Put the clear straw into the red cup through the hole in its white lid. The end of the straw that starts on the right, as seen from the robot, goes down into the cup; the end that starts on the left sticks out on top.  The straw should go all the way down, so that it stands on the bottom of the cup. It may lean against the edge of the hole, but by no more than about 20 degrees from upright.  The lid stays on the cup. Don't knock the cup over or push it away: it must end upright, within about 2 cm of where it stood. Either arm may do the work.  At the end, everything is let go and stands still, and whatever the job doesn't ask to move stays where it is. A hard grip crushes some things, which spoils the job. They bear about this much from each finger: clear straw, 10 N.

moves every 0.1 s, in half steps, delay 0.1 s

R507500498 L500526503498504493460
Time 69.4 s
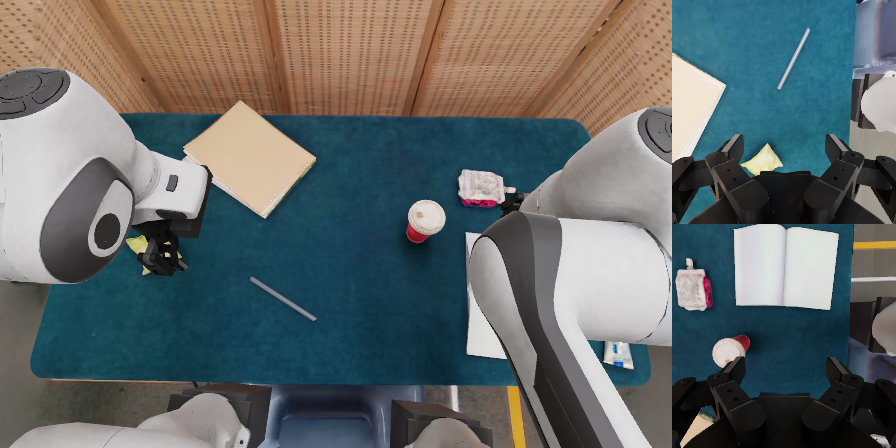C569 R560640290502600501493501400085e549556172 L435643300502600496493496400085e424556185

R512500497 L502550507496508485460
R523500493 L504580511493514477460
R533500490 L508602509490516470460
R541500486 L513612510490518467464
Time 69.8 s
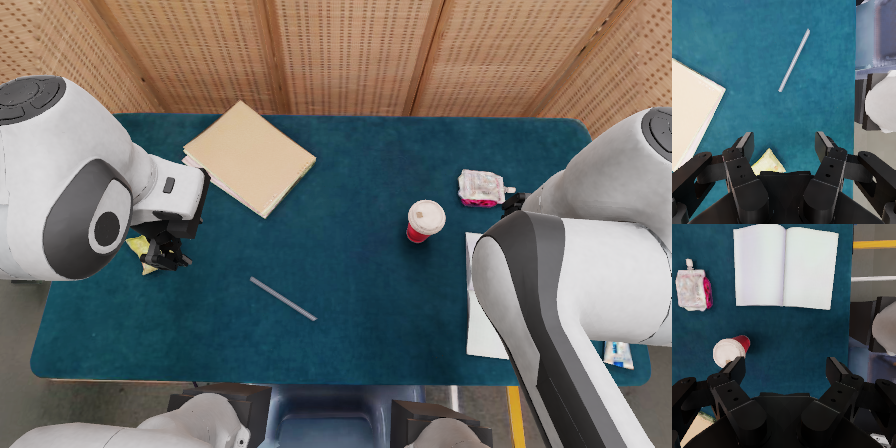C569 R561640290501600501492501400085e549556172 L434648301507600495489496401060e424554188

R535502487 L515584506492514474473
R542502481 L515582506492516474481
R548504476 L520582507492518471490
R552504474 L520586507491518468500
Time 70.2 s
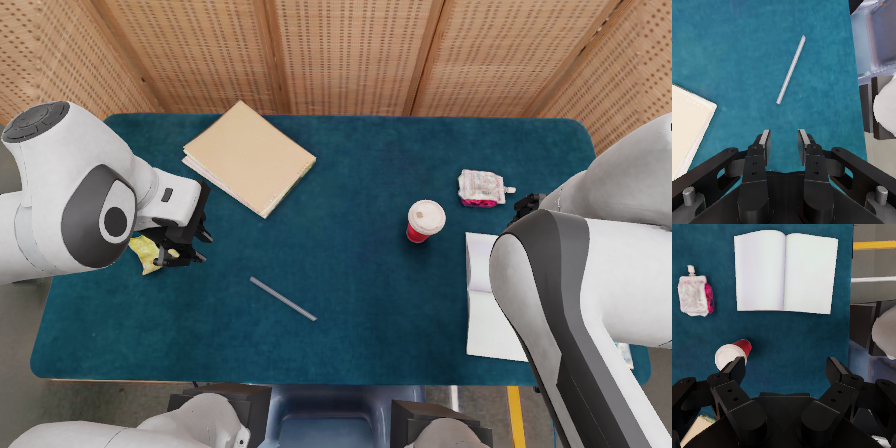C569 R565640290501600502492502400085e549557171 L434661302519598490482493402029e421551199

R560506470 L520598507491520466500
R564506466 L517604508491522463500
R558506466 L517594508491520468500
R559506465 L514594511490520467500
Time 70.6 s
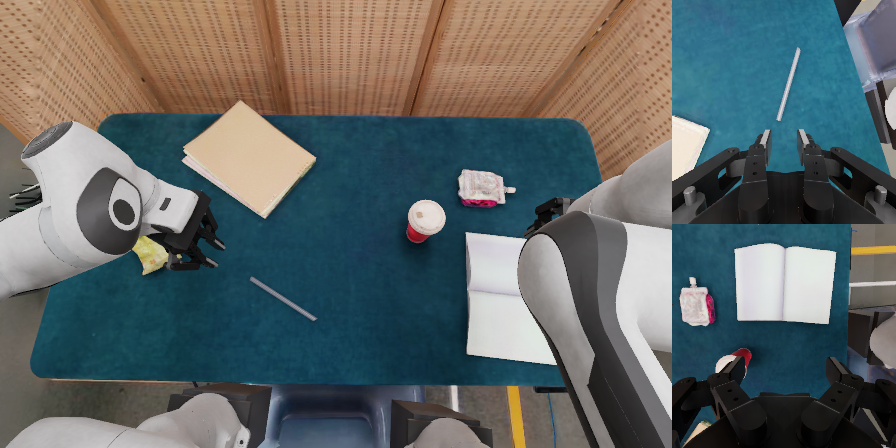C569 R573639288501600502492502400085e548557170 L437674302534593483472493404028e420549213

R561506463 L516596512489522464500
R551508466 L512578514492518471500
R545508467 L513578510490520470500
R541508469 L514570508490520470500
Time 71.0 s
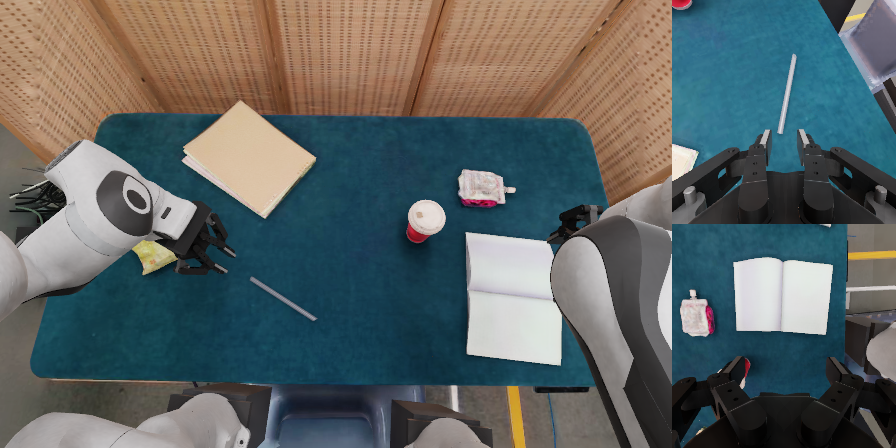C569 R581639286501600503492503400085e548558169 L438686302546585477463495407028e422549232

R537506471 L517564508490520470500
R531506473 L514560505491518473500
R524506475 L512552504492516474500
R519506479 L509544504493514477500
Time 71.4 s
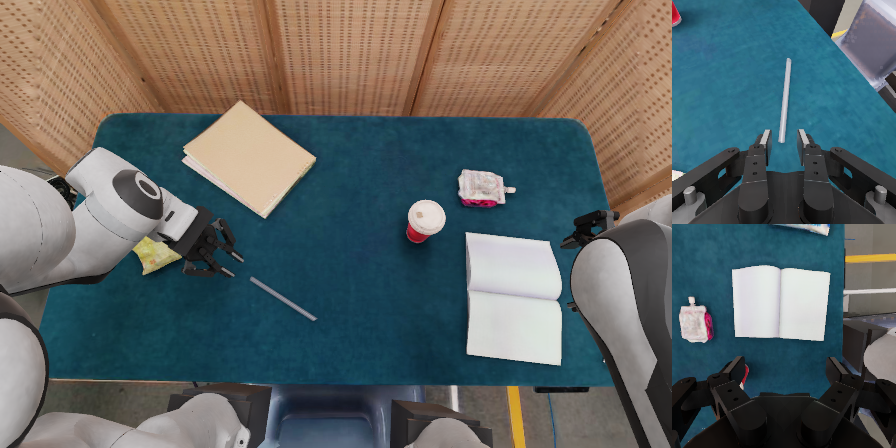C569 R586640284501600503492503400085e548558169 L440694302555578469454497411028e426553248

R516504479 L506534505493512480500
R512504481 L506528505495508484500
R509504482 L508524503496506485500
R508504483 L509522502498504486500
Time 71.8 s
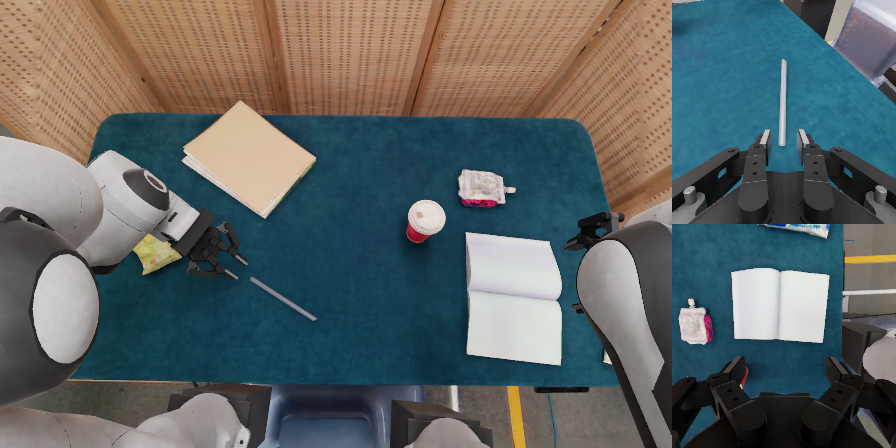C569 R587640283501600503492503400085e547558169 L441699302558573463449497414028e429557257

R508504483 L512522501498504486500
R506504485 L512518501498502489500
R504504488 L512512501499502492500
R500504493 L509508502499500492500
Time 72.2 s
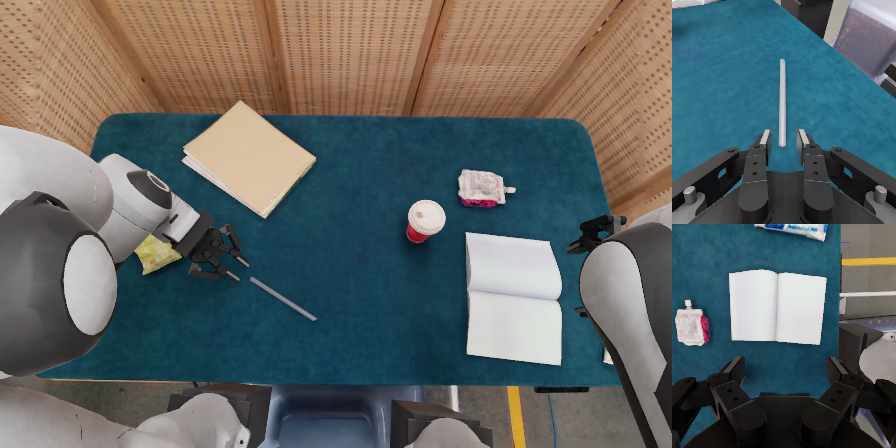C569 R588640282502600501493501400085e547558169 L441702301560570462447499415028e429559261

R498502496 L509502502500500493500
L508502503500500493500
L508500503500500493500
L506502502
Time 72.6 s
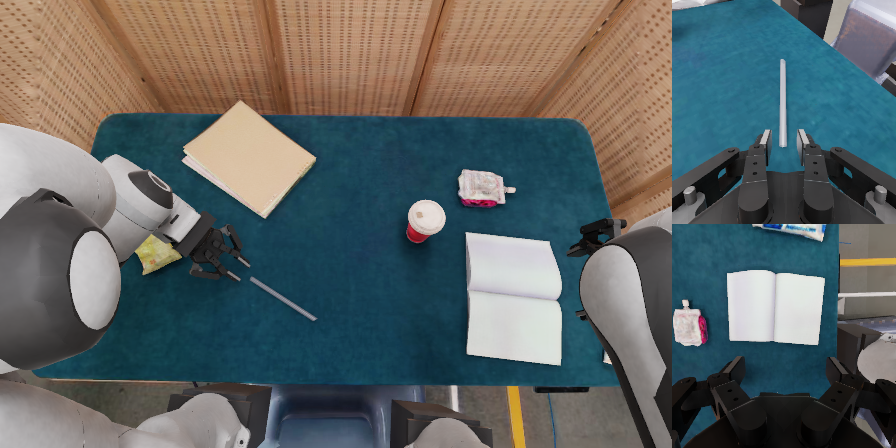C569 R588640281502600501493501400085e547558168 L442702301561570462447499415028e429559262

L504502501
hold
hold
hold
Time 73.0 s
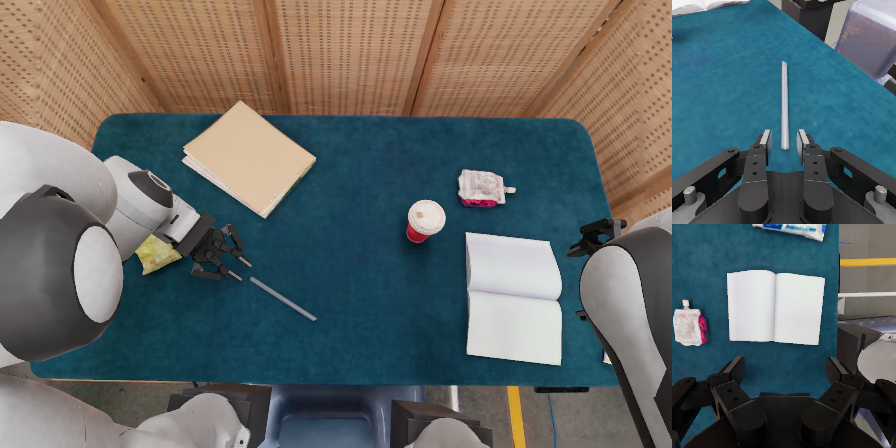C569 R588640281502600501493501400085e547558168 L442702302562568462447500415028e429560263

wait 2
L508506493
L516514489
L523526483
L527536478
L519532479
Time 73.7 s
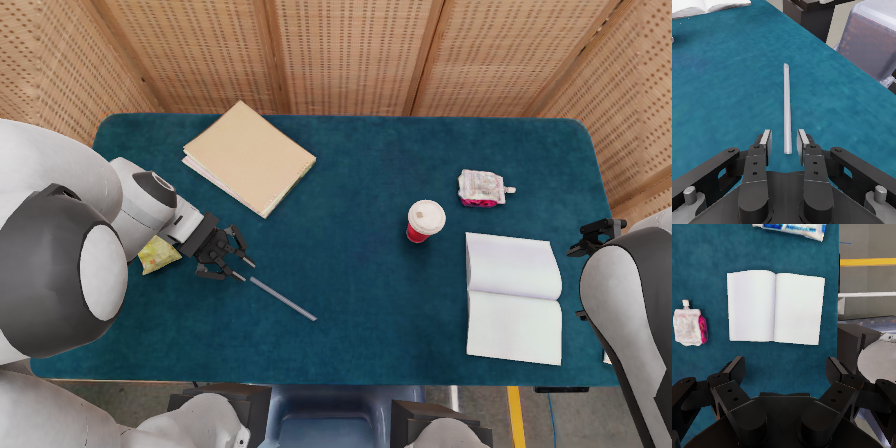C569 R588640281502600501493501400085e547558168 L445703301563567461447501415028e430561264

L512536481
L506534485
L507532488
L504528488
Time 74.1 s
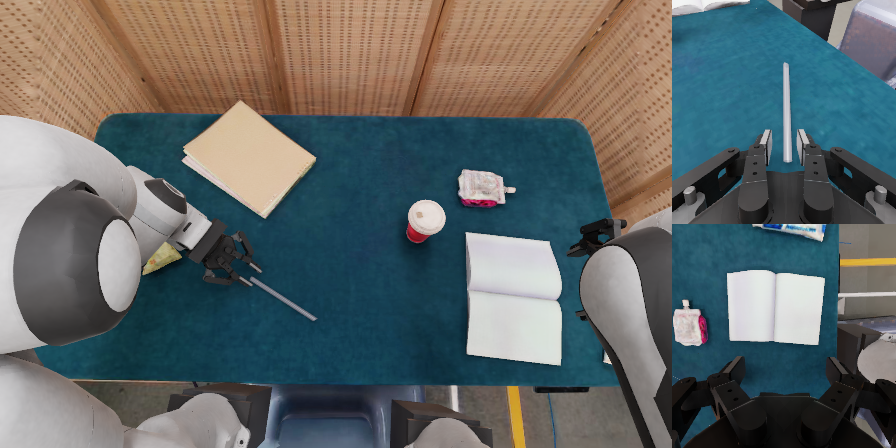C569 R588640281502600501493501400085e547558168 L448707299564567461447501415028e431562267

L503528490
L502526491
L500528493
L498522493
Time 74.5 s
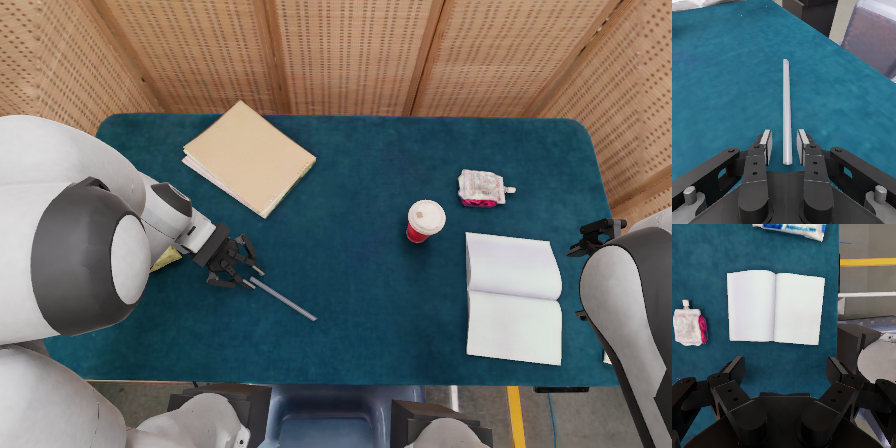C569 R588640281502600501493501400085e547558168 L449710298564566461447501415028e432564269

L496520495
L495518496
L497516498
L496512499
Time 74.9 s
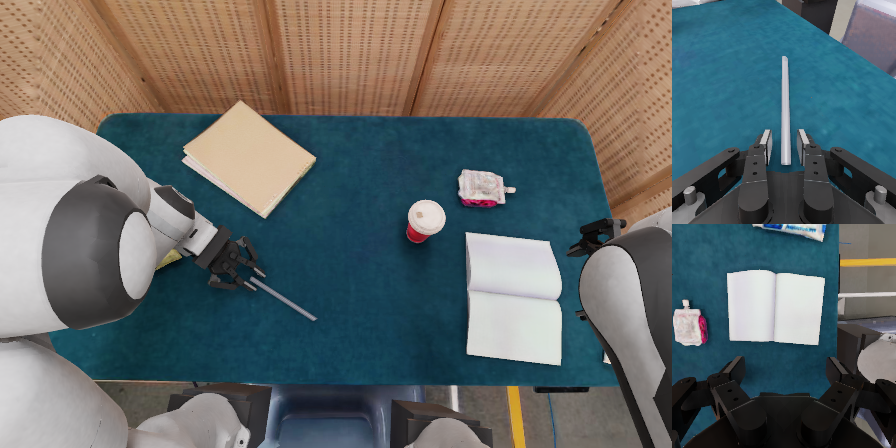C569 R588640281502600501493501400085e547558168 L449712298564567461447500415028e432565270

L496510499502500504484
L496508499502500504484
L496508502502500504487
L497508500502500504495
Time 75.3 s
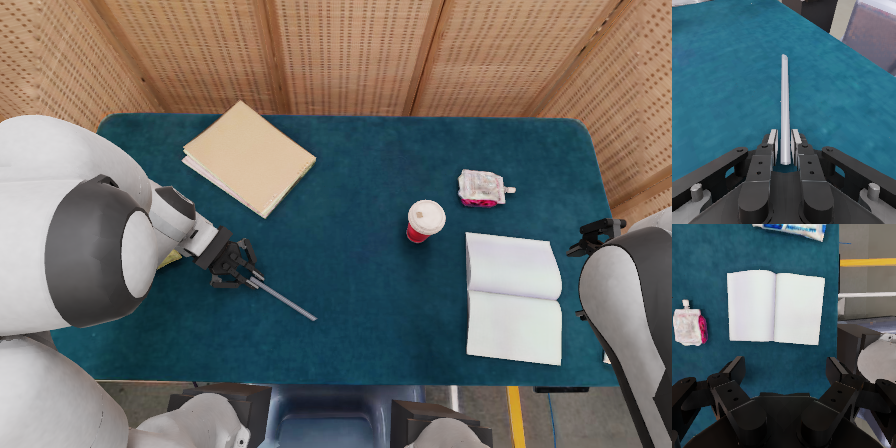C569 R588640281502600501493501400085e547558168 L449713298563567461447500415014e432565270

L498506499
L498504499
L500504497
L500504497
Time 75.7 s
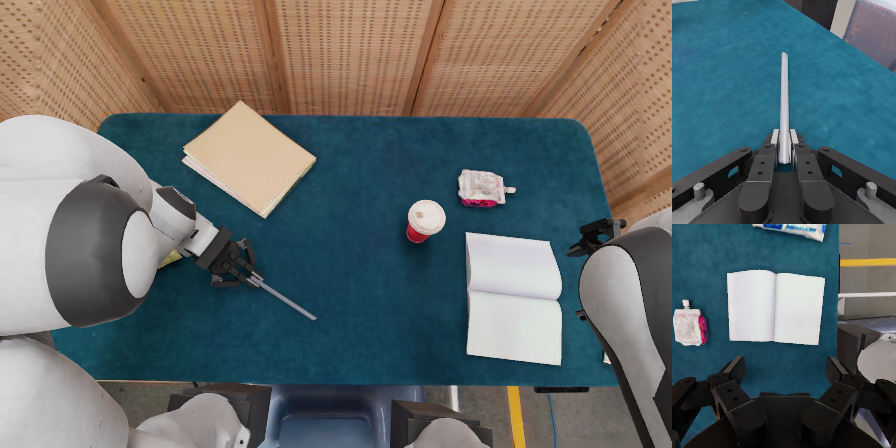C569 R588640281502600501493501400085e547558168 L449713298563567461447500415011e432565270

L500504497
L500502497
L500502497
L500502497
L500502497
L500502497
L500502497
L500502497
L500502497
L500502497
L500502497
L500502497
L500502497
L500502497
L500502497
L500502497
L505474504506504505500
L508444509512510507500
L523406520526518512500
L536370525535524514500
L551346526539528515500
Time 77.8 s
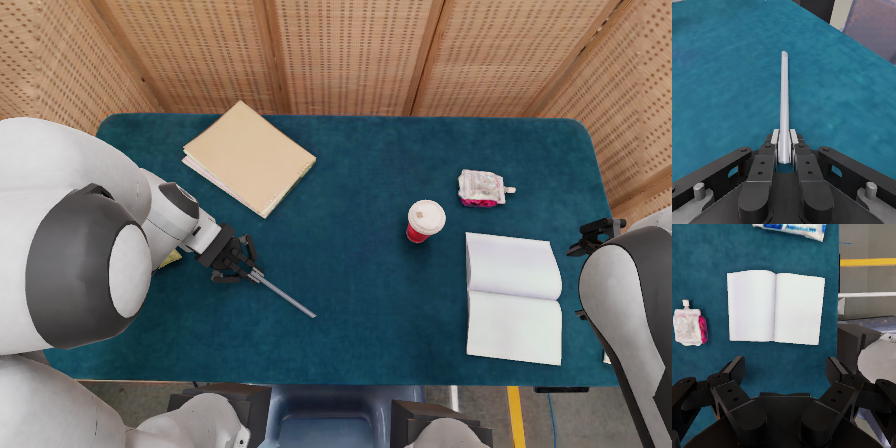C569 R588640281502600501493501400085e547558168 L450709301558573464443505418011e433561264

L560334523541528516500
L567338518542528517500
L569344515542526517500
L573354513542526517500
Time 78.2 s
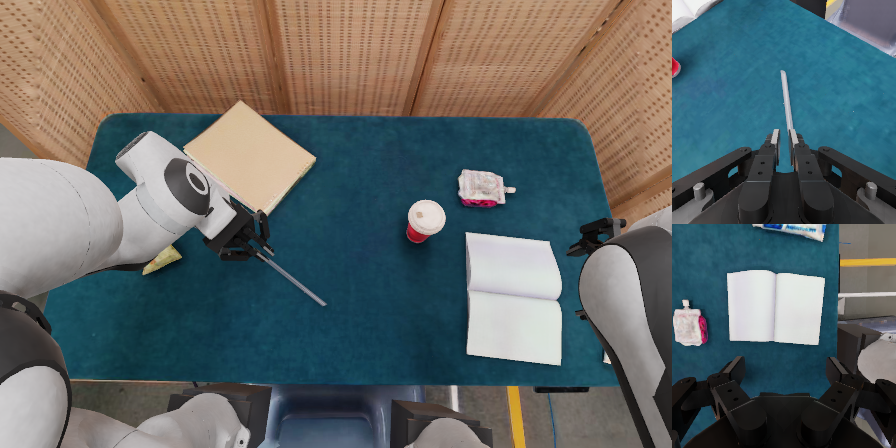C569 R588640281502600501493501400085e547558168 L459689309548584473430518430011e430551243

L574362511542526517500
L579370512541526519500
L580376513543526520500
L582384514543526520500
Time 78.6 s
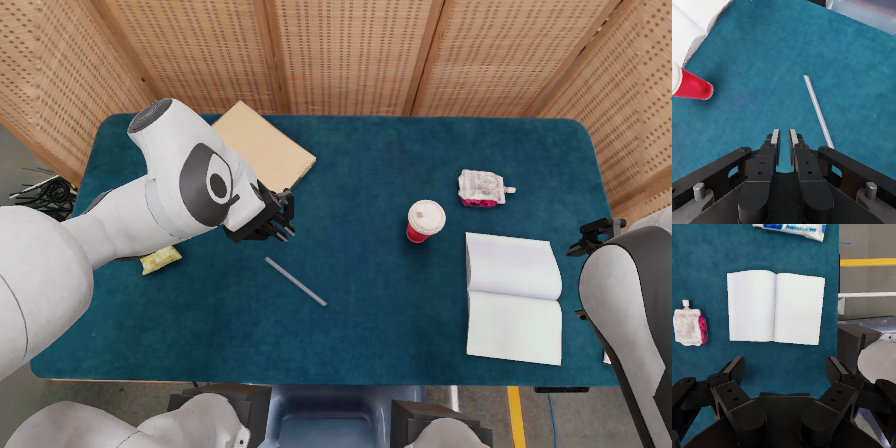C569 R588640281502600501493501400085e547558168 L473670314539591487420527447011e426548225

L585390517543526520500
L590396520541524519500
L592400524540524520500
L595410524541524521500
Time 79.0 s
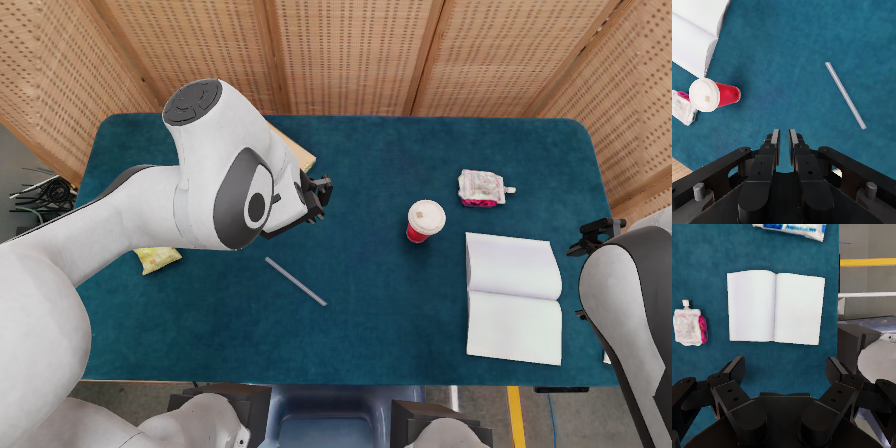C569 R588640281502600501493501400085e547558168 L488654317531595504411531467011e425548215

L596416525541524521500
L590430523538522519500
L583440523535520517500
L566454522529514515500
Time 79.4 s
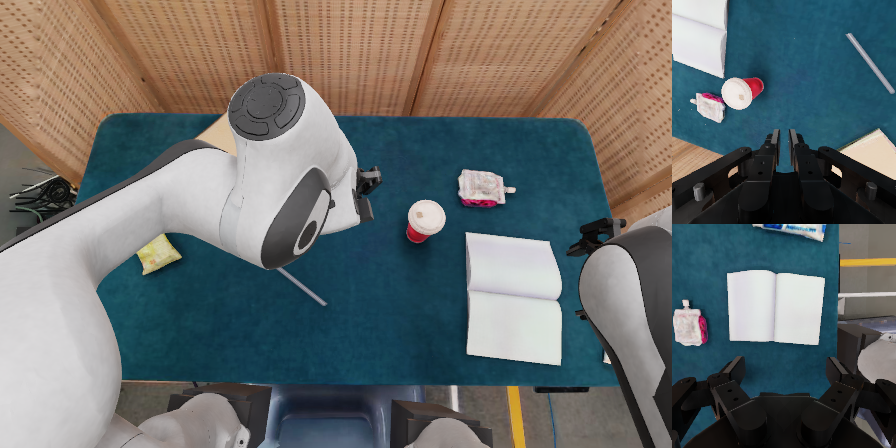C569 R588640281502600501493501400085e547558168 L504643320525594521405528487011e427548213

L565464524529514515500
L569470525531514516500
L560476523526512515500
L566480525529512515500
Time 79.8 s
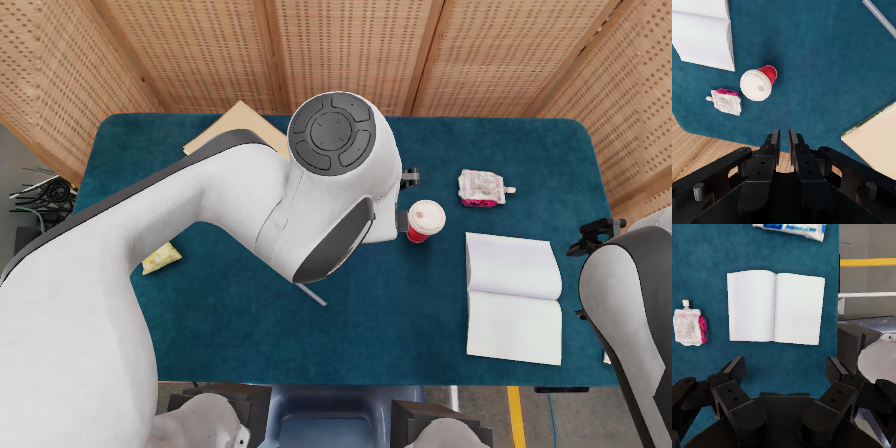C569 R588640281502600501493501400085e547558168 L516637321523591534403524502011e430548214

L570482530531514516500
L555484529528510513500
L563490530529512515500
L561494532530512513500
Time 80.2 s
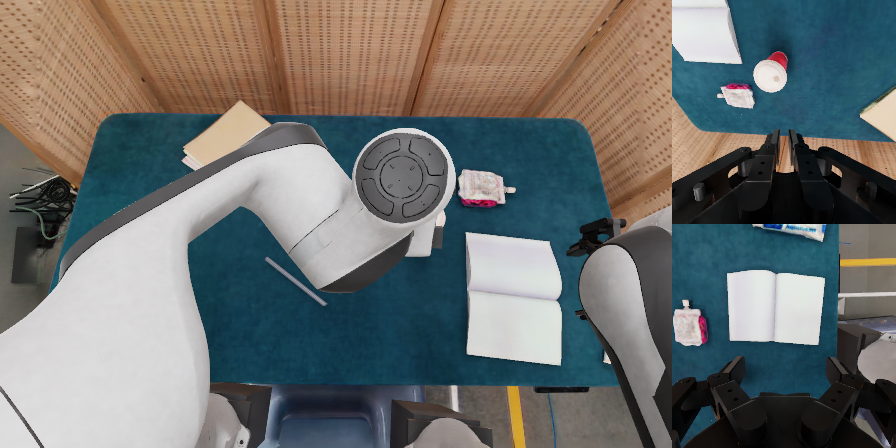C569 R588640281502600501493501400085e547558168 L528636322523587545403517515011e434548217

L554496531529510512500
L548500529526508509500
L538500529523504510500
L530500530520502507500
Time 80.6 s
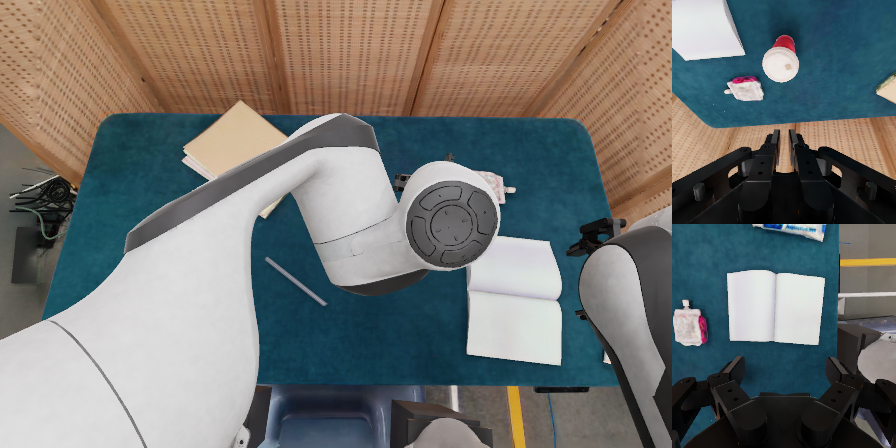C569 R588640281502600501493501400085e547558168 L538636322523581554404510526011e438548222

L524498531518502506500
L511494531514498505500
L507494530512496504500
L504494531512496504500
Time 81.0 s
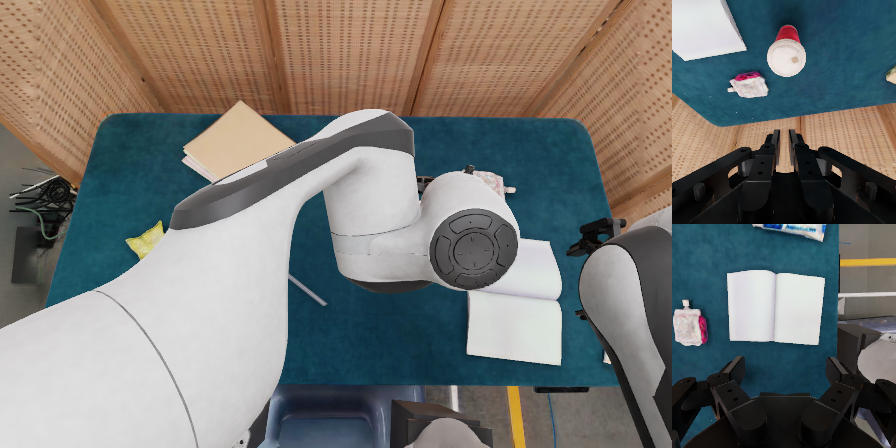C569 R588640281502600501493501400085e547558168 L543638323524578558405505532011e441549226

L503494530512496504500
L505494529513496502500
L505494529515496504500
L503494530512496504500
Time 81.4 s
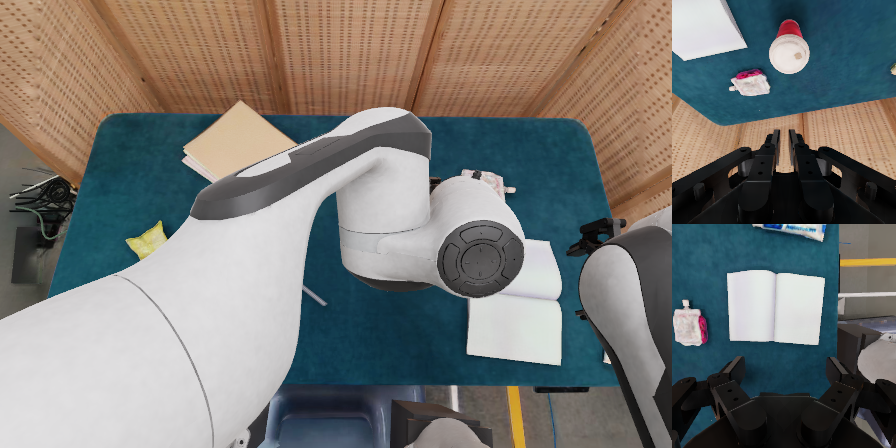C569 R588640281502600501493501400085e547558168 L546639323524576560406503534011e442549228

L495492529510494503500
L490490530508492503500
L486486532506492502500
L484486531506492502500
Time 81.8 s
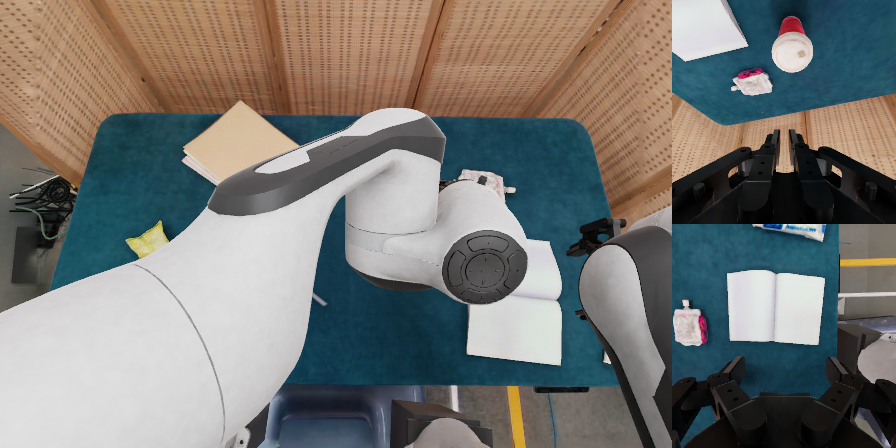C569 R588640281502600501493501400085e547558168 L547640323525575561407502536011e443550229

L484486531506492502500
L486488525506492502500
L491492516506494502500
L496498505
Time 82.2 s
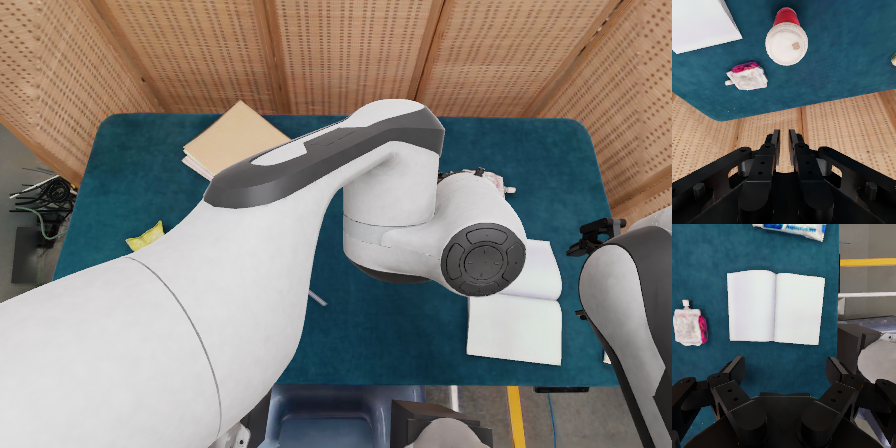C569 R588640281502600501493501400085e547558168 L546638326523574563406501533011e442550230

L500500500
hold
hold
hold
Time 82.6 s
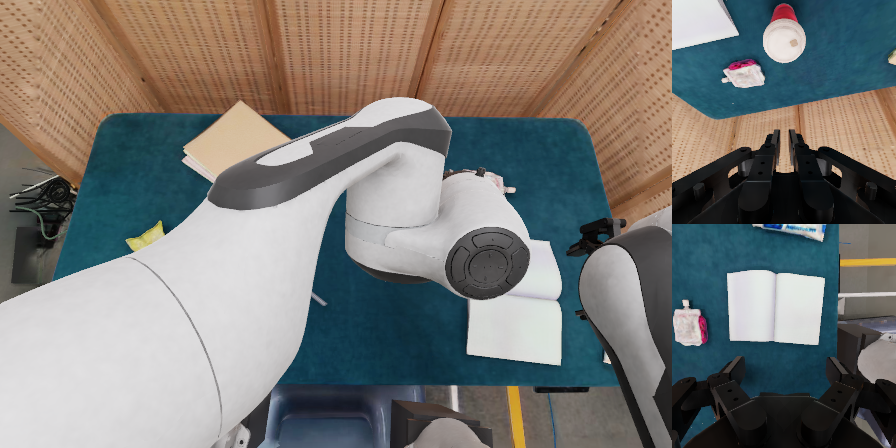C569 R588640281502600501493501400085e547558168 L546638326522573565405500532011e443550230

hold
L482504497492494497517
L463508492484490495517
L435516486472482491514
L409520481466480489506
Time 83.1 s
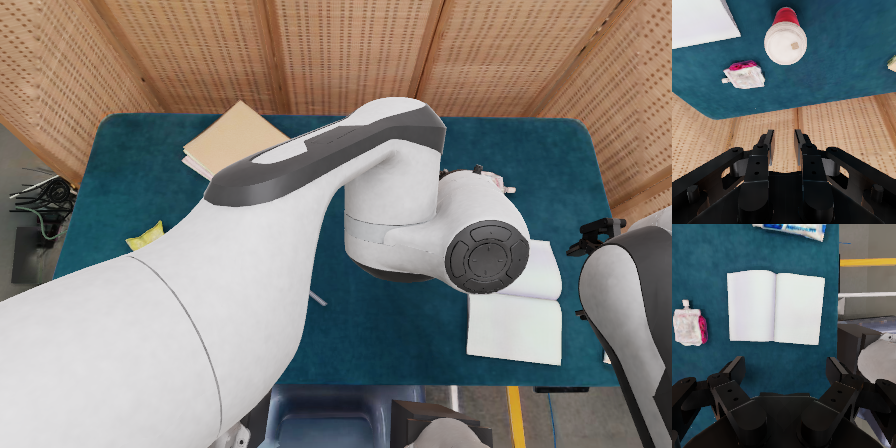C569 R588640281502600501493501400085e547558168 L545639326521576562404504529025e442550229

L414512480473484492500
L408508476474484491500
L410508467472484487500
L423506466476488489500
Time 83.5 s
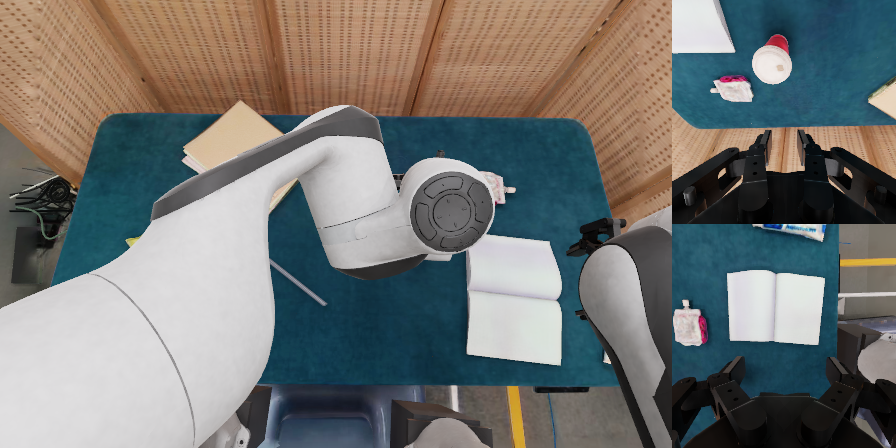C569 R588640281502600501493501400085e547558168 L533643326518584551402511516028e440549226

L415508466474486488500
L408512466470484487500
L423508466474486488500
L417510467472484487500
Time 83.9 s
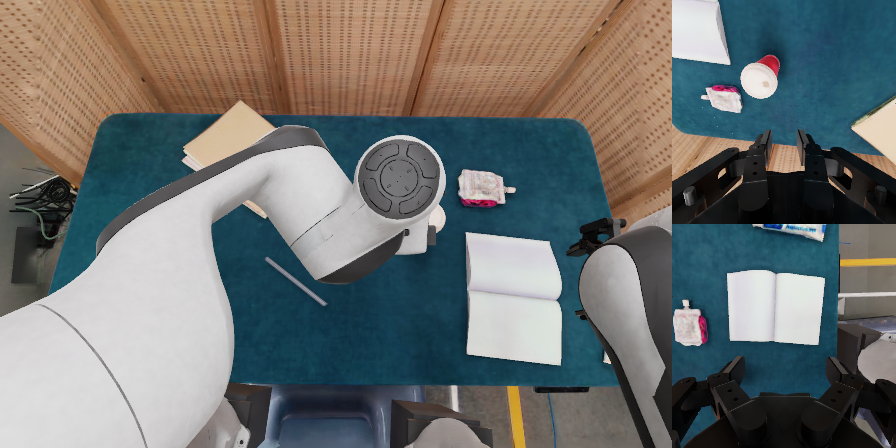C569 R588640281502600501493501400085e547558168 L522645324518590540402518504028e436548221

L414512465470482487500
L427510467474486488500
L421512468472486487500
L418514466470484483500
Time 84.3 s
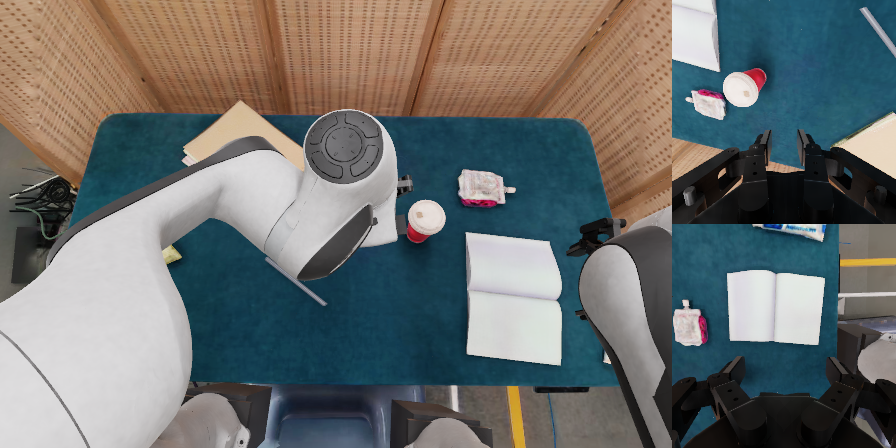C569 R588640281502600501493501400085e547558168 L511648322518594529403522490028e432548218

L433512466475488483500
L425512466472486481500
L422514464469484481500
L435512466473486482500
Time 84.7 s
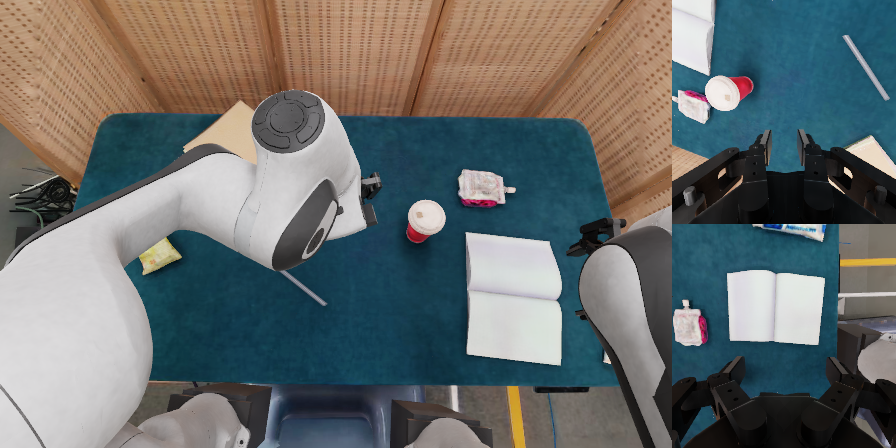C569 R588640281502600501493501400085e547558168 L500652319521596517406524477028e429548217

L431514468473486482500
L428516466470484480500
L440514470474486481500
L433516472473484479500
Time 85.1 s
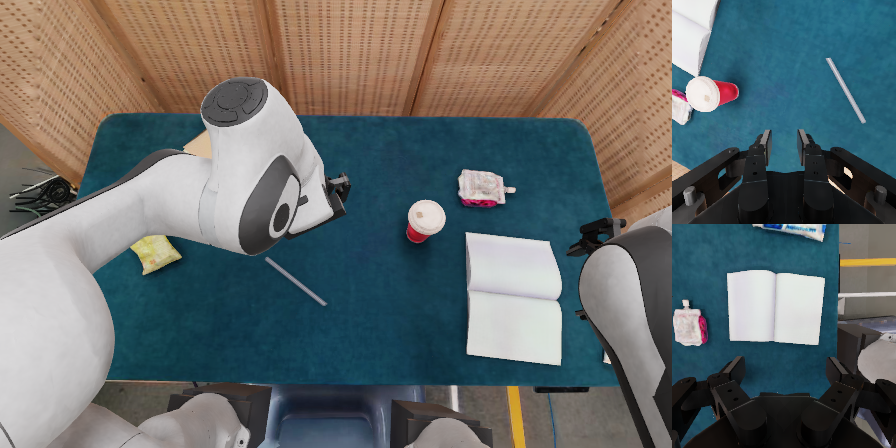C569 R588640281502600501493501400085e547558168 L489655317524597504410524464028e426548216

L427518470471482478500
L438514473476484479500
L433518476476482479500
L431520475471480478500
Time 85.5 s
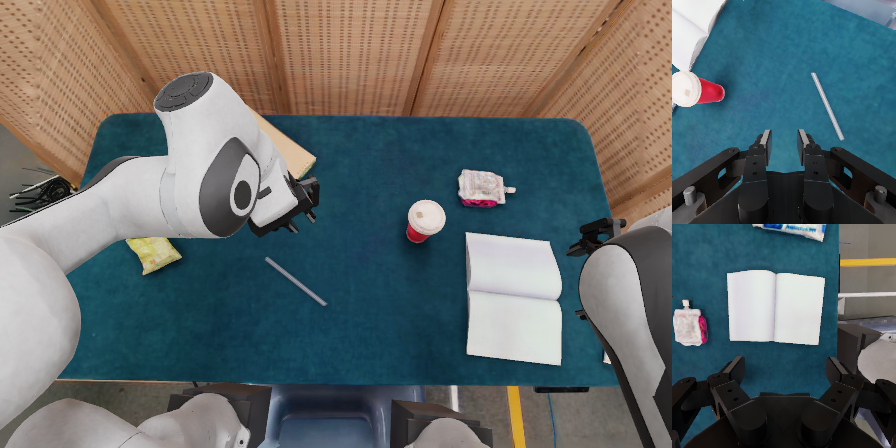C569 R588640281502600501493501400085e547558168 L478659314530595492416522451028e424548217

L443518477476484479500
L437524480474482478500
L434528480471480478500
L446526485476484479500
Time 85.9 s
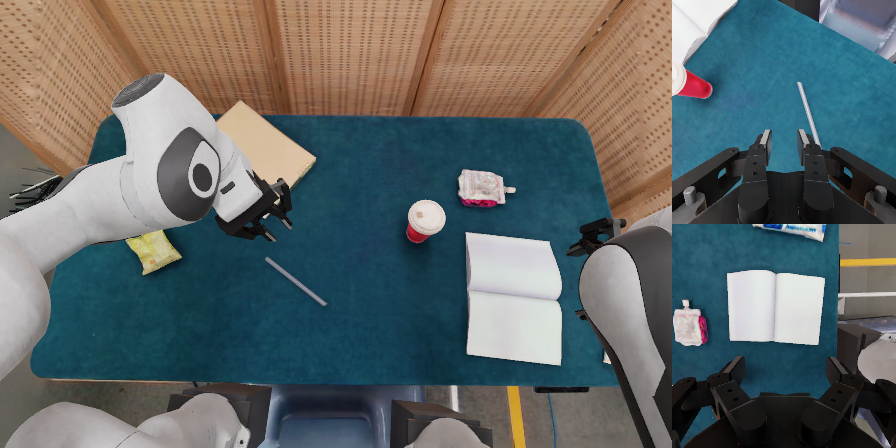C569 R588640281502600501493501400085e547558168 L467662311536591482422519440028e423548219

L441528488476482479500
L438528488474480478500
L448522493477482480500
L442524497476480479500
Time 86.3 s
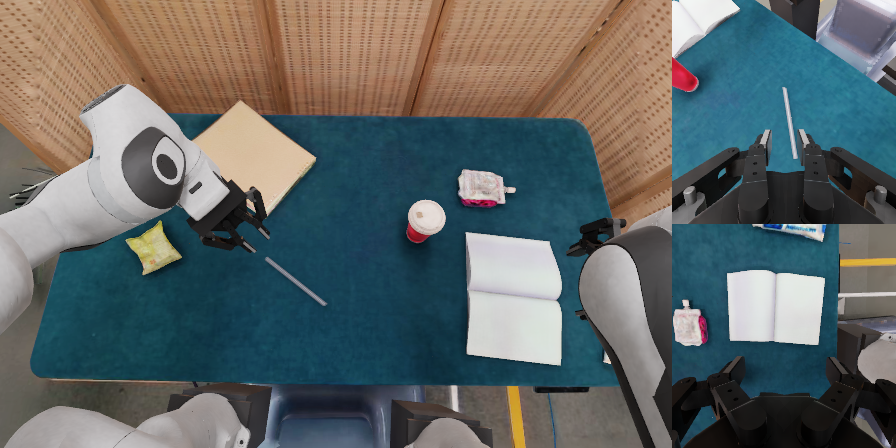C569 R588640281502600501493501400085e547558168 L457667307543586472430512430028e423548224

L444524498476480479500
L448524499477482477500
L453522502480484480500
L464520505484486481500
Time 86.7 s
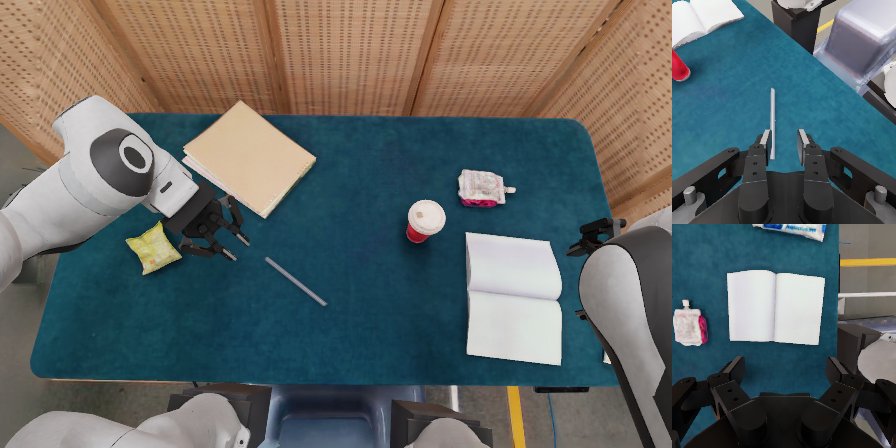C569 R588640281502600501493501400085e547558168 L447671304550579465438505422028e423549231

L473516509489488484500
L480512510492490484500
L489506512496492485500
L492504511498492486500
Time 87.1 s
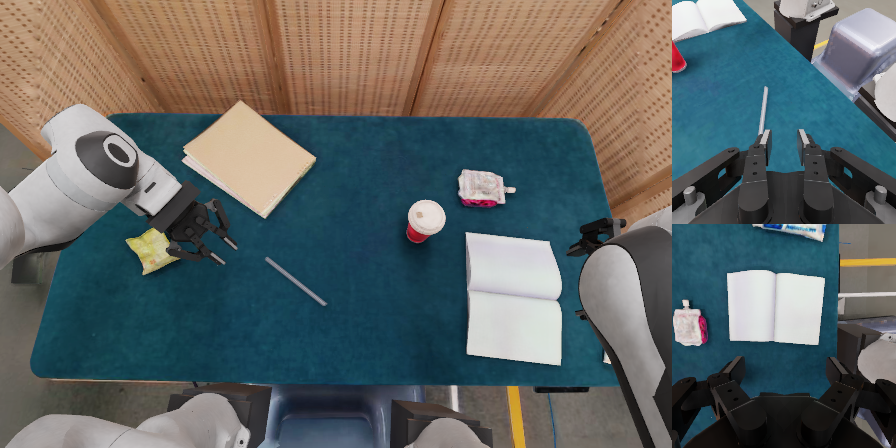C569 R588640281502600501493501400085e547558168 L441674303555574461443499418028e423550238

L493502510500492487500
L491502508500492487500
L491502508501492486500
L490502510501492486500
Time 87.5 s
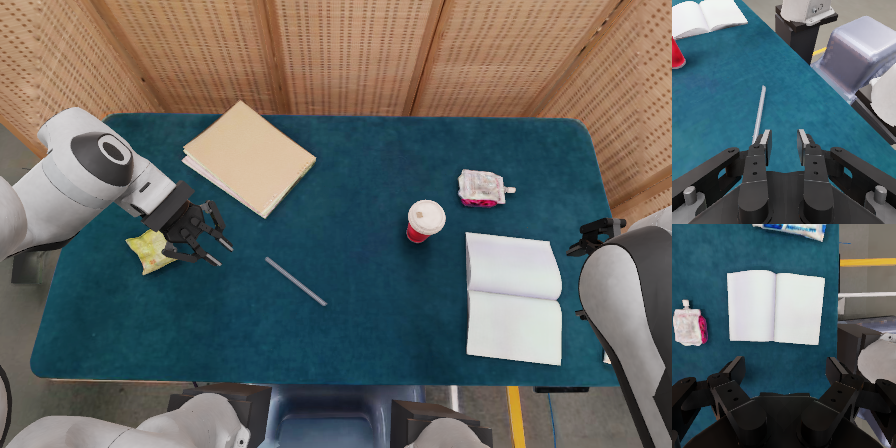C569 R588640281502600501493501400085e547558168 L439675303557572459445496417028e424551241

L496502512502494487500
L500500513504496488500
L505498514506498489500
L508496513508498489500
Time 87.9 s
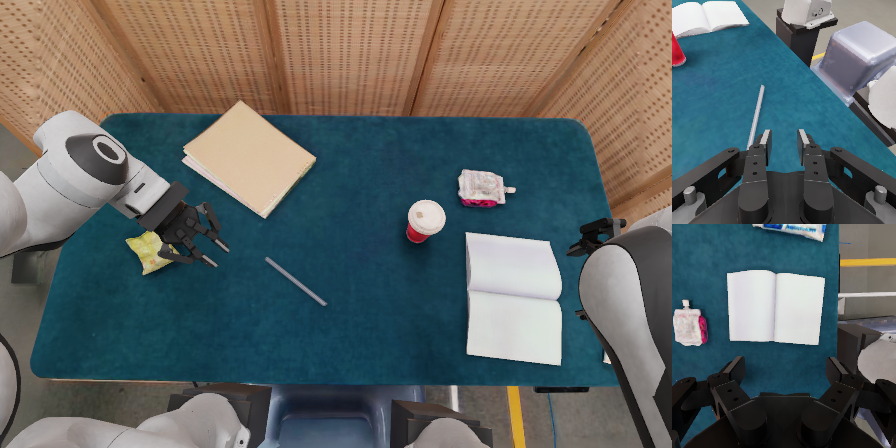C569 R588640281502600501493501400085e547558168 L437676303558570458446495416028e423551243

L508494513508498489500
L509494512508496489500
L506496509506498492500
L504498505505498494500
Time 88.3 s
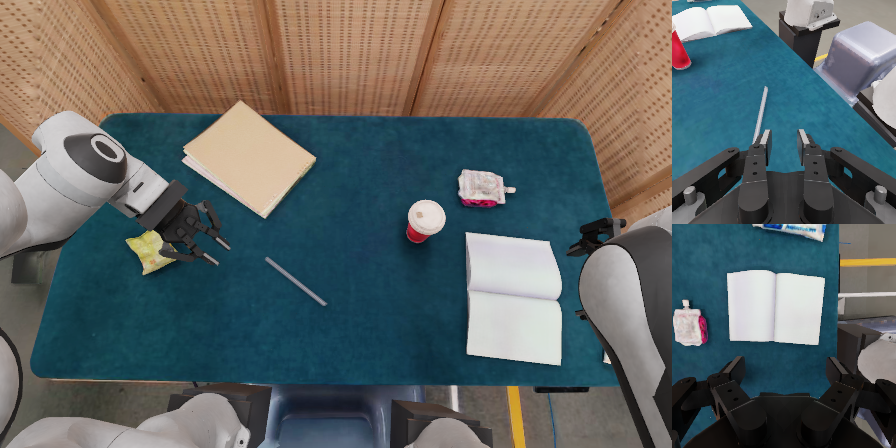C569 R588640281502600501493501400085e547558168 L437676304560569460447498415028e423551243

hold
hold
hold
L502502497
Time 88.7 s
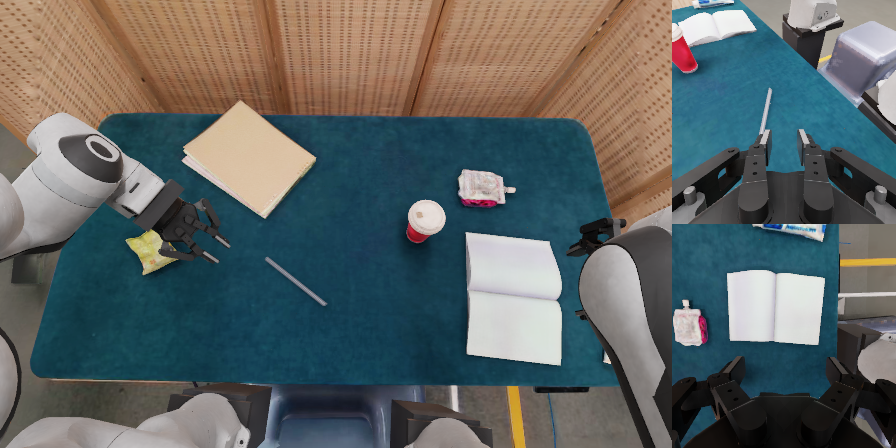C569 R588640281502600501493501400085e547558168 L437675305562568462447501415028e423551244

L502502497
hold
hold
hold
hold
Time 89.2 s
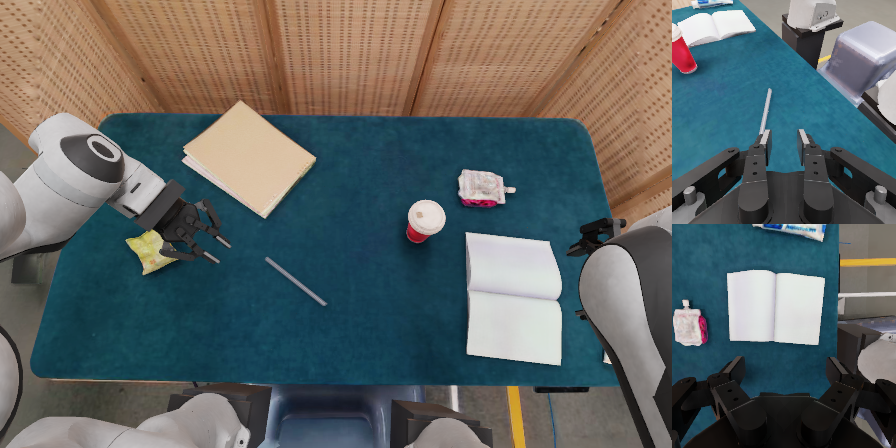C569 R588640281502600501493501400085e547558168 L438675305562568462447501415028e423551244

hold
L512520511
L525540524499502502500
L535564534
L541582541500506503500
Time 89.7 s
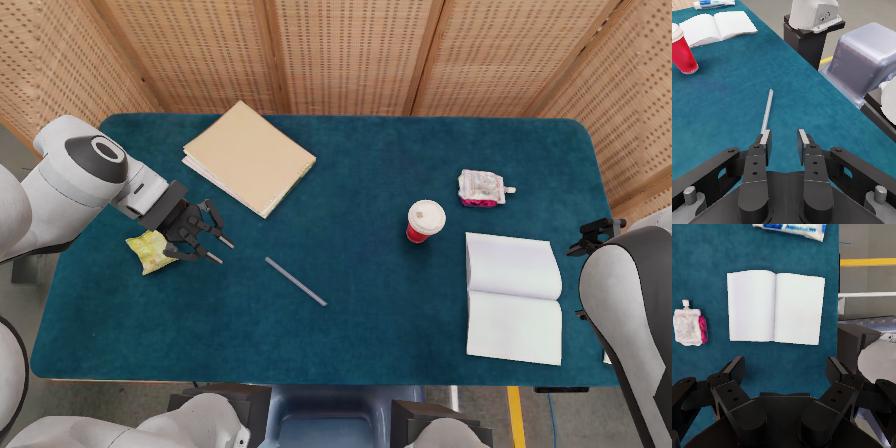C569 R588640281502600501493501400085e547558168 L440677305563568462448501415028e424552246

L542592544500508503500
L531576539500508503500
L526572532500506503500
L519562527
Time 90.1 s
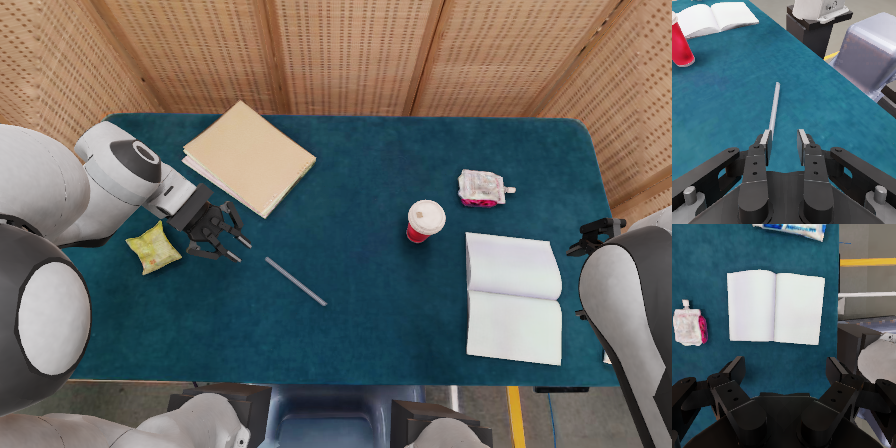C569 R588640281502600501493501400085e547558168 L446688308562567460446500416028e428556256

L519556524503504502500
L517550520
L514540518
L512534517
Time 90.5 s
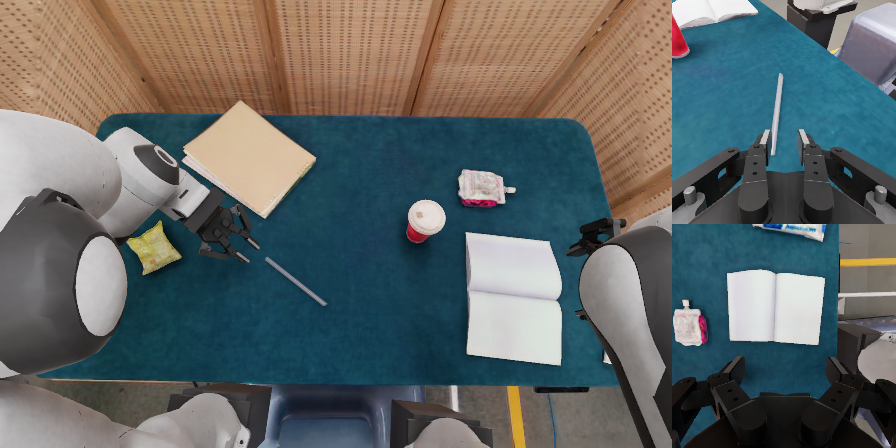C569 R588640281502600501493501400085e547558168 L448695310561568459445499417028e431560263

L511528516
L510526513
L510526513
L510526510503504500500
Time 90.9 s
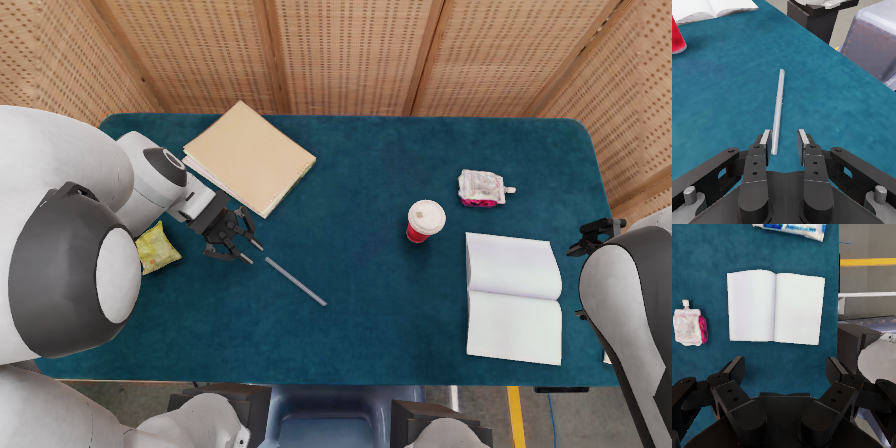C569 R588640281502600501493501400085e547558168 L449699310561568459444499417028e432561265

L510528510
L509522512
L508518513
L506512515
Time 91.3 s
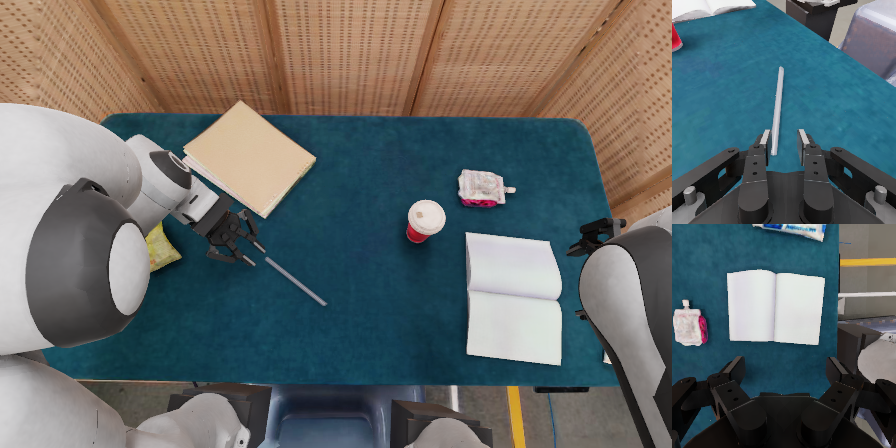C569 R588640281502600501493501400085e547558168 L450701310560568458444499417028e433563267

L505508514
L505506514
L505506514
L504506511
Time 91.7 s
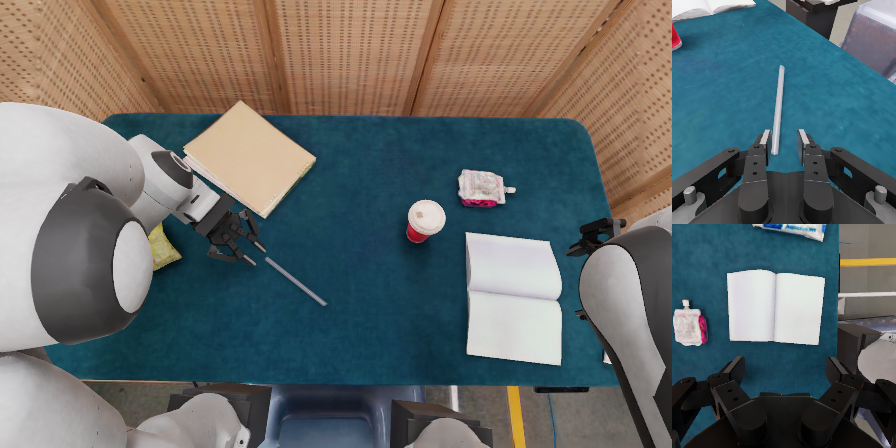C569 R588640281502600501493501400085e547558168 L450702310560568458443499418028e433563268

L502506507
L498504503
L496502502
L496498499
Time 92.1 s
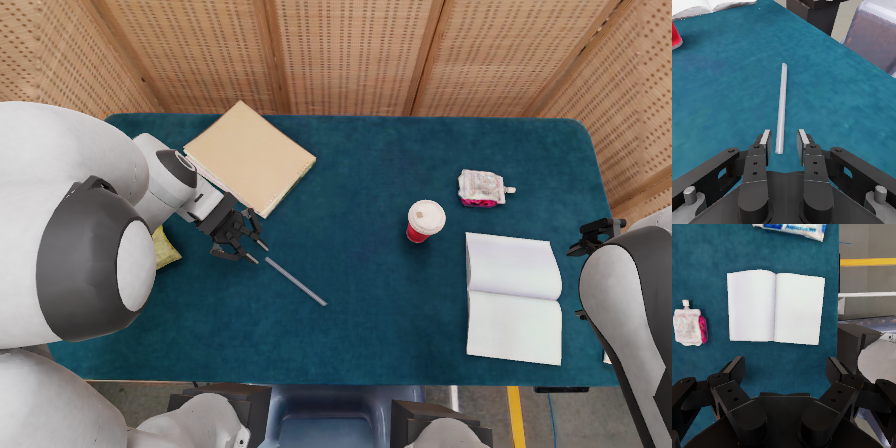C569 R588640281502600501493501400085e547558168 L451703311560568458443500418028e433564268

L497498500
hold
L501496498
L504496498
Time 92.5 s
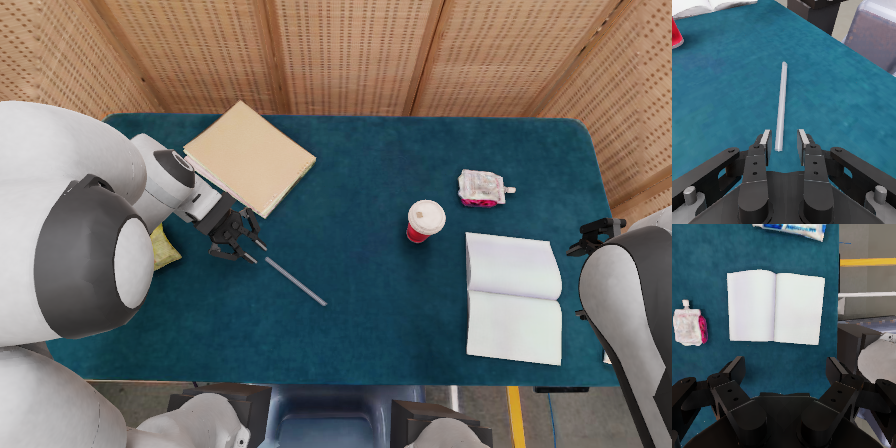C569 R588640281502600501493501400085e547558168 L450703312560568459443500418028e433564269

L501498498
L501498498
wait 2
L508504496
L518512493
L524524491500504500500
L527534488500508500500
L518534489499508502500
L514538491500506503500
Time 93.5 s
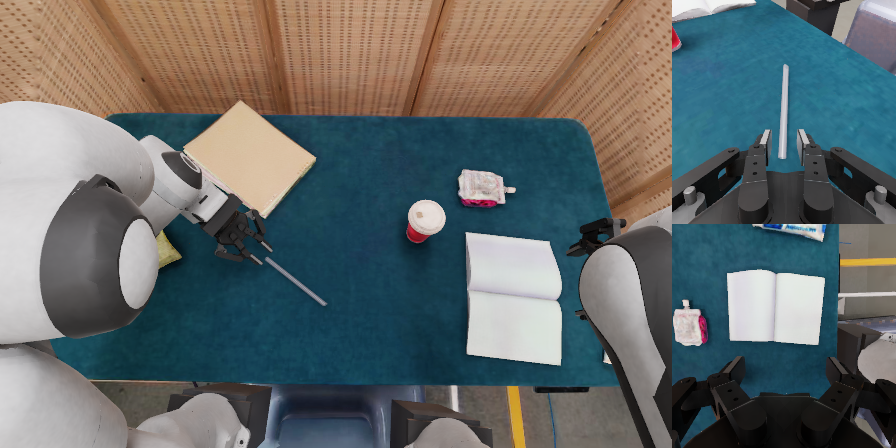C569 R588640281502600501493501400085e547558168 L454704311560568457441500419028e433564269

L511536496500506503500
L510534500
L509530502
L508530503
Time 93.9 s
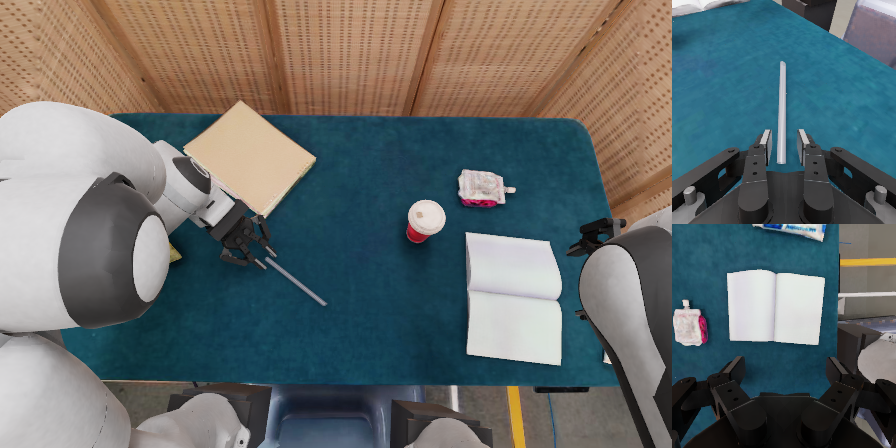C569 R588640281502600501493501400085e547558168 L455708309559568456440500420028e434566272

L506530502
L504530501
L503528502
L503524502
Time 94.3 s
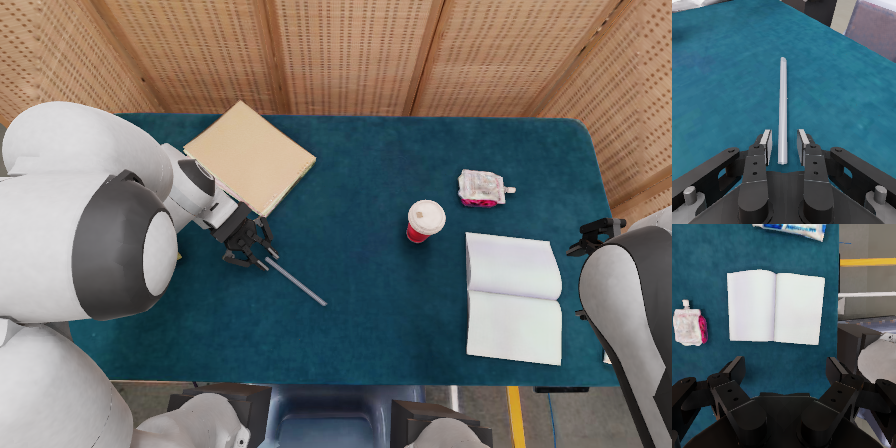C569 R588640281502600501493501400085e547558168 L456711309559568455439500420028e435568273

L502520504
L502514504
L502512504502502501482
L500510503502502501482
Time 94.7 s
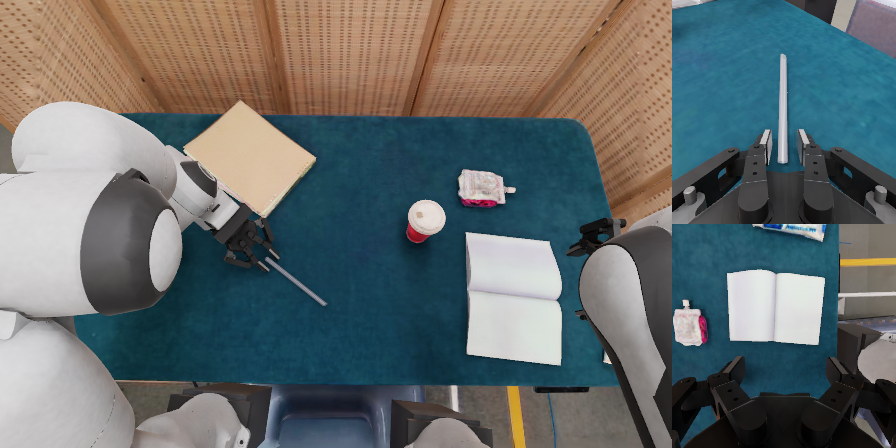C569 R588640281502600501493501400085e547558168 L456712309558568455439500421026e435569274

L502510501502502501486
L502510501502502501494
L502508501
L500506500
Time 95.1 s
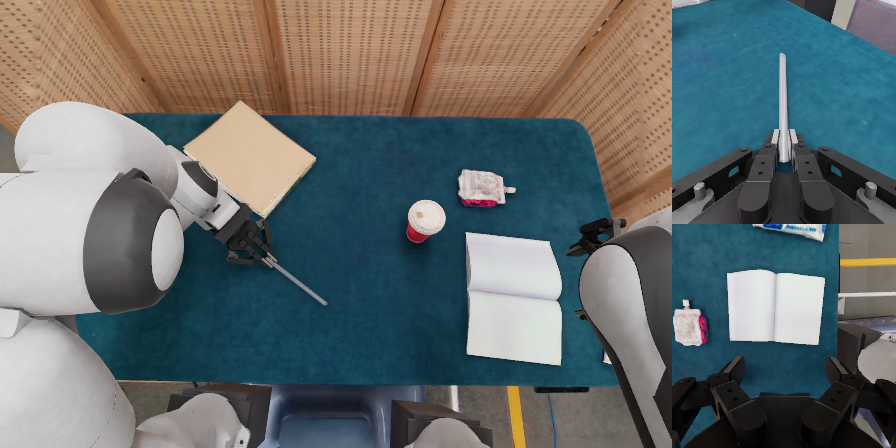C569 R588640281502600501493501400085e547558168 L456713309558568455439501421010e436569275

L500504500
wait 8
L498494499
L498484499
L498472499
L498458499
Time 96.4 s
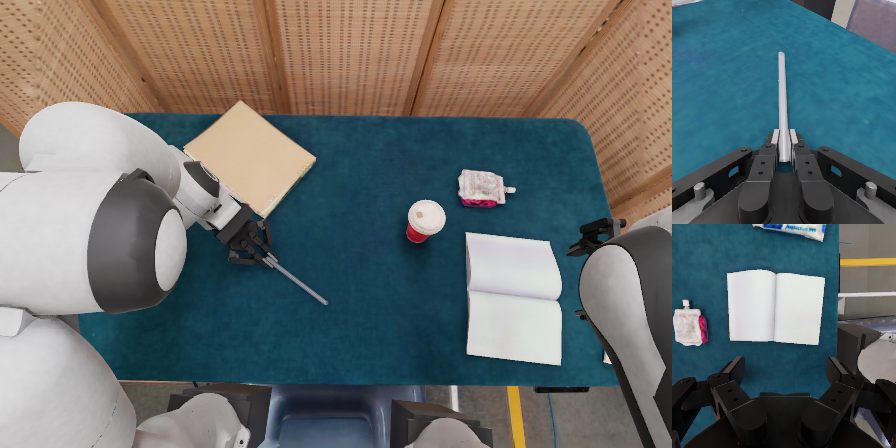C569 R588640281502600501493501400085e547558168 L457713310558568455438501421010e436569275

L498458499
L497460498
L495466494
L493472490
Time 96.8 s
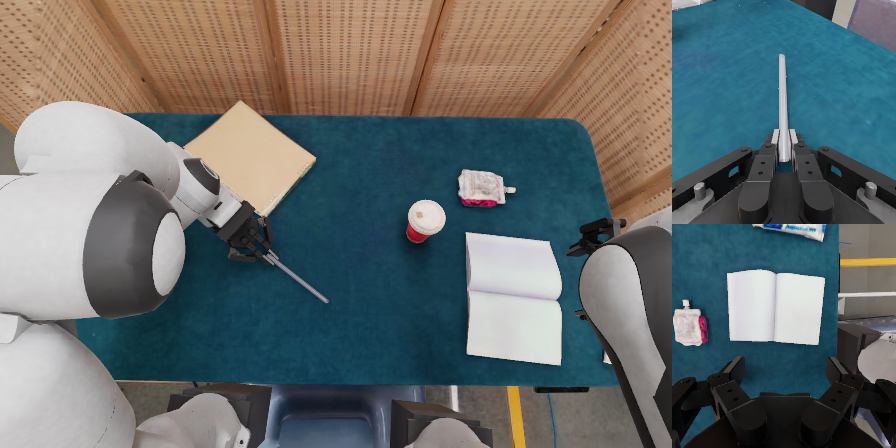C569 R588640281502600501493501400085e547558168 L457711311558569456438502422010e436568274

L492476487494498501500
L494482485
L496490489
L498496493
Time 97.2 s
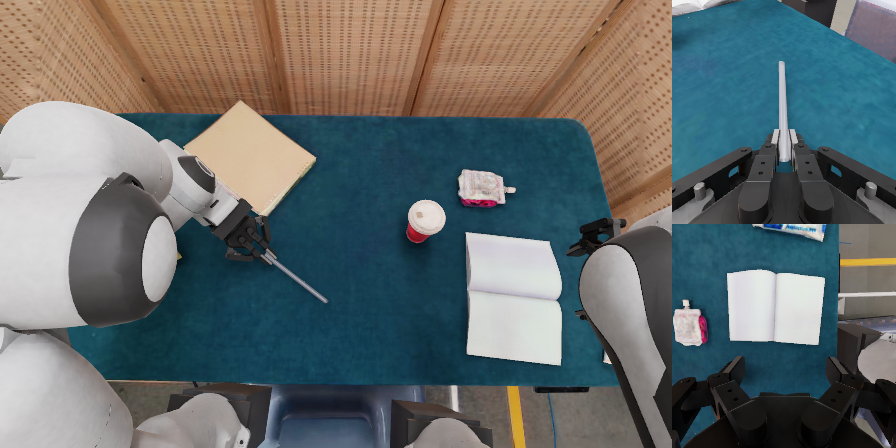C569 R588640281502600501493501400085e547558168 L457708310558568456439501421010e436567272

hold
hold
hold
hold
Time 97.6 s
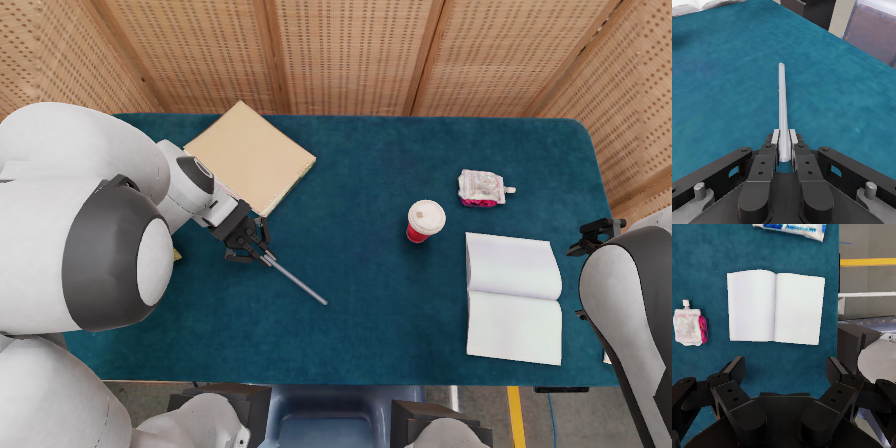C569 R588640281502600501493501400085e547558168 L456708309558568455439500421010e435566271

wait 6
L500508503
L500516503
L500522503
L502526504
L504528505
L504528508
L506528509
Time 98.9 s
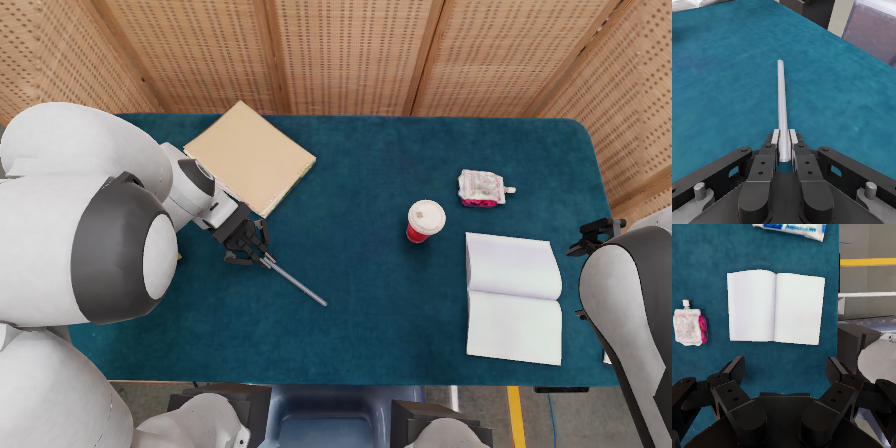C569 R588640281502600501493501400085e547558168 L456710308558568454439498421010e435567273

L504526511
L506522512506500499506
L505518514506500499506
L505514514507500498505
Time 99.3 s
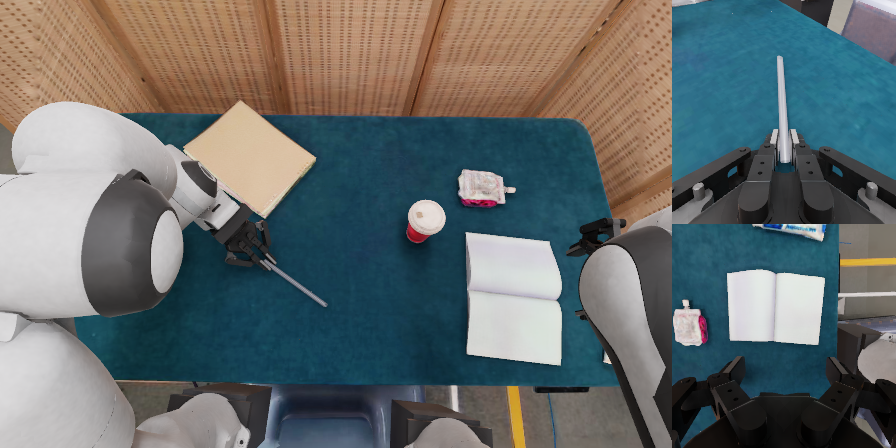C569 R588640281502600501493501400085e547558168 L456712308557567453439497421014e436569274

L506512512507500498500
L504512511507500498500
L504512511507500498500
L506510509
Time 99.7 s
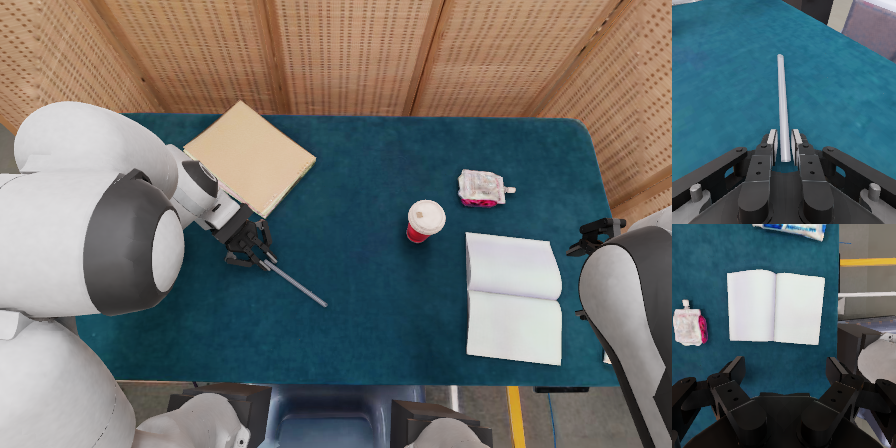C569 R588640281502600501493501400085e547558168 L456712308557568453438498421017e436569274

L505508506
L504504505
L503502502
L503502502
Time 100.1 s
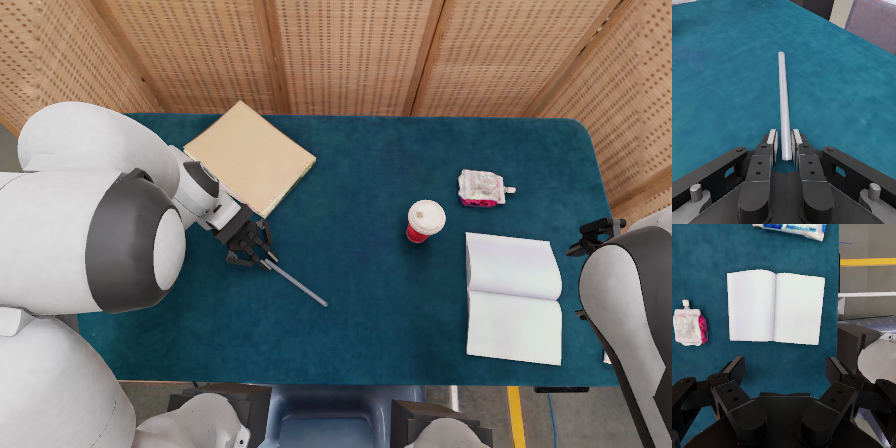C569 R588640281502600501493501400085e547558168 L456713309557568455438500421017e436569275

L503502502
hold
hold
hold
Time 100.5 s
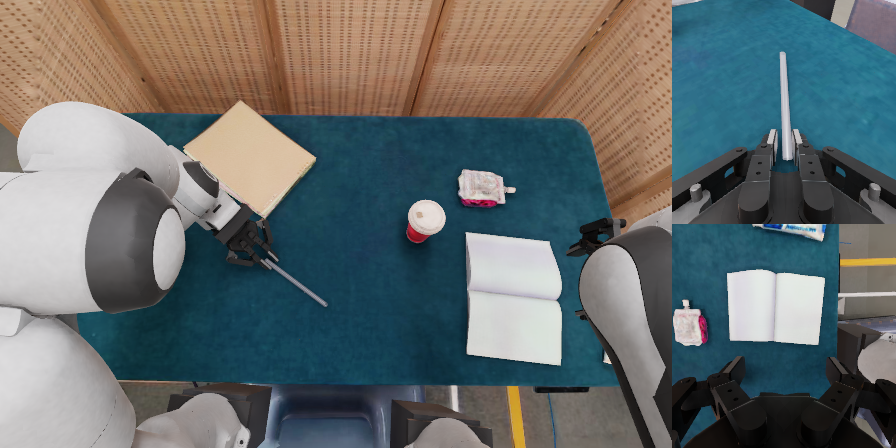C569 R588640281502600501493501400085e547558168 L456713309558568455438500421017e436569275

L502502501500500500511
L500502500500500500511
L498502499499500502508
L495502494
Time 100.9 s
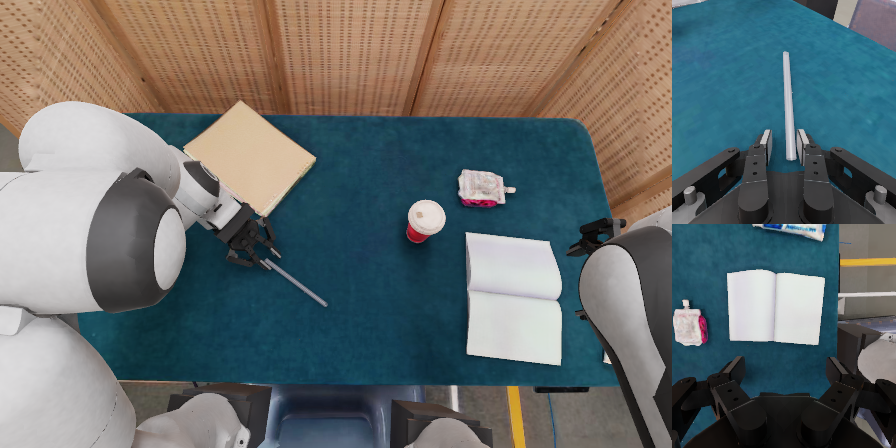C569 R588640281502600501493501400085e547558168 L457713310559568456439501421028e436569275

L495502494
L495502494
L495502494
L495502494
L495502494
L495502494
L495502494499502502481
L495502494499502502481
L498502496499500502485
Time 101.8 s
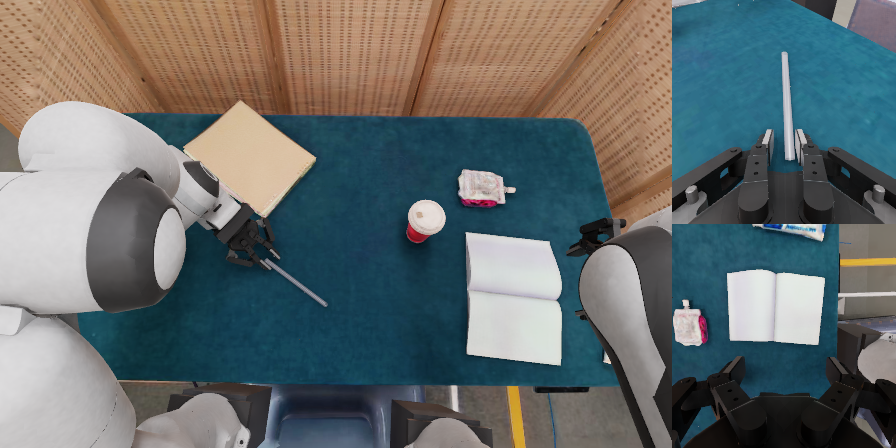C569 R588640281502600501493501400085e547558168 L456713309558568455439501421020e436569275

L505502504502500501493
L508502509
L508502509
L508502509
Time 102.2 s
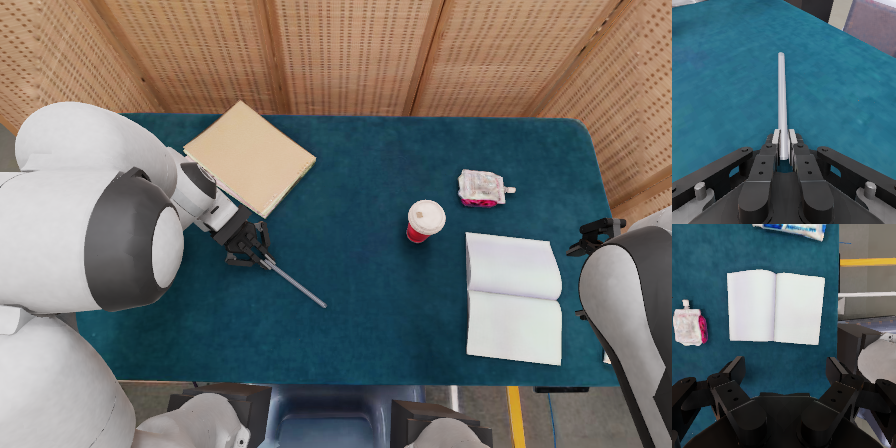C569 R588640281502600501493501400085e547558168 L455713308558567454438500421009e435569275

L508502509
L508502509
L508502509
L508502509
L508502509
L508502509
L508502509
L508502509
L508502509
L508502509
L508502509
L508502509
L508502509
L508502509
L508502509
L508502509
L508502509
L508494509
L508484509
L508472509
L508458509
L508458509
L510460507
L508464503
L507468500
L507472498
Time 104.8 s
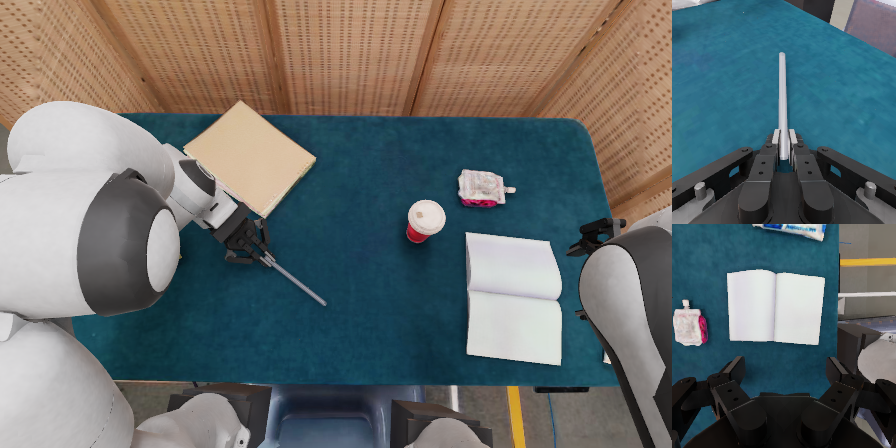C569 R588640281502600501493501400085e547558168 L456711310558568455438501421009e435568274

L507472498
L507474498
L507478498
L502486497
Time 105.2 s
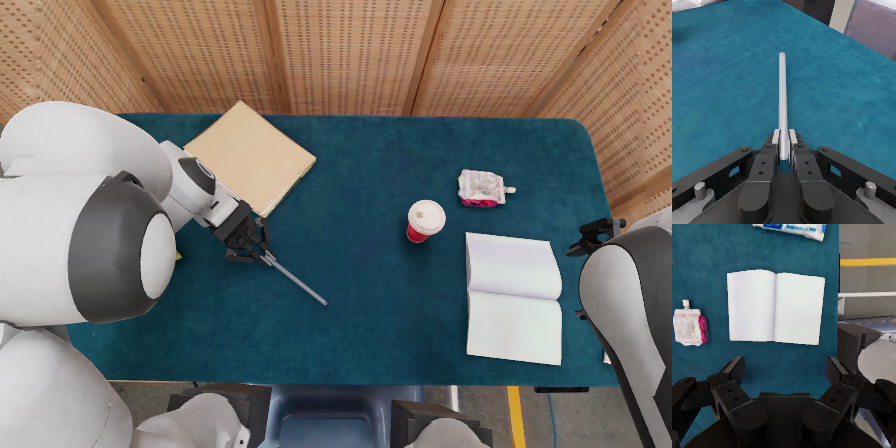C569 R588640281502600501493501400085e547558168 L456709310558569455438501421009e435567272

L500494497
hold
L498504499
L497504500
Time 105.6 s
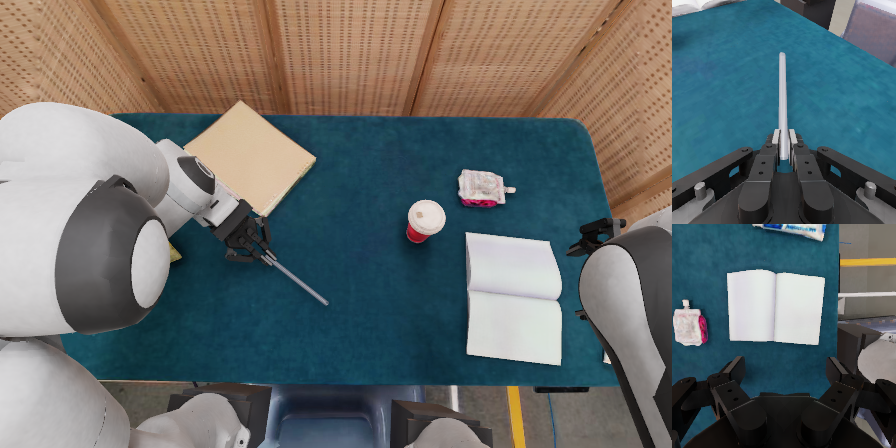C569 R588640281502600501493501400085e547558168 L457707309558569455438501421009e435566271

L498504503
L498504503
L498504503
L500504503
L500506503
L500506503
L506476509506504502500
L512446514512508504500
L525406524527516508500
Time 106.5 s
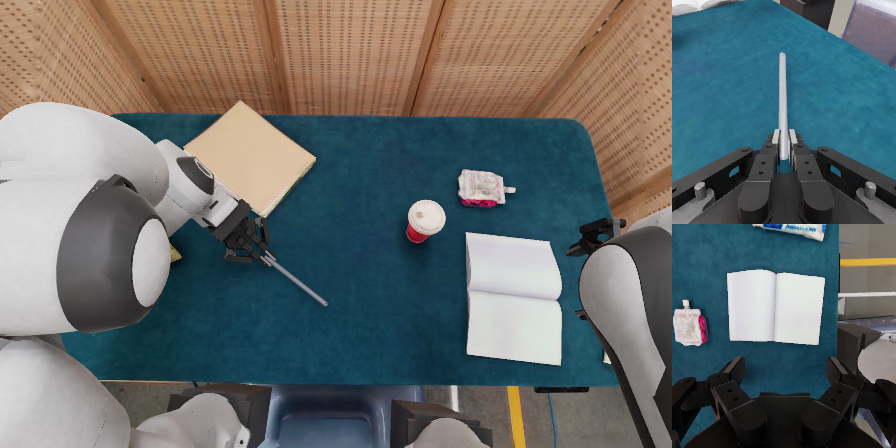C569 R588640281502600501493501400085e547558168 L456707309557569455438500422009e435565269

L537376528537520511500
L548358529545522514500
L555352524549522515500
L561358516549522515500
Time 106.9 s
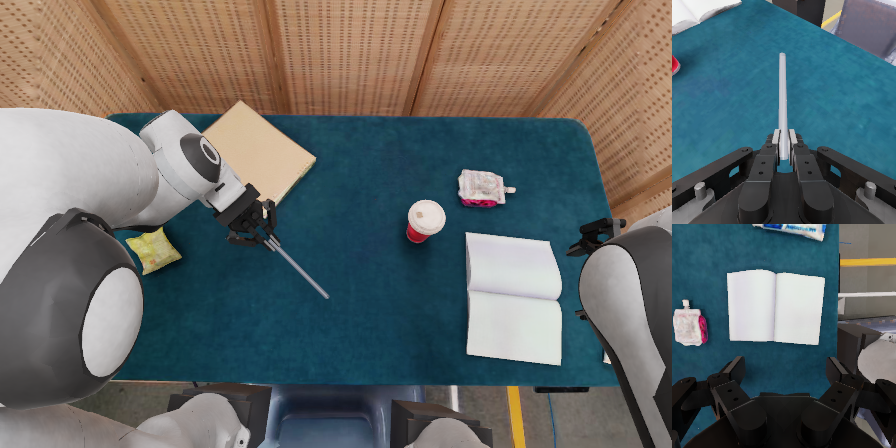C569 R588640281502600501493501400085e547558168 L462692315549577460429509430009e435558258

L563366513550522513500
L567376511550522513500
L572382512550522513500
L576388510550522513500
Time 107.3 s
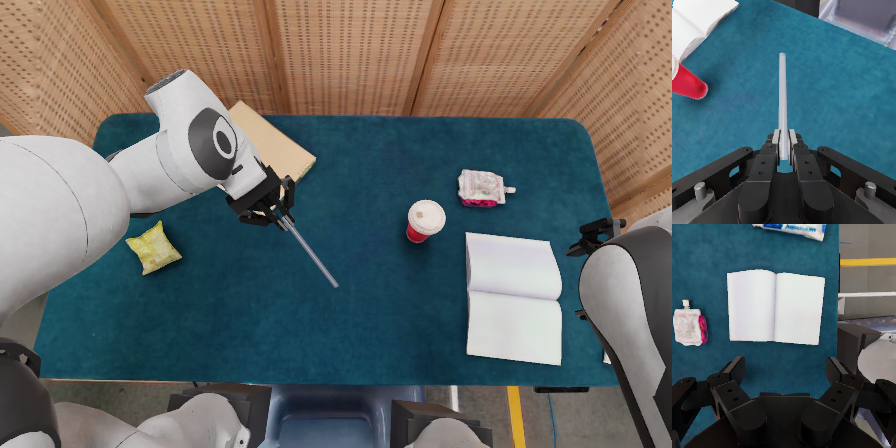C569 R588640281502600501493501400085e547558168 L472672320539588473419519444009e431550240

L579392512550522513500
L583398510550522513500
L584404511550522513500
L589410512550522513500
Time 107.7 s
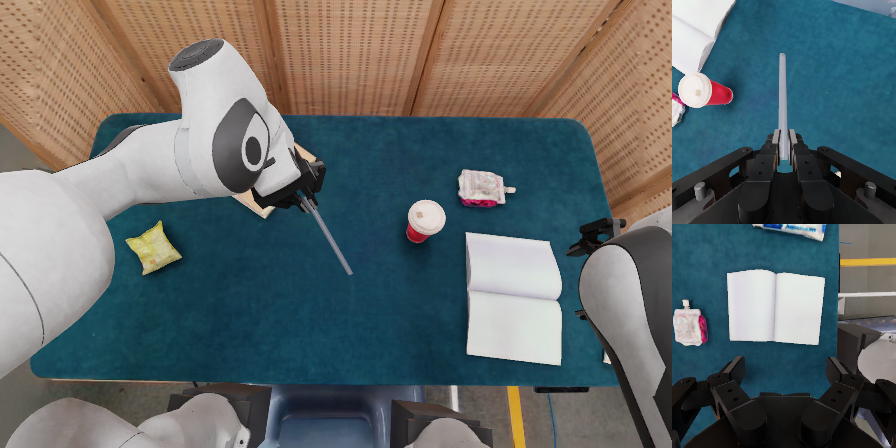C569 R588640281502600501493501400085e547558168 L484657323530595489411524461009e429548227

L590414513550522513500
L595422514549524512500
L596426515549524512500
L595436514547522511500
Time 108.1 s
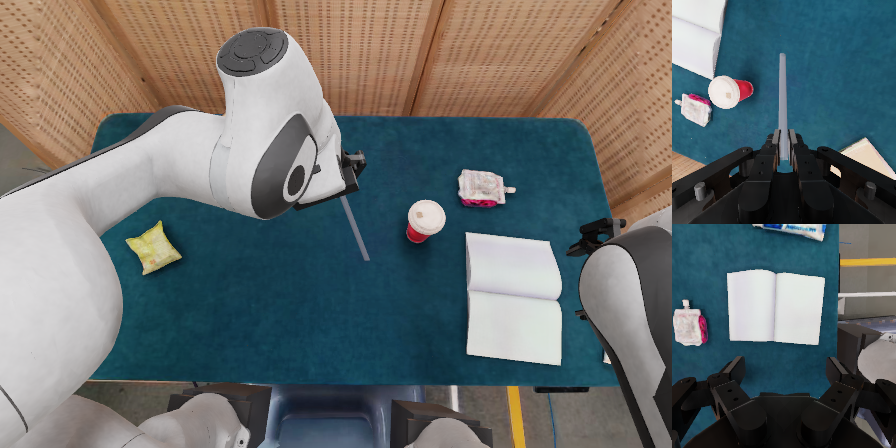C569 R588640281502600501493501400085e547558168 L498645325523597508405525480009e429548221

L593444513546522509500
L571458509535516507500
L572466507535516507500
L577470508537518508500
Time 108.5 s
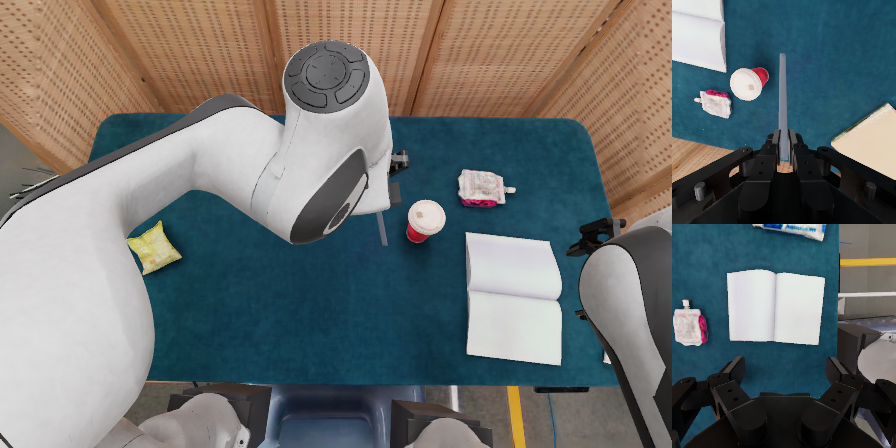C569 R588640281502600501493501400085e547558168 L511637326520595525402521496009e430548219

L564478508531514506500
L575482507534516505500
L583486510535520507500
L564490511529514505500
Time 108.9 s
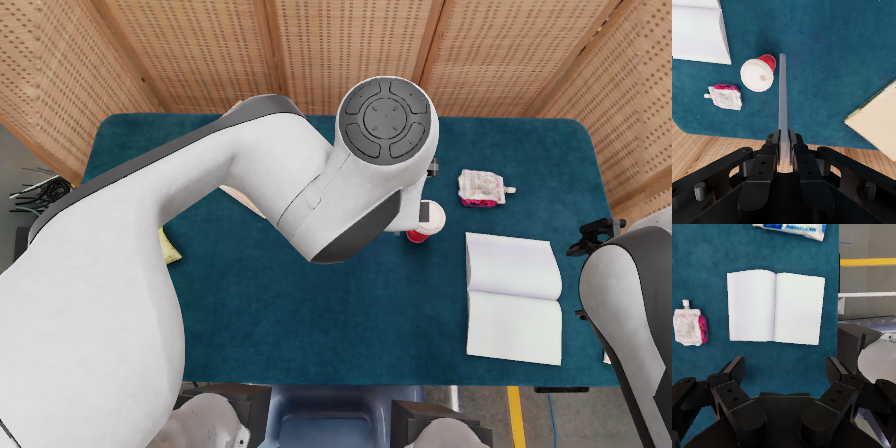C569 R588640281502600501493501400085e547558168 L521634326518590539402516509009e432548219

L570496508529516505500
L568500509530516503500
L563500510528514503500
L561506506524514501500
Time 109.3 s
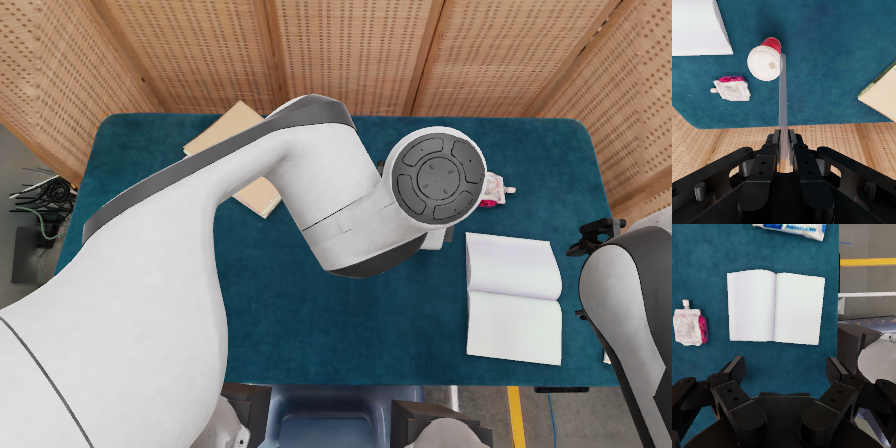C569 R588640281502600501493501400085e547558168 L530634326518585550402509520009e436548221

L554506505522512501500
L548506506520510500500
L542506504516510499500
L533502503510506497500
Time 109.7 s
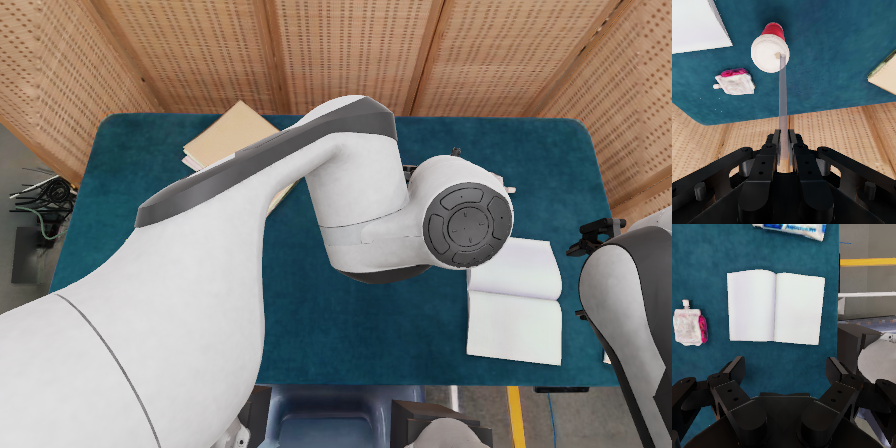C569 R588640281502600501493501400085e547558168 L537635326518579558404503526009e439549224

L529502502508506496500
L526500502508506496500
L527502501510506497500
L528504499510506497500
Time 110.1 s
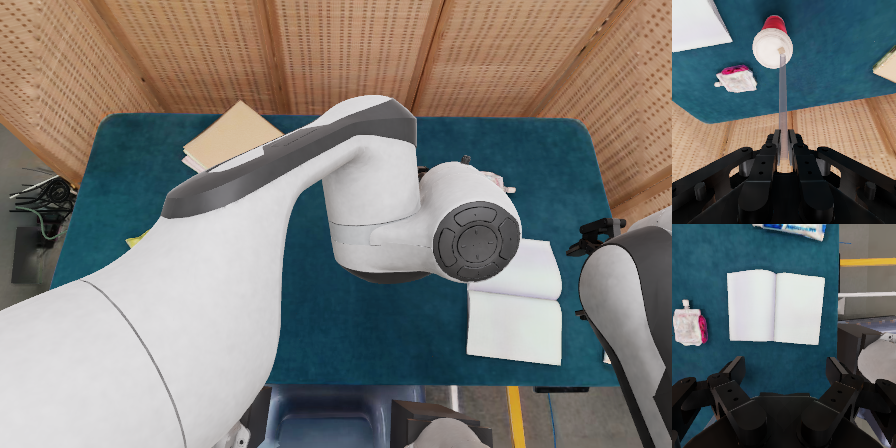C569 R588640281502600501493501400085e547558168 L539636327519577561404500529009e440549226

L531506499510506497500
L527504498505506496500
L521502499504504495500
L516498499502502494500
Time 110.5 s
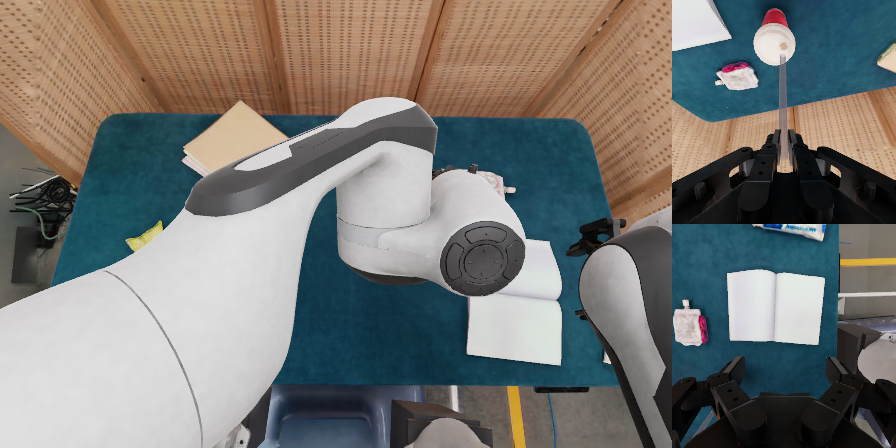C569 R588640281502600501493501400085e547558168 L542637326519574564405498531009e441549228

L511496498
L511496498
L511498498
L510498497
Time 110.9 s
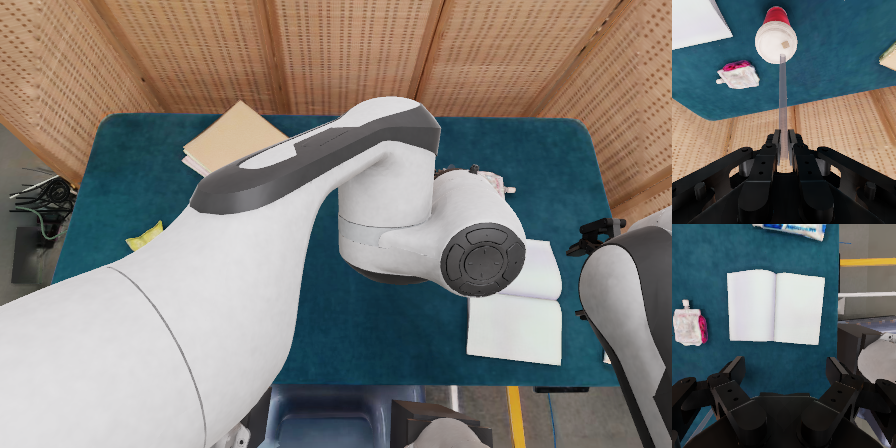C569 R588640281502600501493501400085e547558168 L543637327520574564405499531009e441549228

L507500498
hold
hold
hold
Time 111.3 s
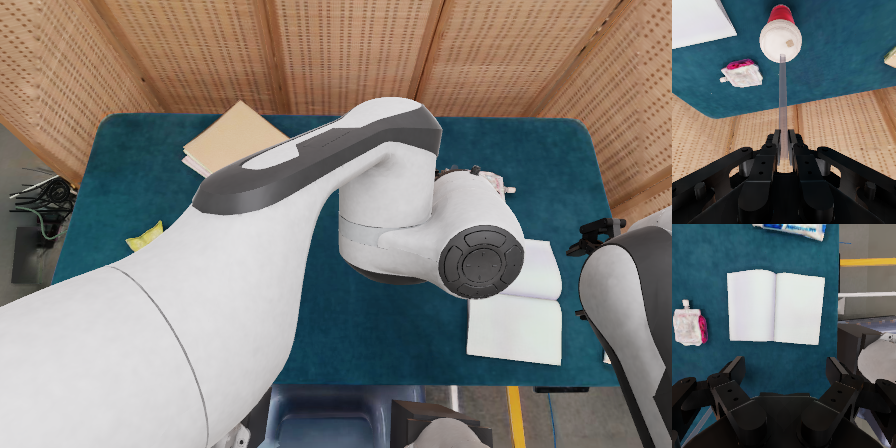C569 R588640281502600501493501400085e547558168 L544637326522573565405500532009e441549228

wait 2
L488502496
L478504493
L470514493
L466520492
L466518492
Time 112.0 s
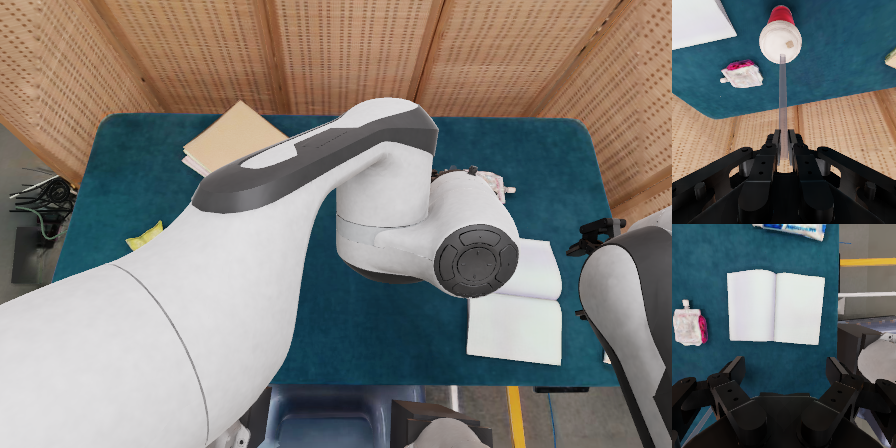C569 R588640281502600501493501400085e547558168 L543638326522573564405501532009e441549228

L472516494
L479514494
L485514496
L488510496
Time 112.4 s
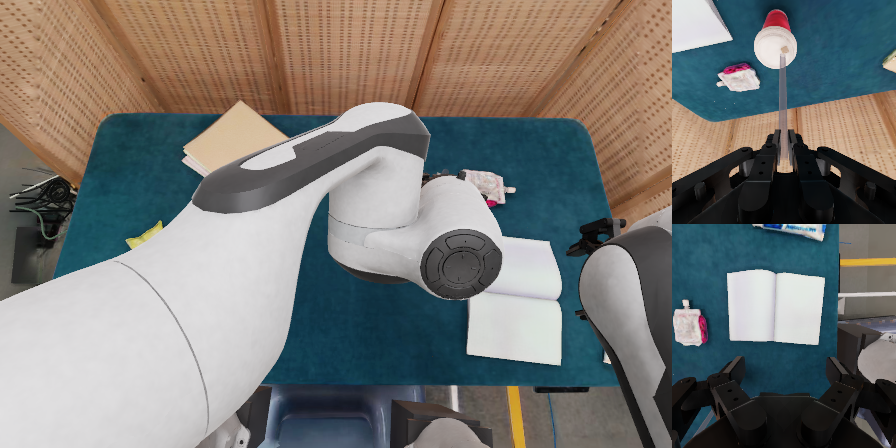C569 R588640281502600501493501400085e547558168 L541641327522573564405500532009e441549229

L491514498
L494516501
L494514501
L496510499
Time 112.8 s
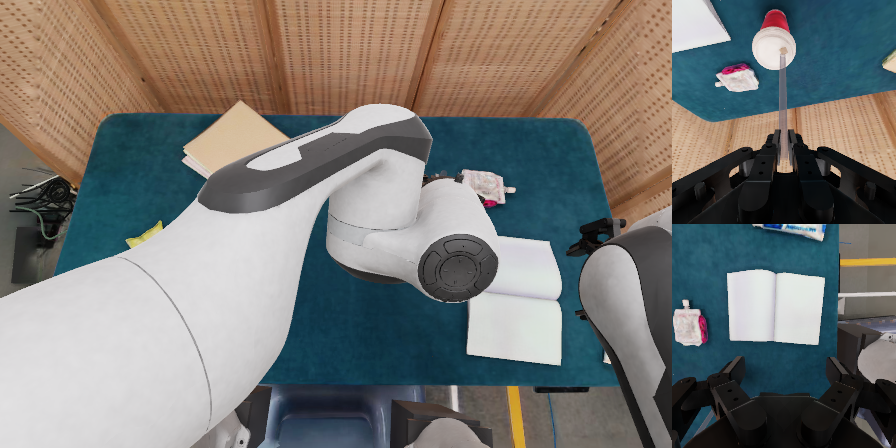C569 R588640281502600501493501400085e547558168 L541642327522573565405500532009e441549229

L497506500
hold
hold
hold
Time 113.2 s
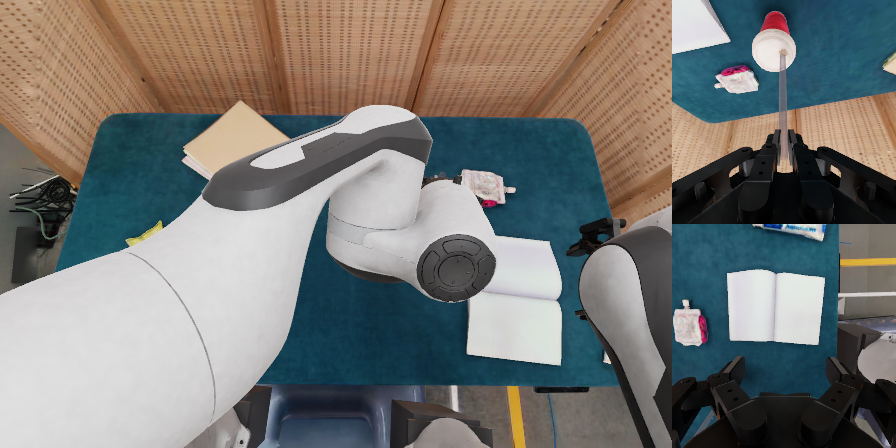C569 R588640281502600501493501400085e547558168 L540643327522573565405500532009e442549230

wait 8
L498506496
L498510496
L498514496
L500516497
L500512500
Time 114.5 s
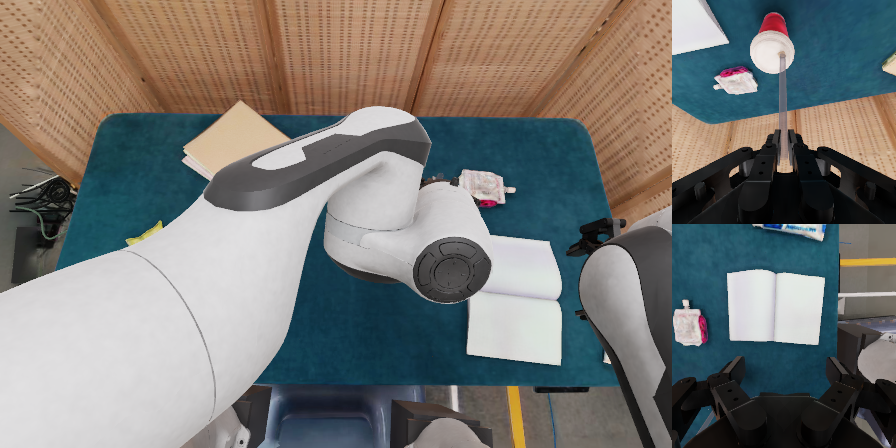C569 R588640281502600501493501400085e547558168 L540644327522573565405500532009e442550230

L502508501
hold
hold
hold
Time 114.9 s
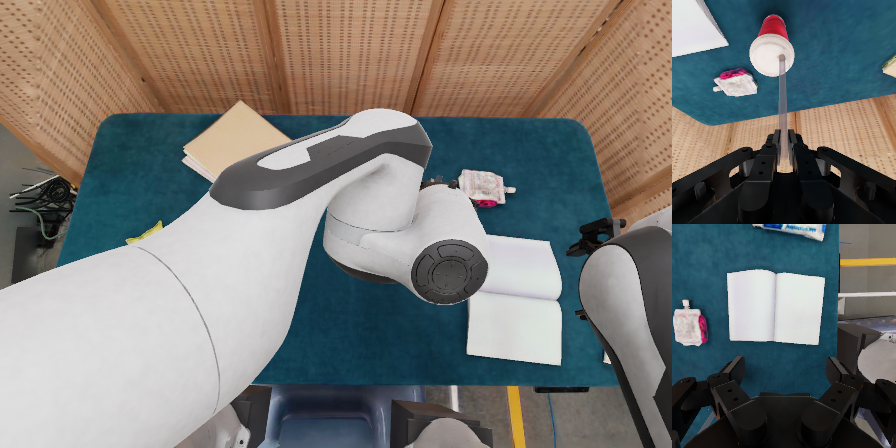C569 R588640281502600501493501400085e547558168 L540646326522573564405500532009e442550231

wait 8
L503514502
L504530505
L504552505497500498500
L501568506
L502578507495500496500
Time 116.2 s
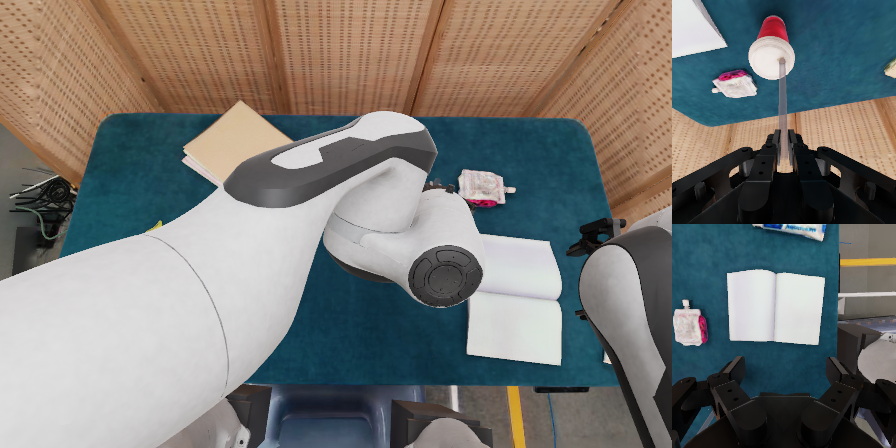C569 R588640281502600501493501400085e547558168 L540650327522573565405500532009e443550234

L502580507495500496500
L505558506
L505550506
L508540506498500496500
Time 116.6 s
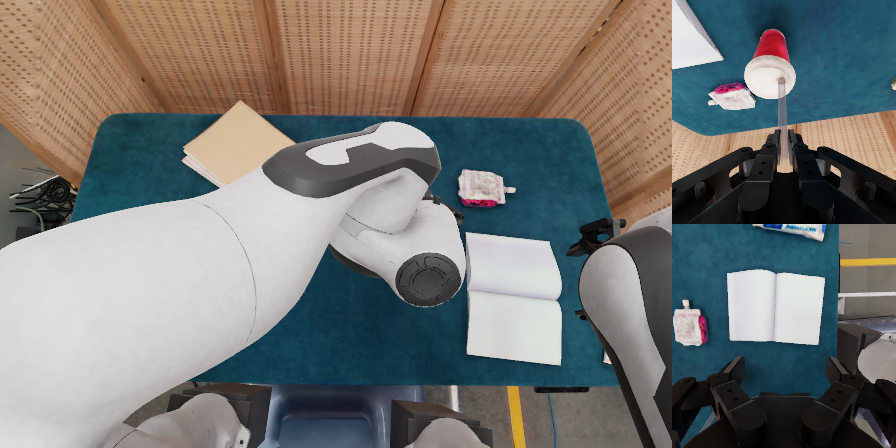C569 R588640281502600501493501400085e547558168 L539661327523574563405502532009e445552241

L506538505
L508530503
L506526502
L508520503
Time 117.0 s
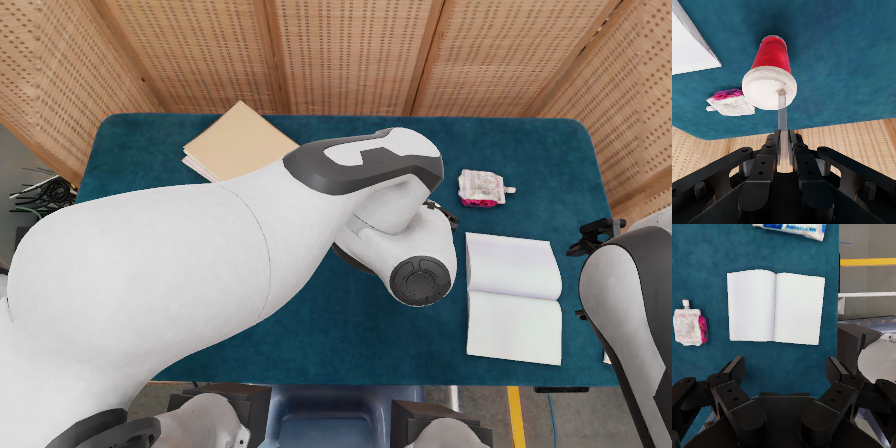C569 R588640281502600501493501400085e547558168 L539667327523574563405503532009e447554246

L506518502500500497500
L506518502
L506514502
L506514502
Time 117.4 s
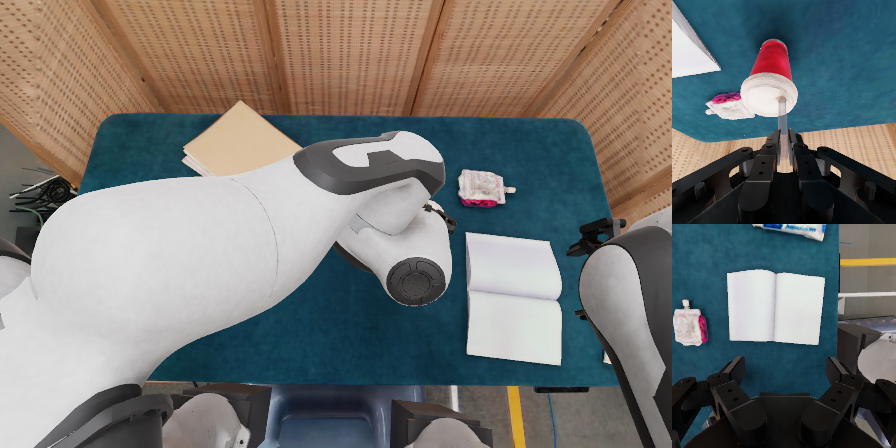C569 R588640281502600501493501400085e547558168 L539670327524574562405504532009e447555248

L506514502
L506508502
L507504500
L507500500
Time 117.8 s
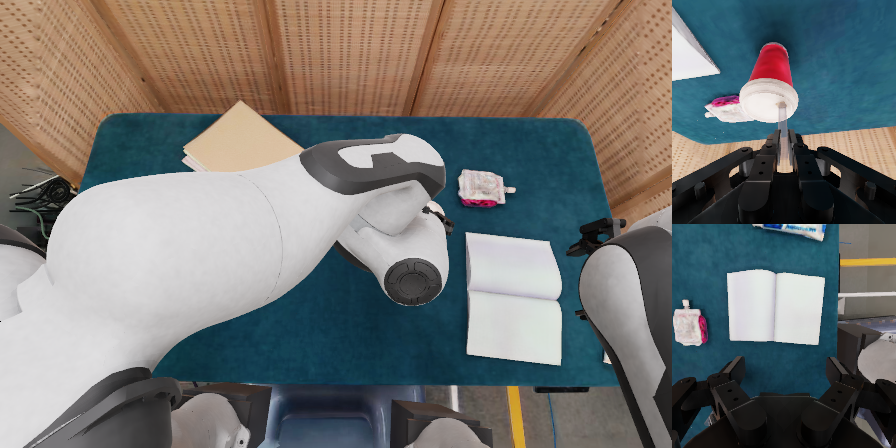C569 R588640281502600501493501400085e547558168 L539673328525574562405504532009e448556250

L506498499
L504498501
hold
hold
L502498501500498500540
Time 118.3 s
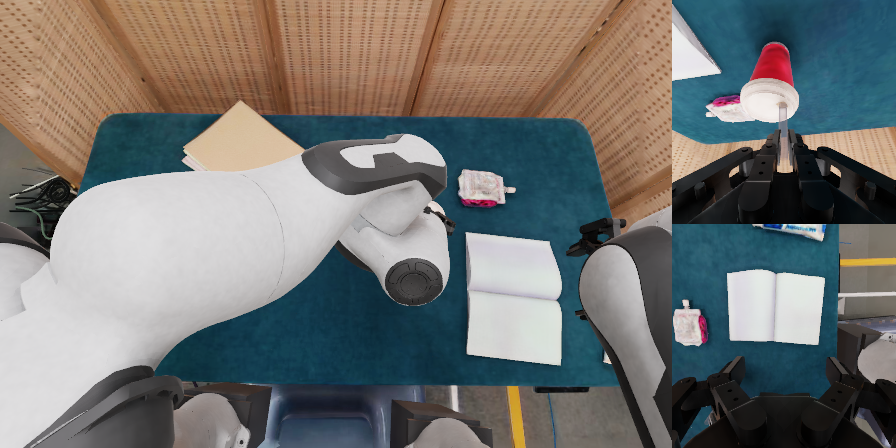C569 R588640281502600501493501400085e547558168 L540673328525574562405505532009e448556250

L502498501500498500540
L499500502500498500538
L499500502500498500529
L497500500500498500521
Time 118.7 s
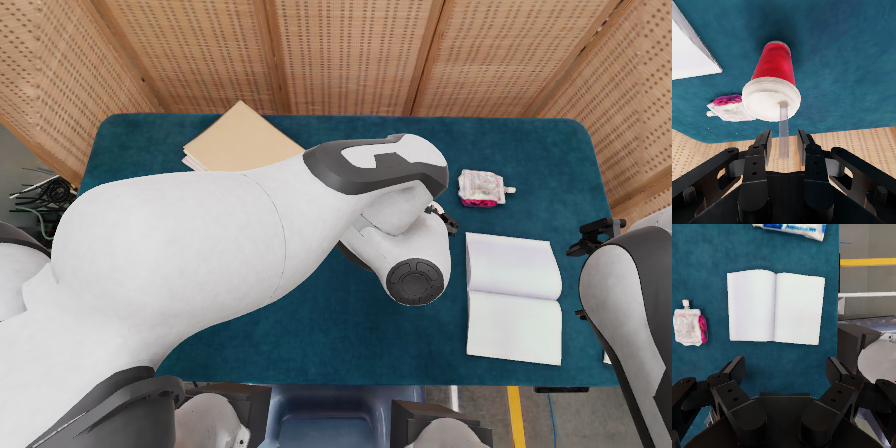C569 R588640281502600501493501400085e547558168 L540672328525574562405505532033e448556250

L498500499500500500513
L500500500500500500505
hold
hold
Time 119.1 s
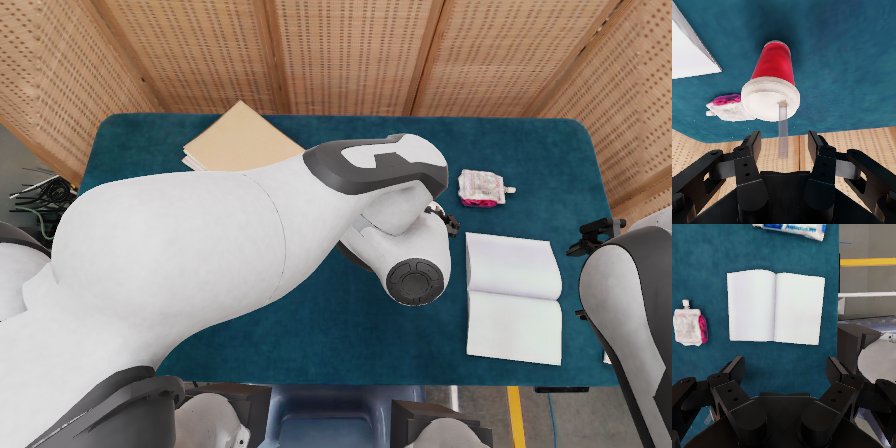C569 R588640281502600501493501400085e547558168 L540672328525574562405505532050e448556249

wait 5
L494488488
L490478477
L483450460
L473426442
L468402433
L464388432
L460388440505504504500
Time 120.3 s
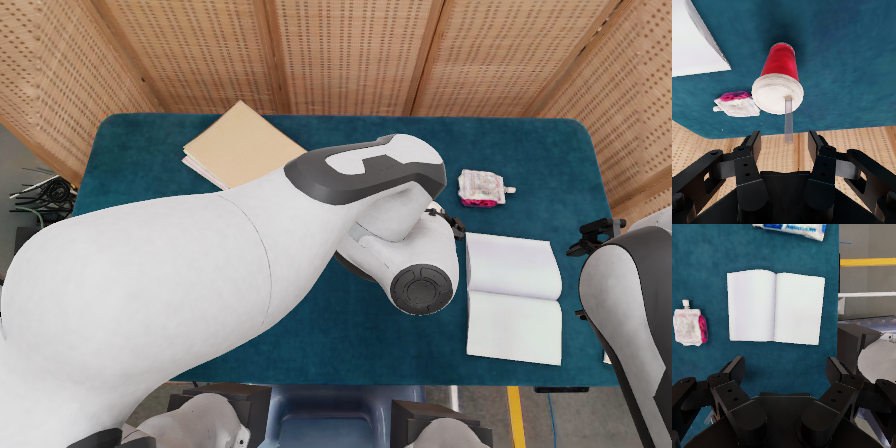C569 R588640281502600501493501400085e547558168 L540664323525575562405507530050e446553242

L460392447505504504500
L462404454504504505500
L466412459502504504500
L470442470
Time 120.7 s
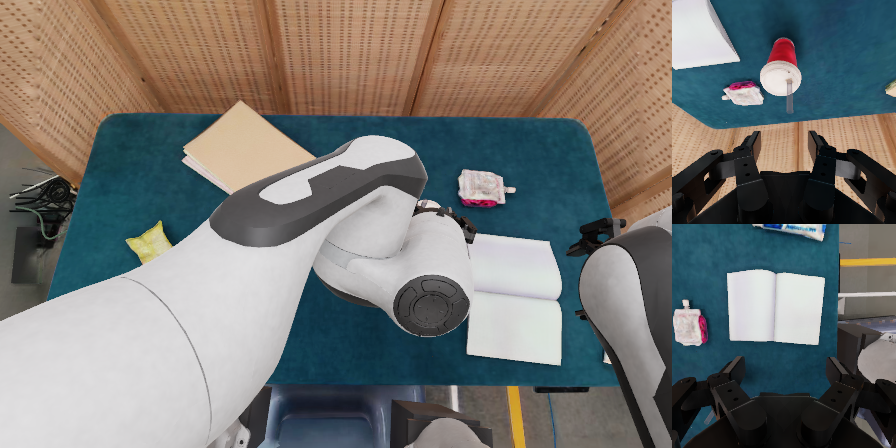C569 R588640281502600501493501400085e547558168 L538649317525574562405507530050e440549226

L470468480
L472490487
L477502490
L480502493
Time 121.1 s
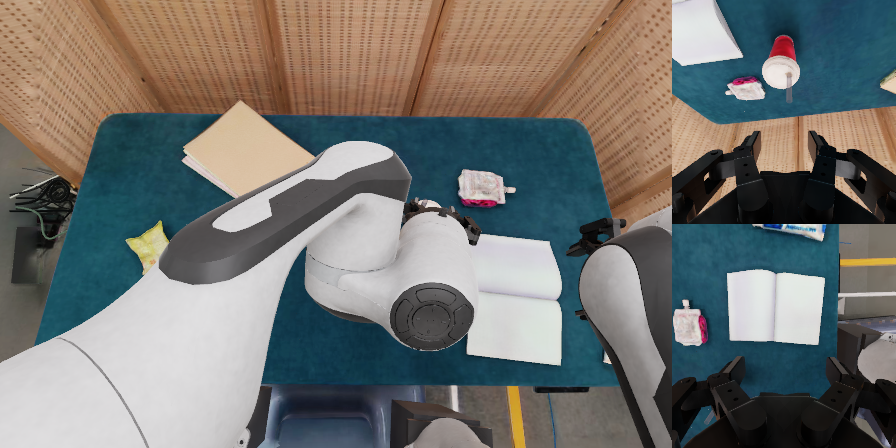C569 R588640281502600501493501400085e547558168 L537643315525574563405507530050e437548219

L485500494
L486498495
L491496496
L495496496
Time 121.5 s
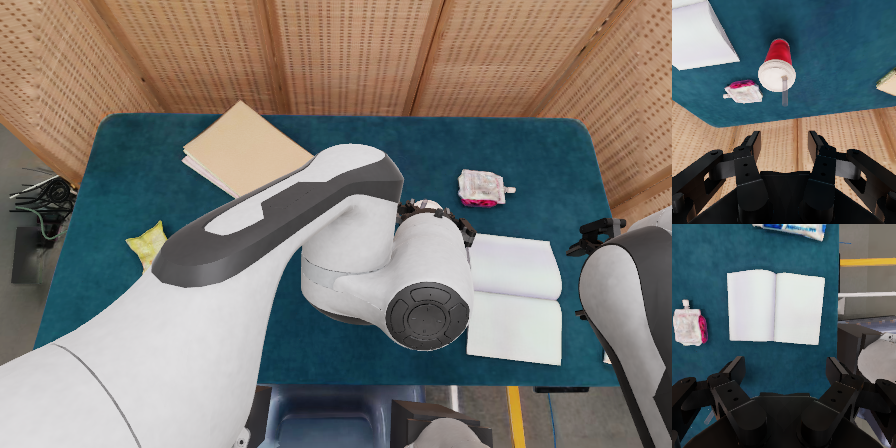C569 R588640281502600501493501400085e547558168 L535644314524574562405505531050e436548218

L500496497
hold
hold
L503502500
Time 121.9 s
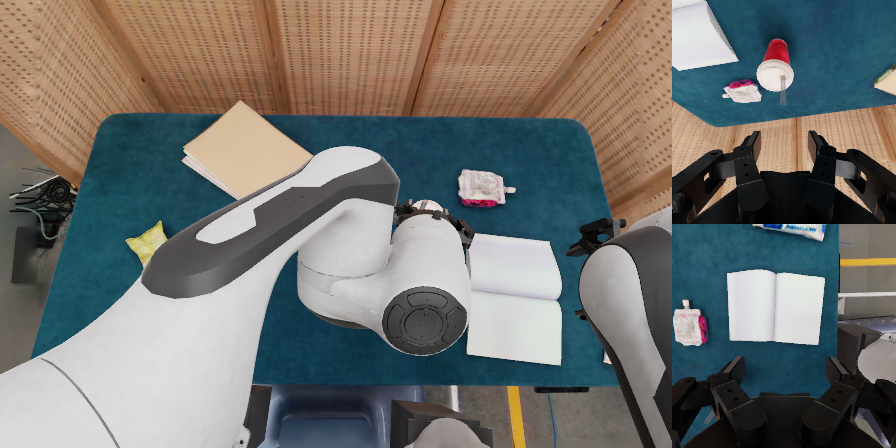C569 R588640281502600501493501400085e547558168 L534643314524574563405504531050e436548217

L503502500
hold
hold
hold
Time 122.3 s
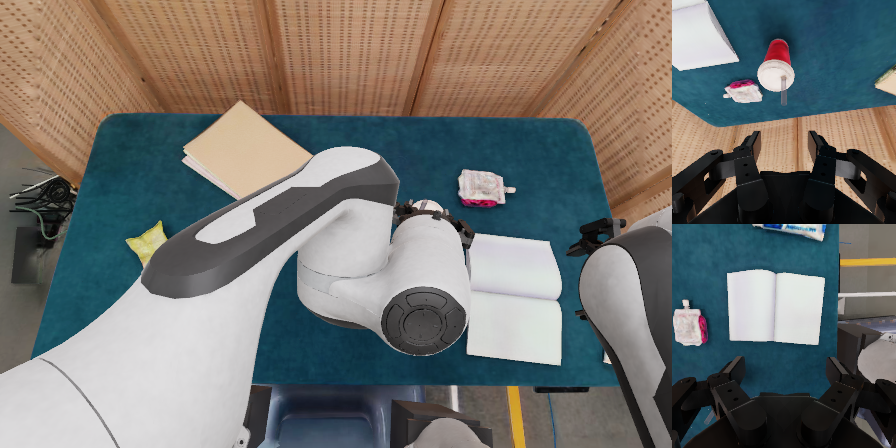C569 R588640281502600501493501400085e547558168 L534643313525574563405505532050e436548217

hold
hold
hold
hold
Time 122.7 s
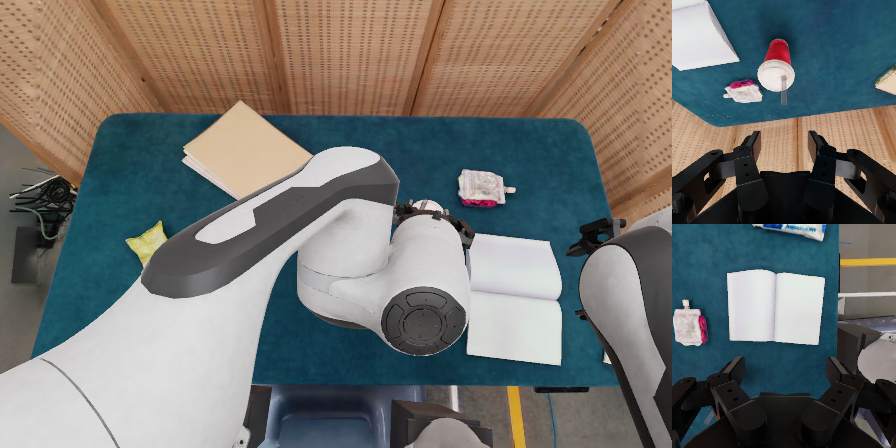C569 R588640281502600501493501400085e547558168 L534643313525574563405505532050e436548217

hold
hold
hold
hold
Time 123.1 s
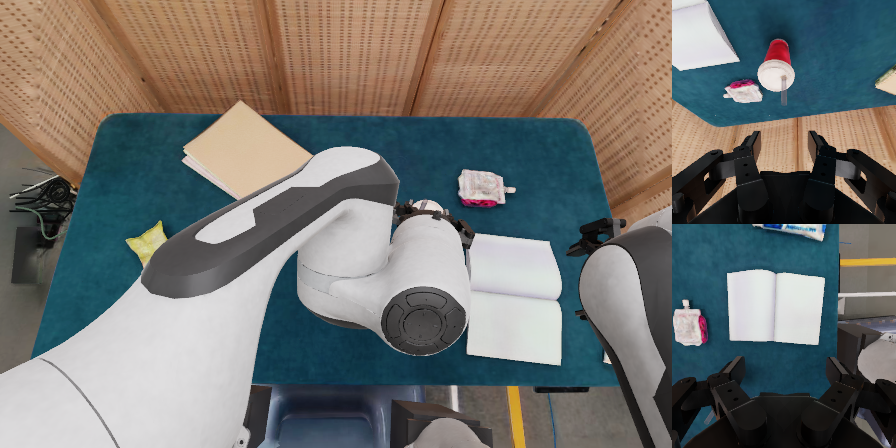C569 R588640281502600501493501400085e547558168 L534643313525574563405505532050e436548217

hold
hold
hold
hold
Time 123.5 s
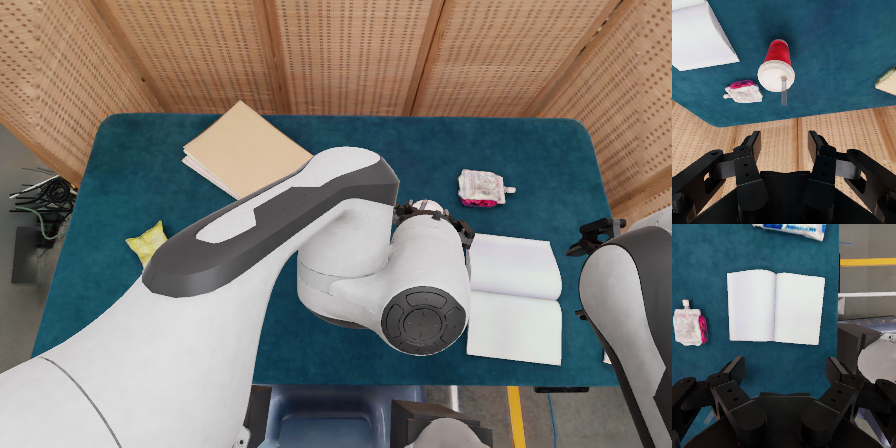C569 R588640281502600501493501400085e547558168 L534643313525574563405505532050e436548217

done
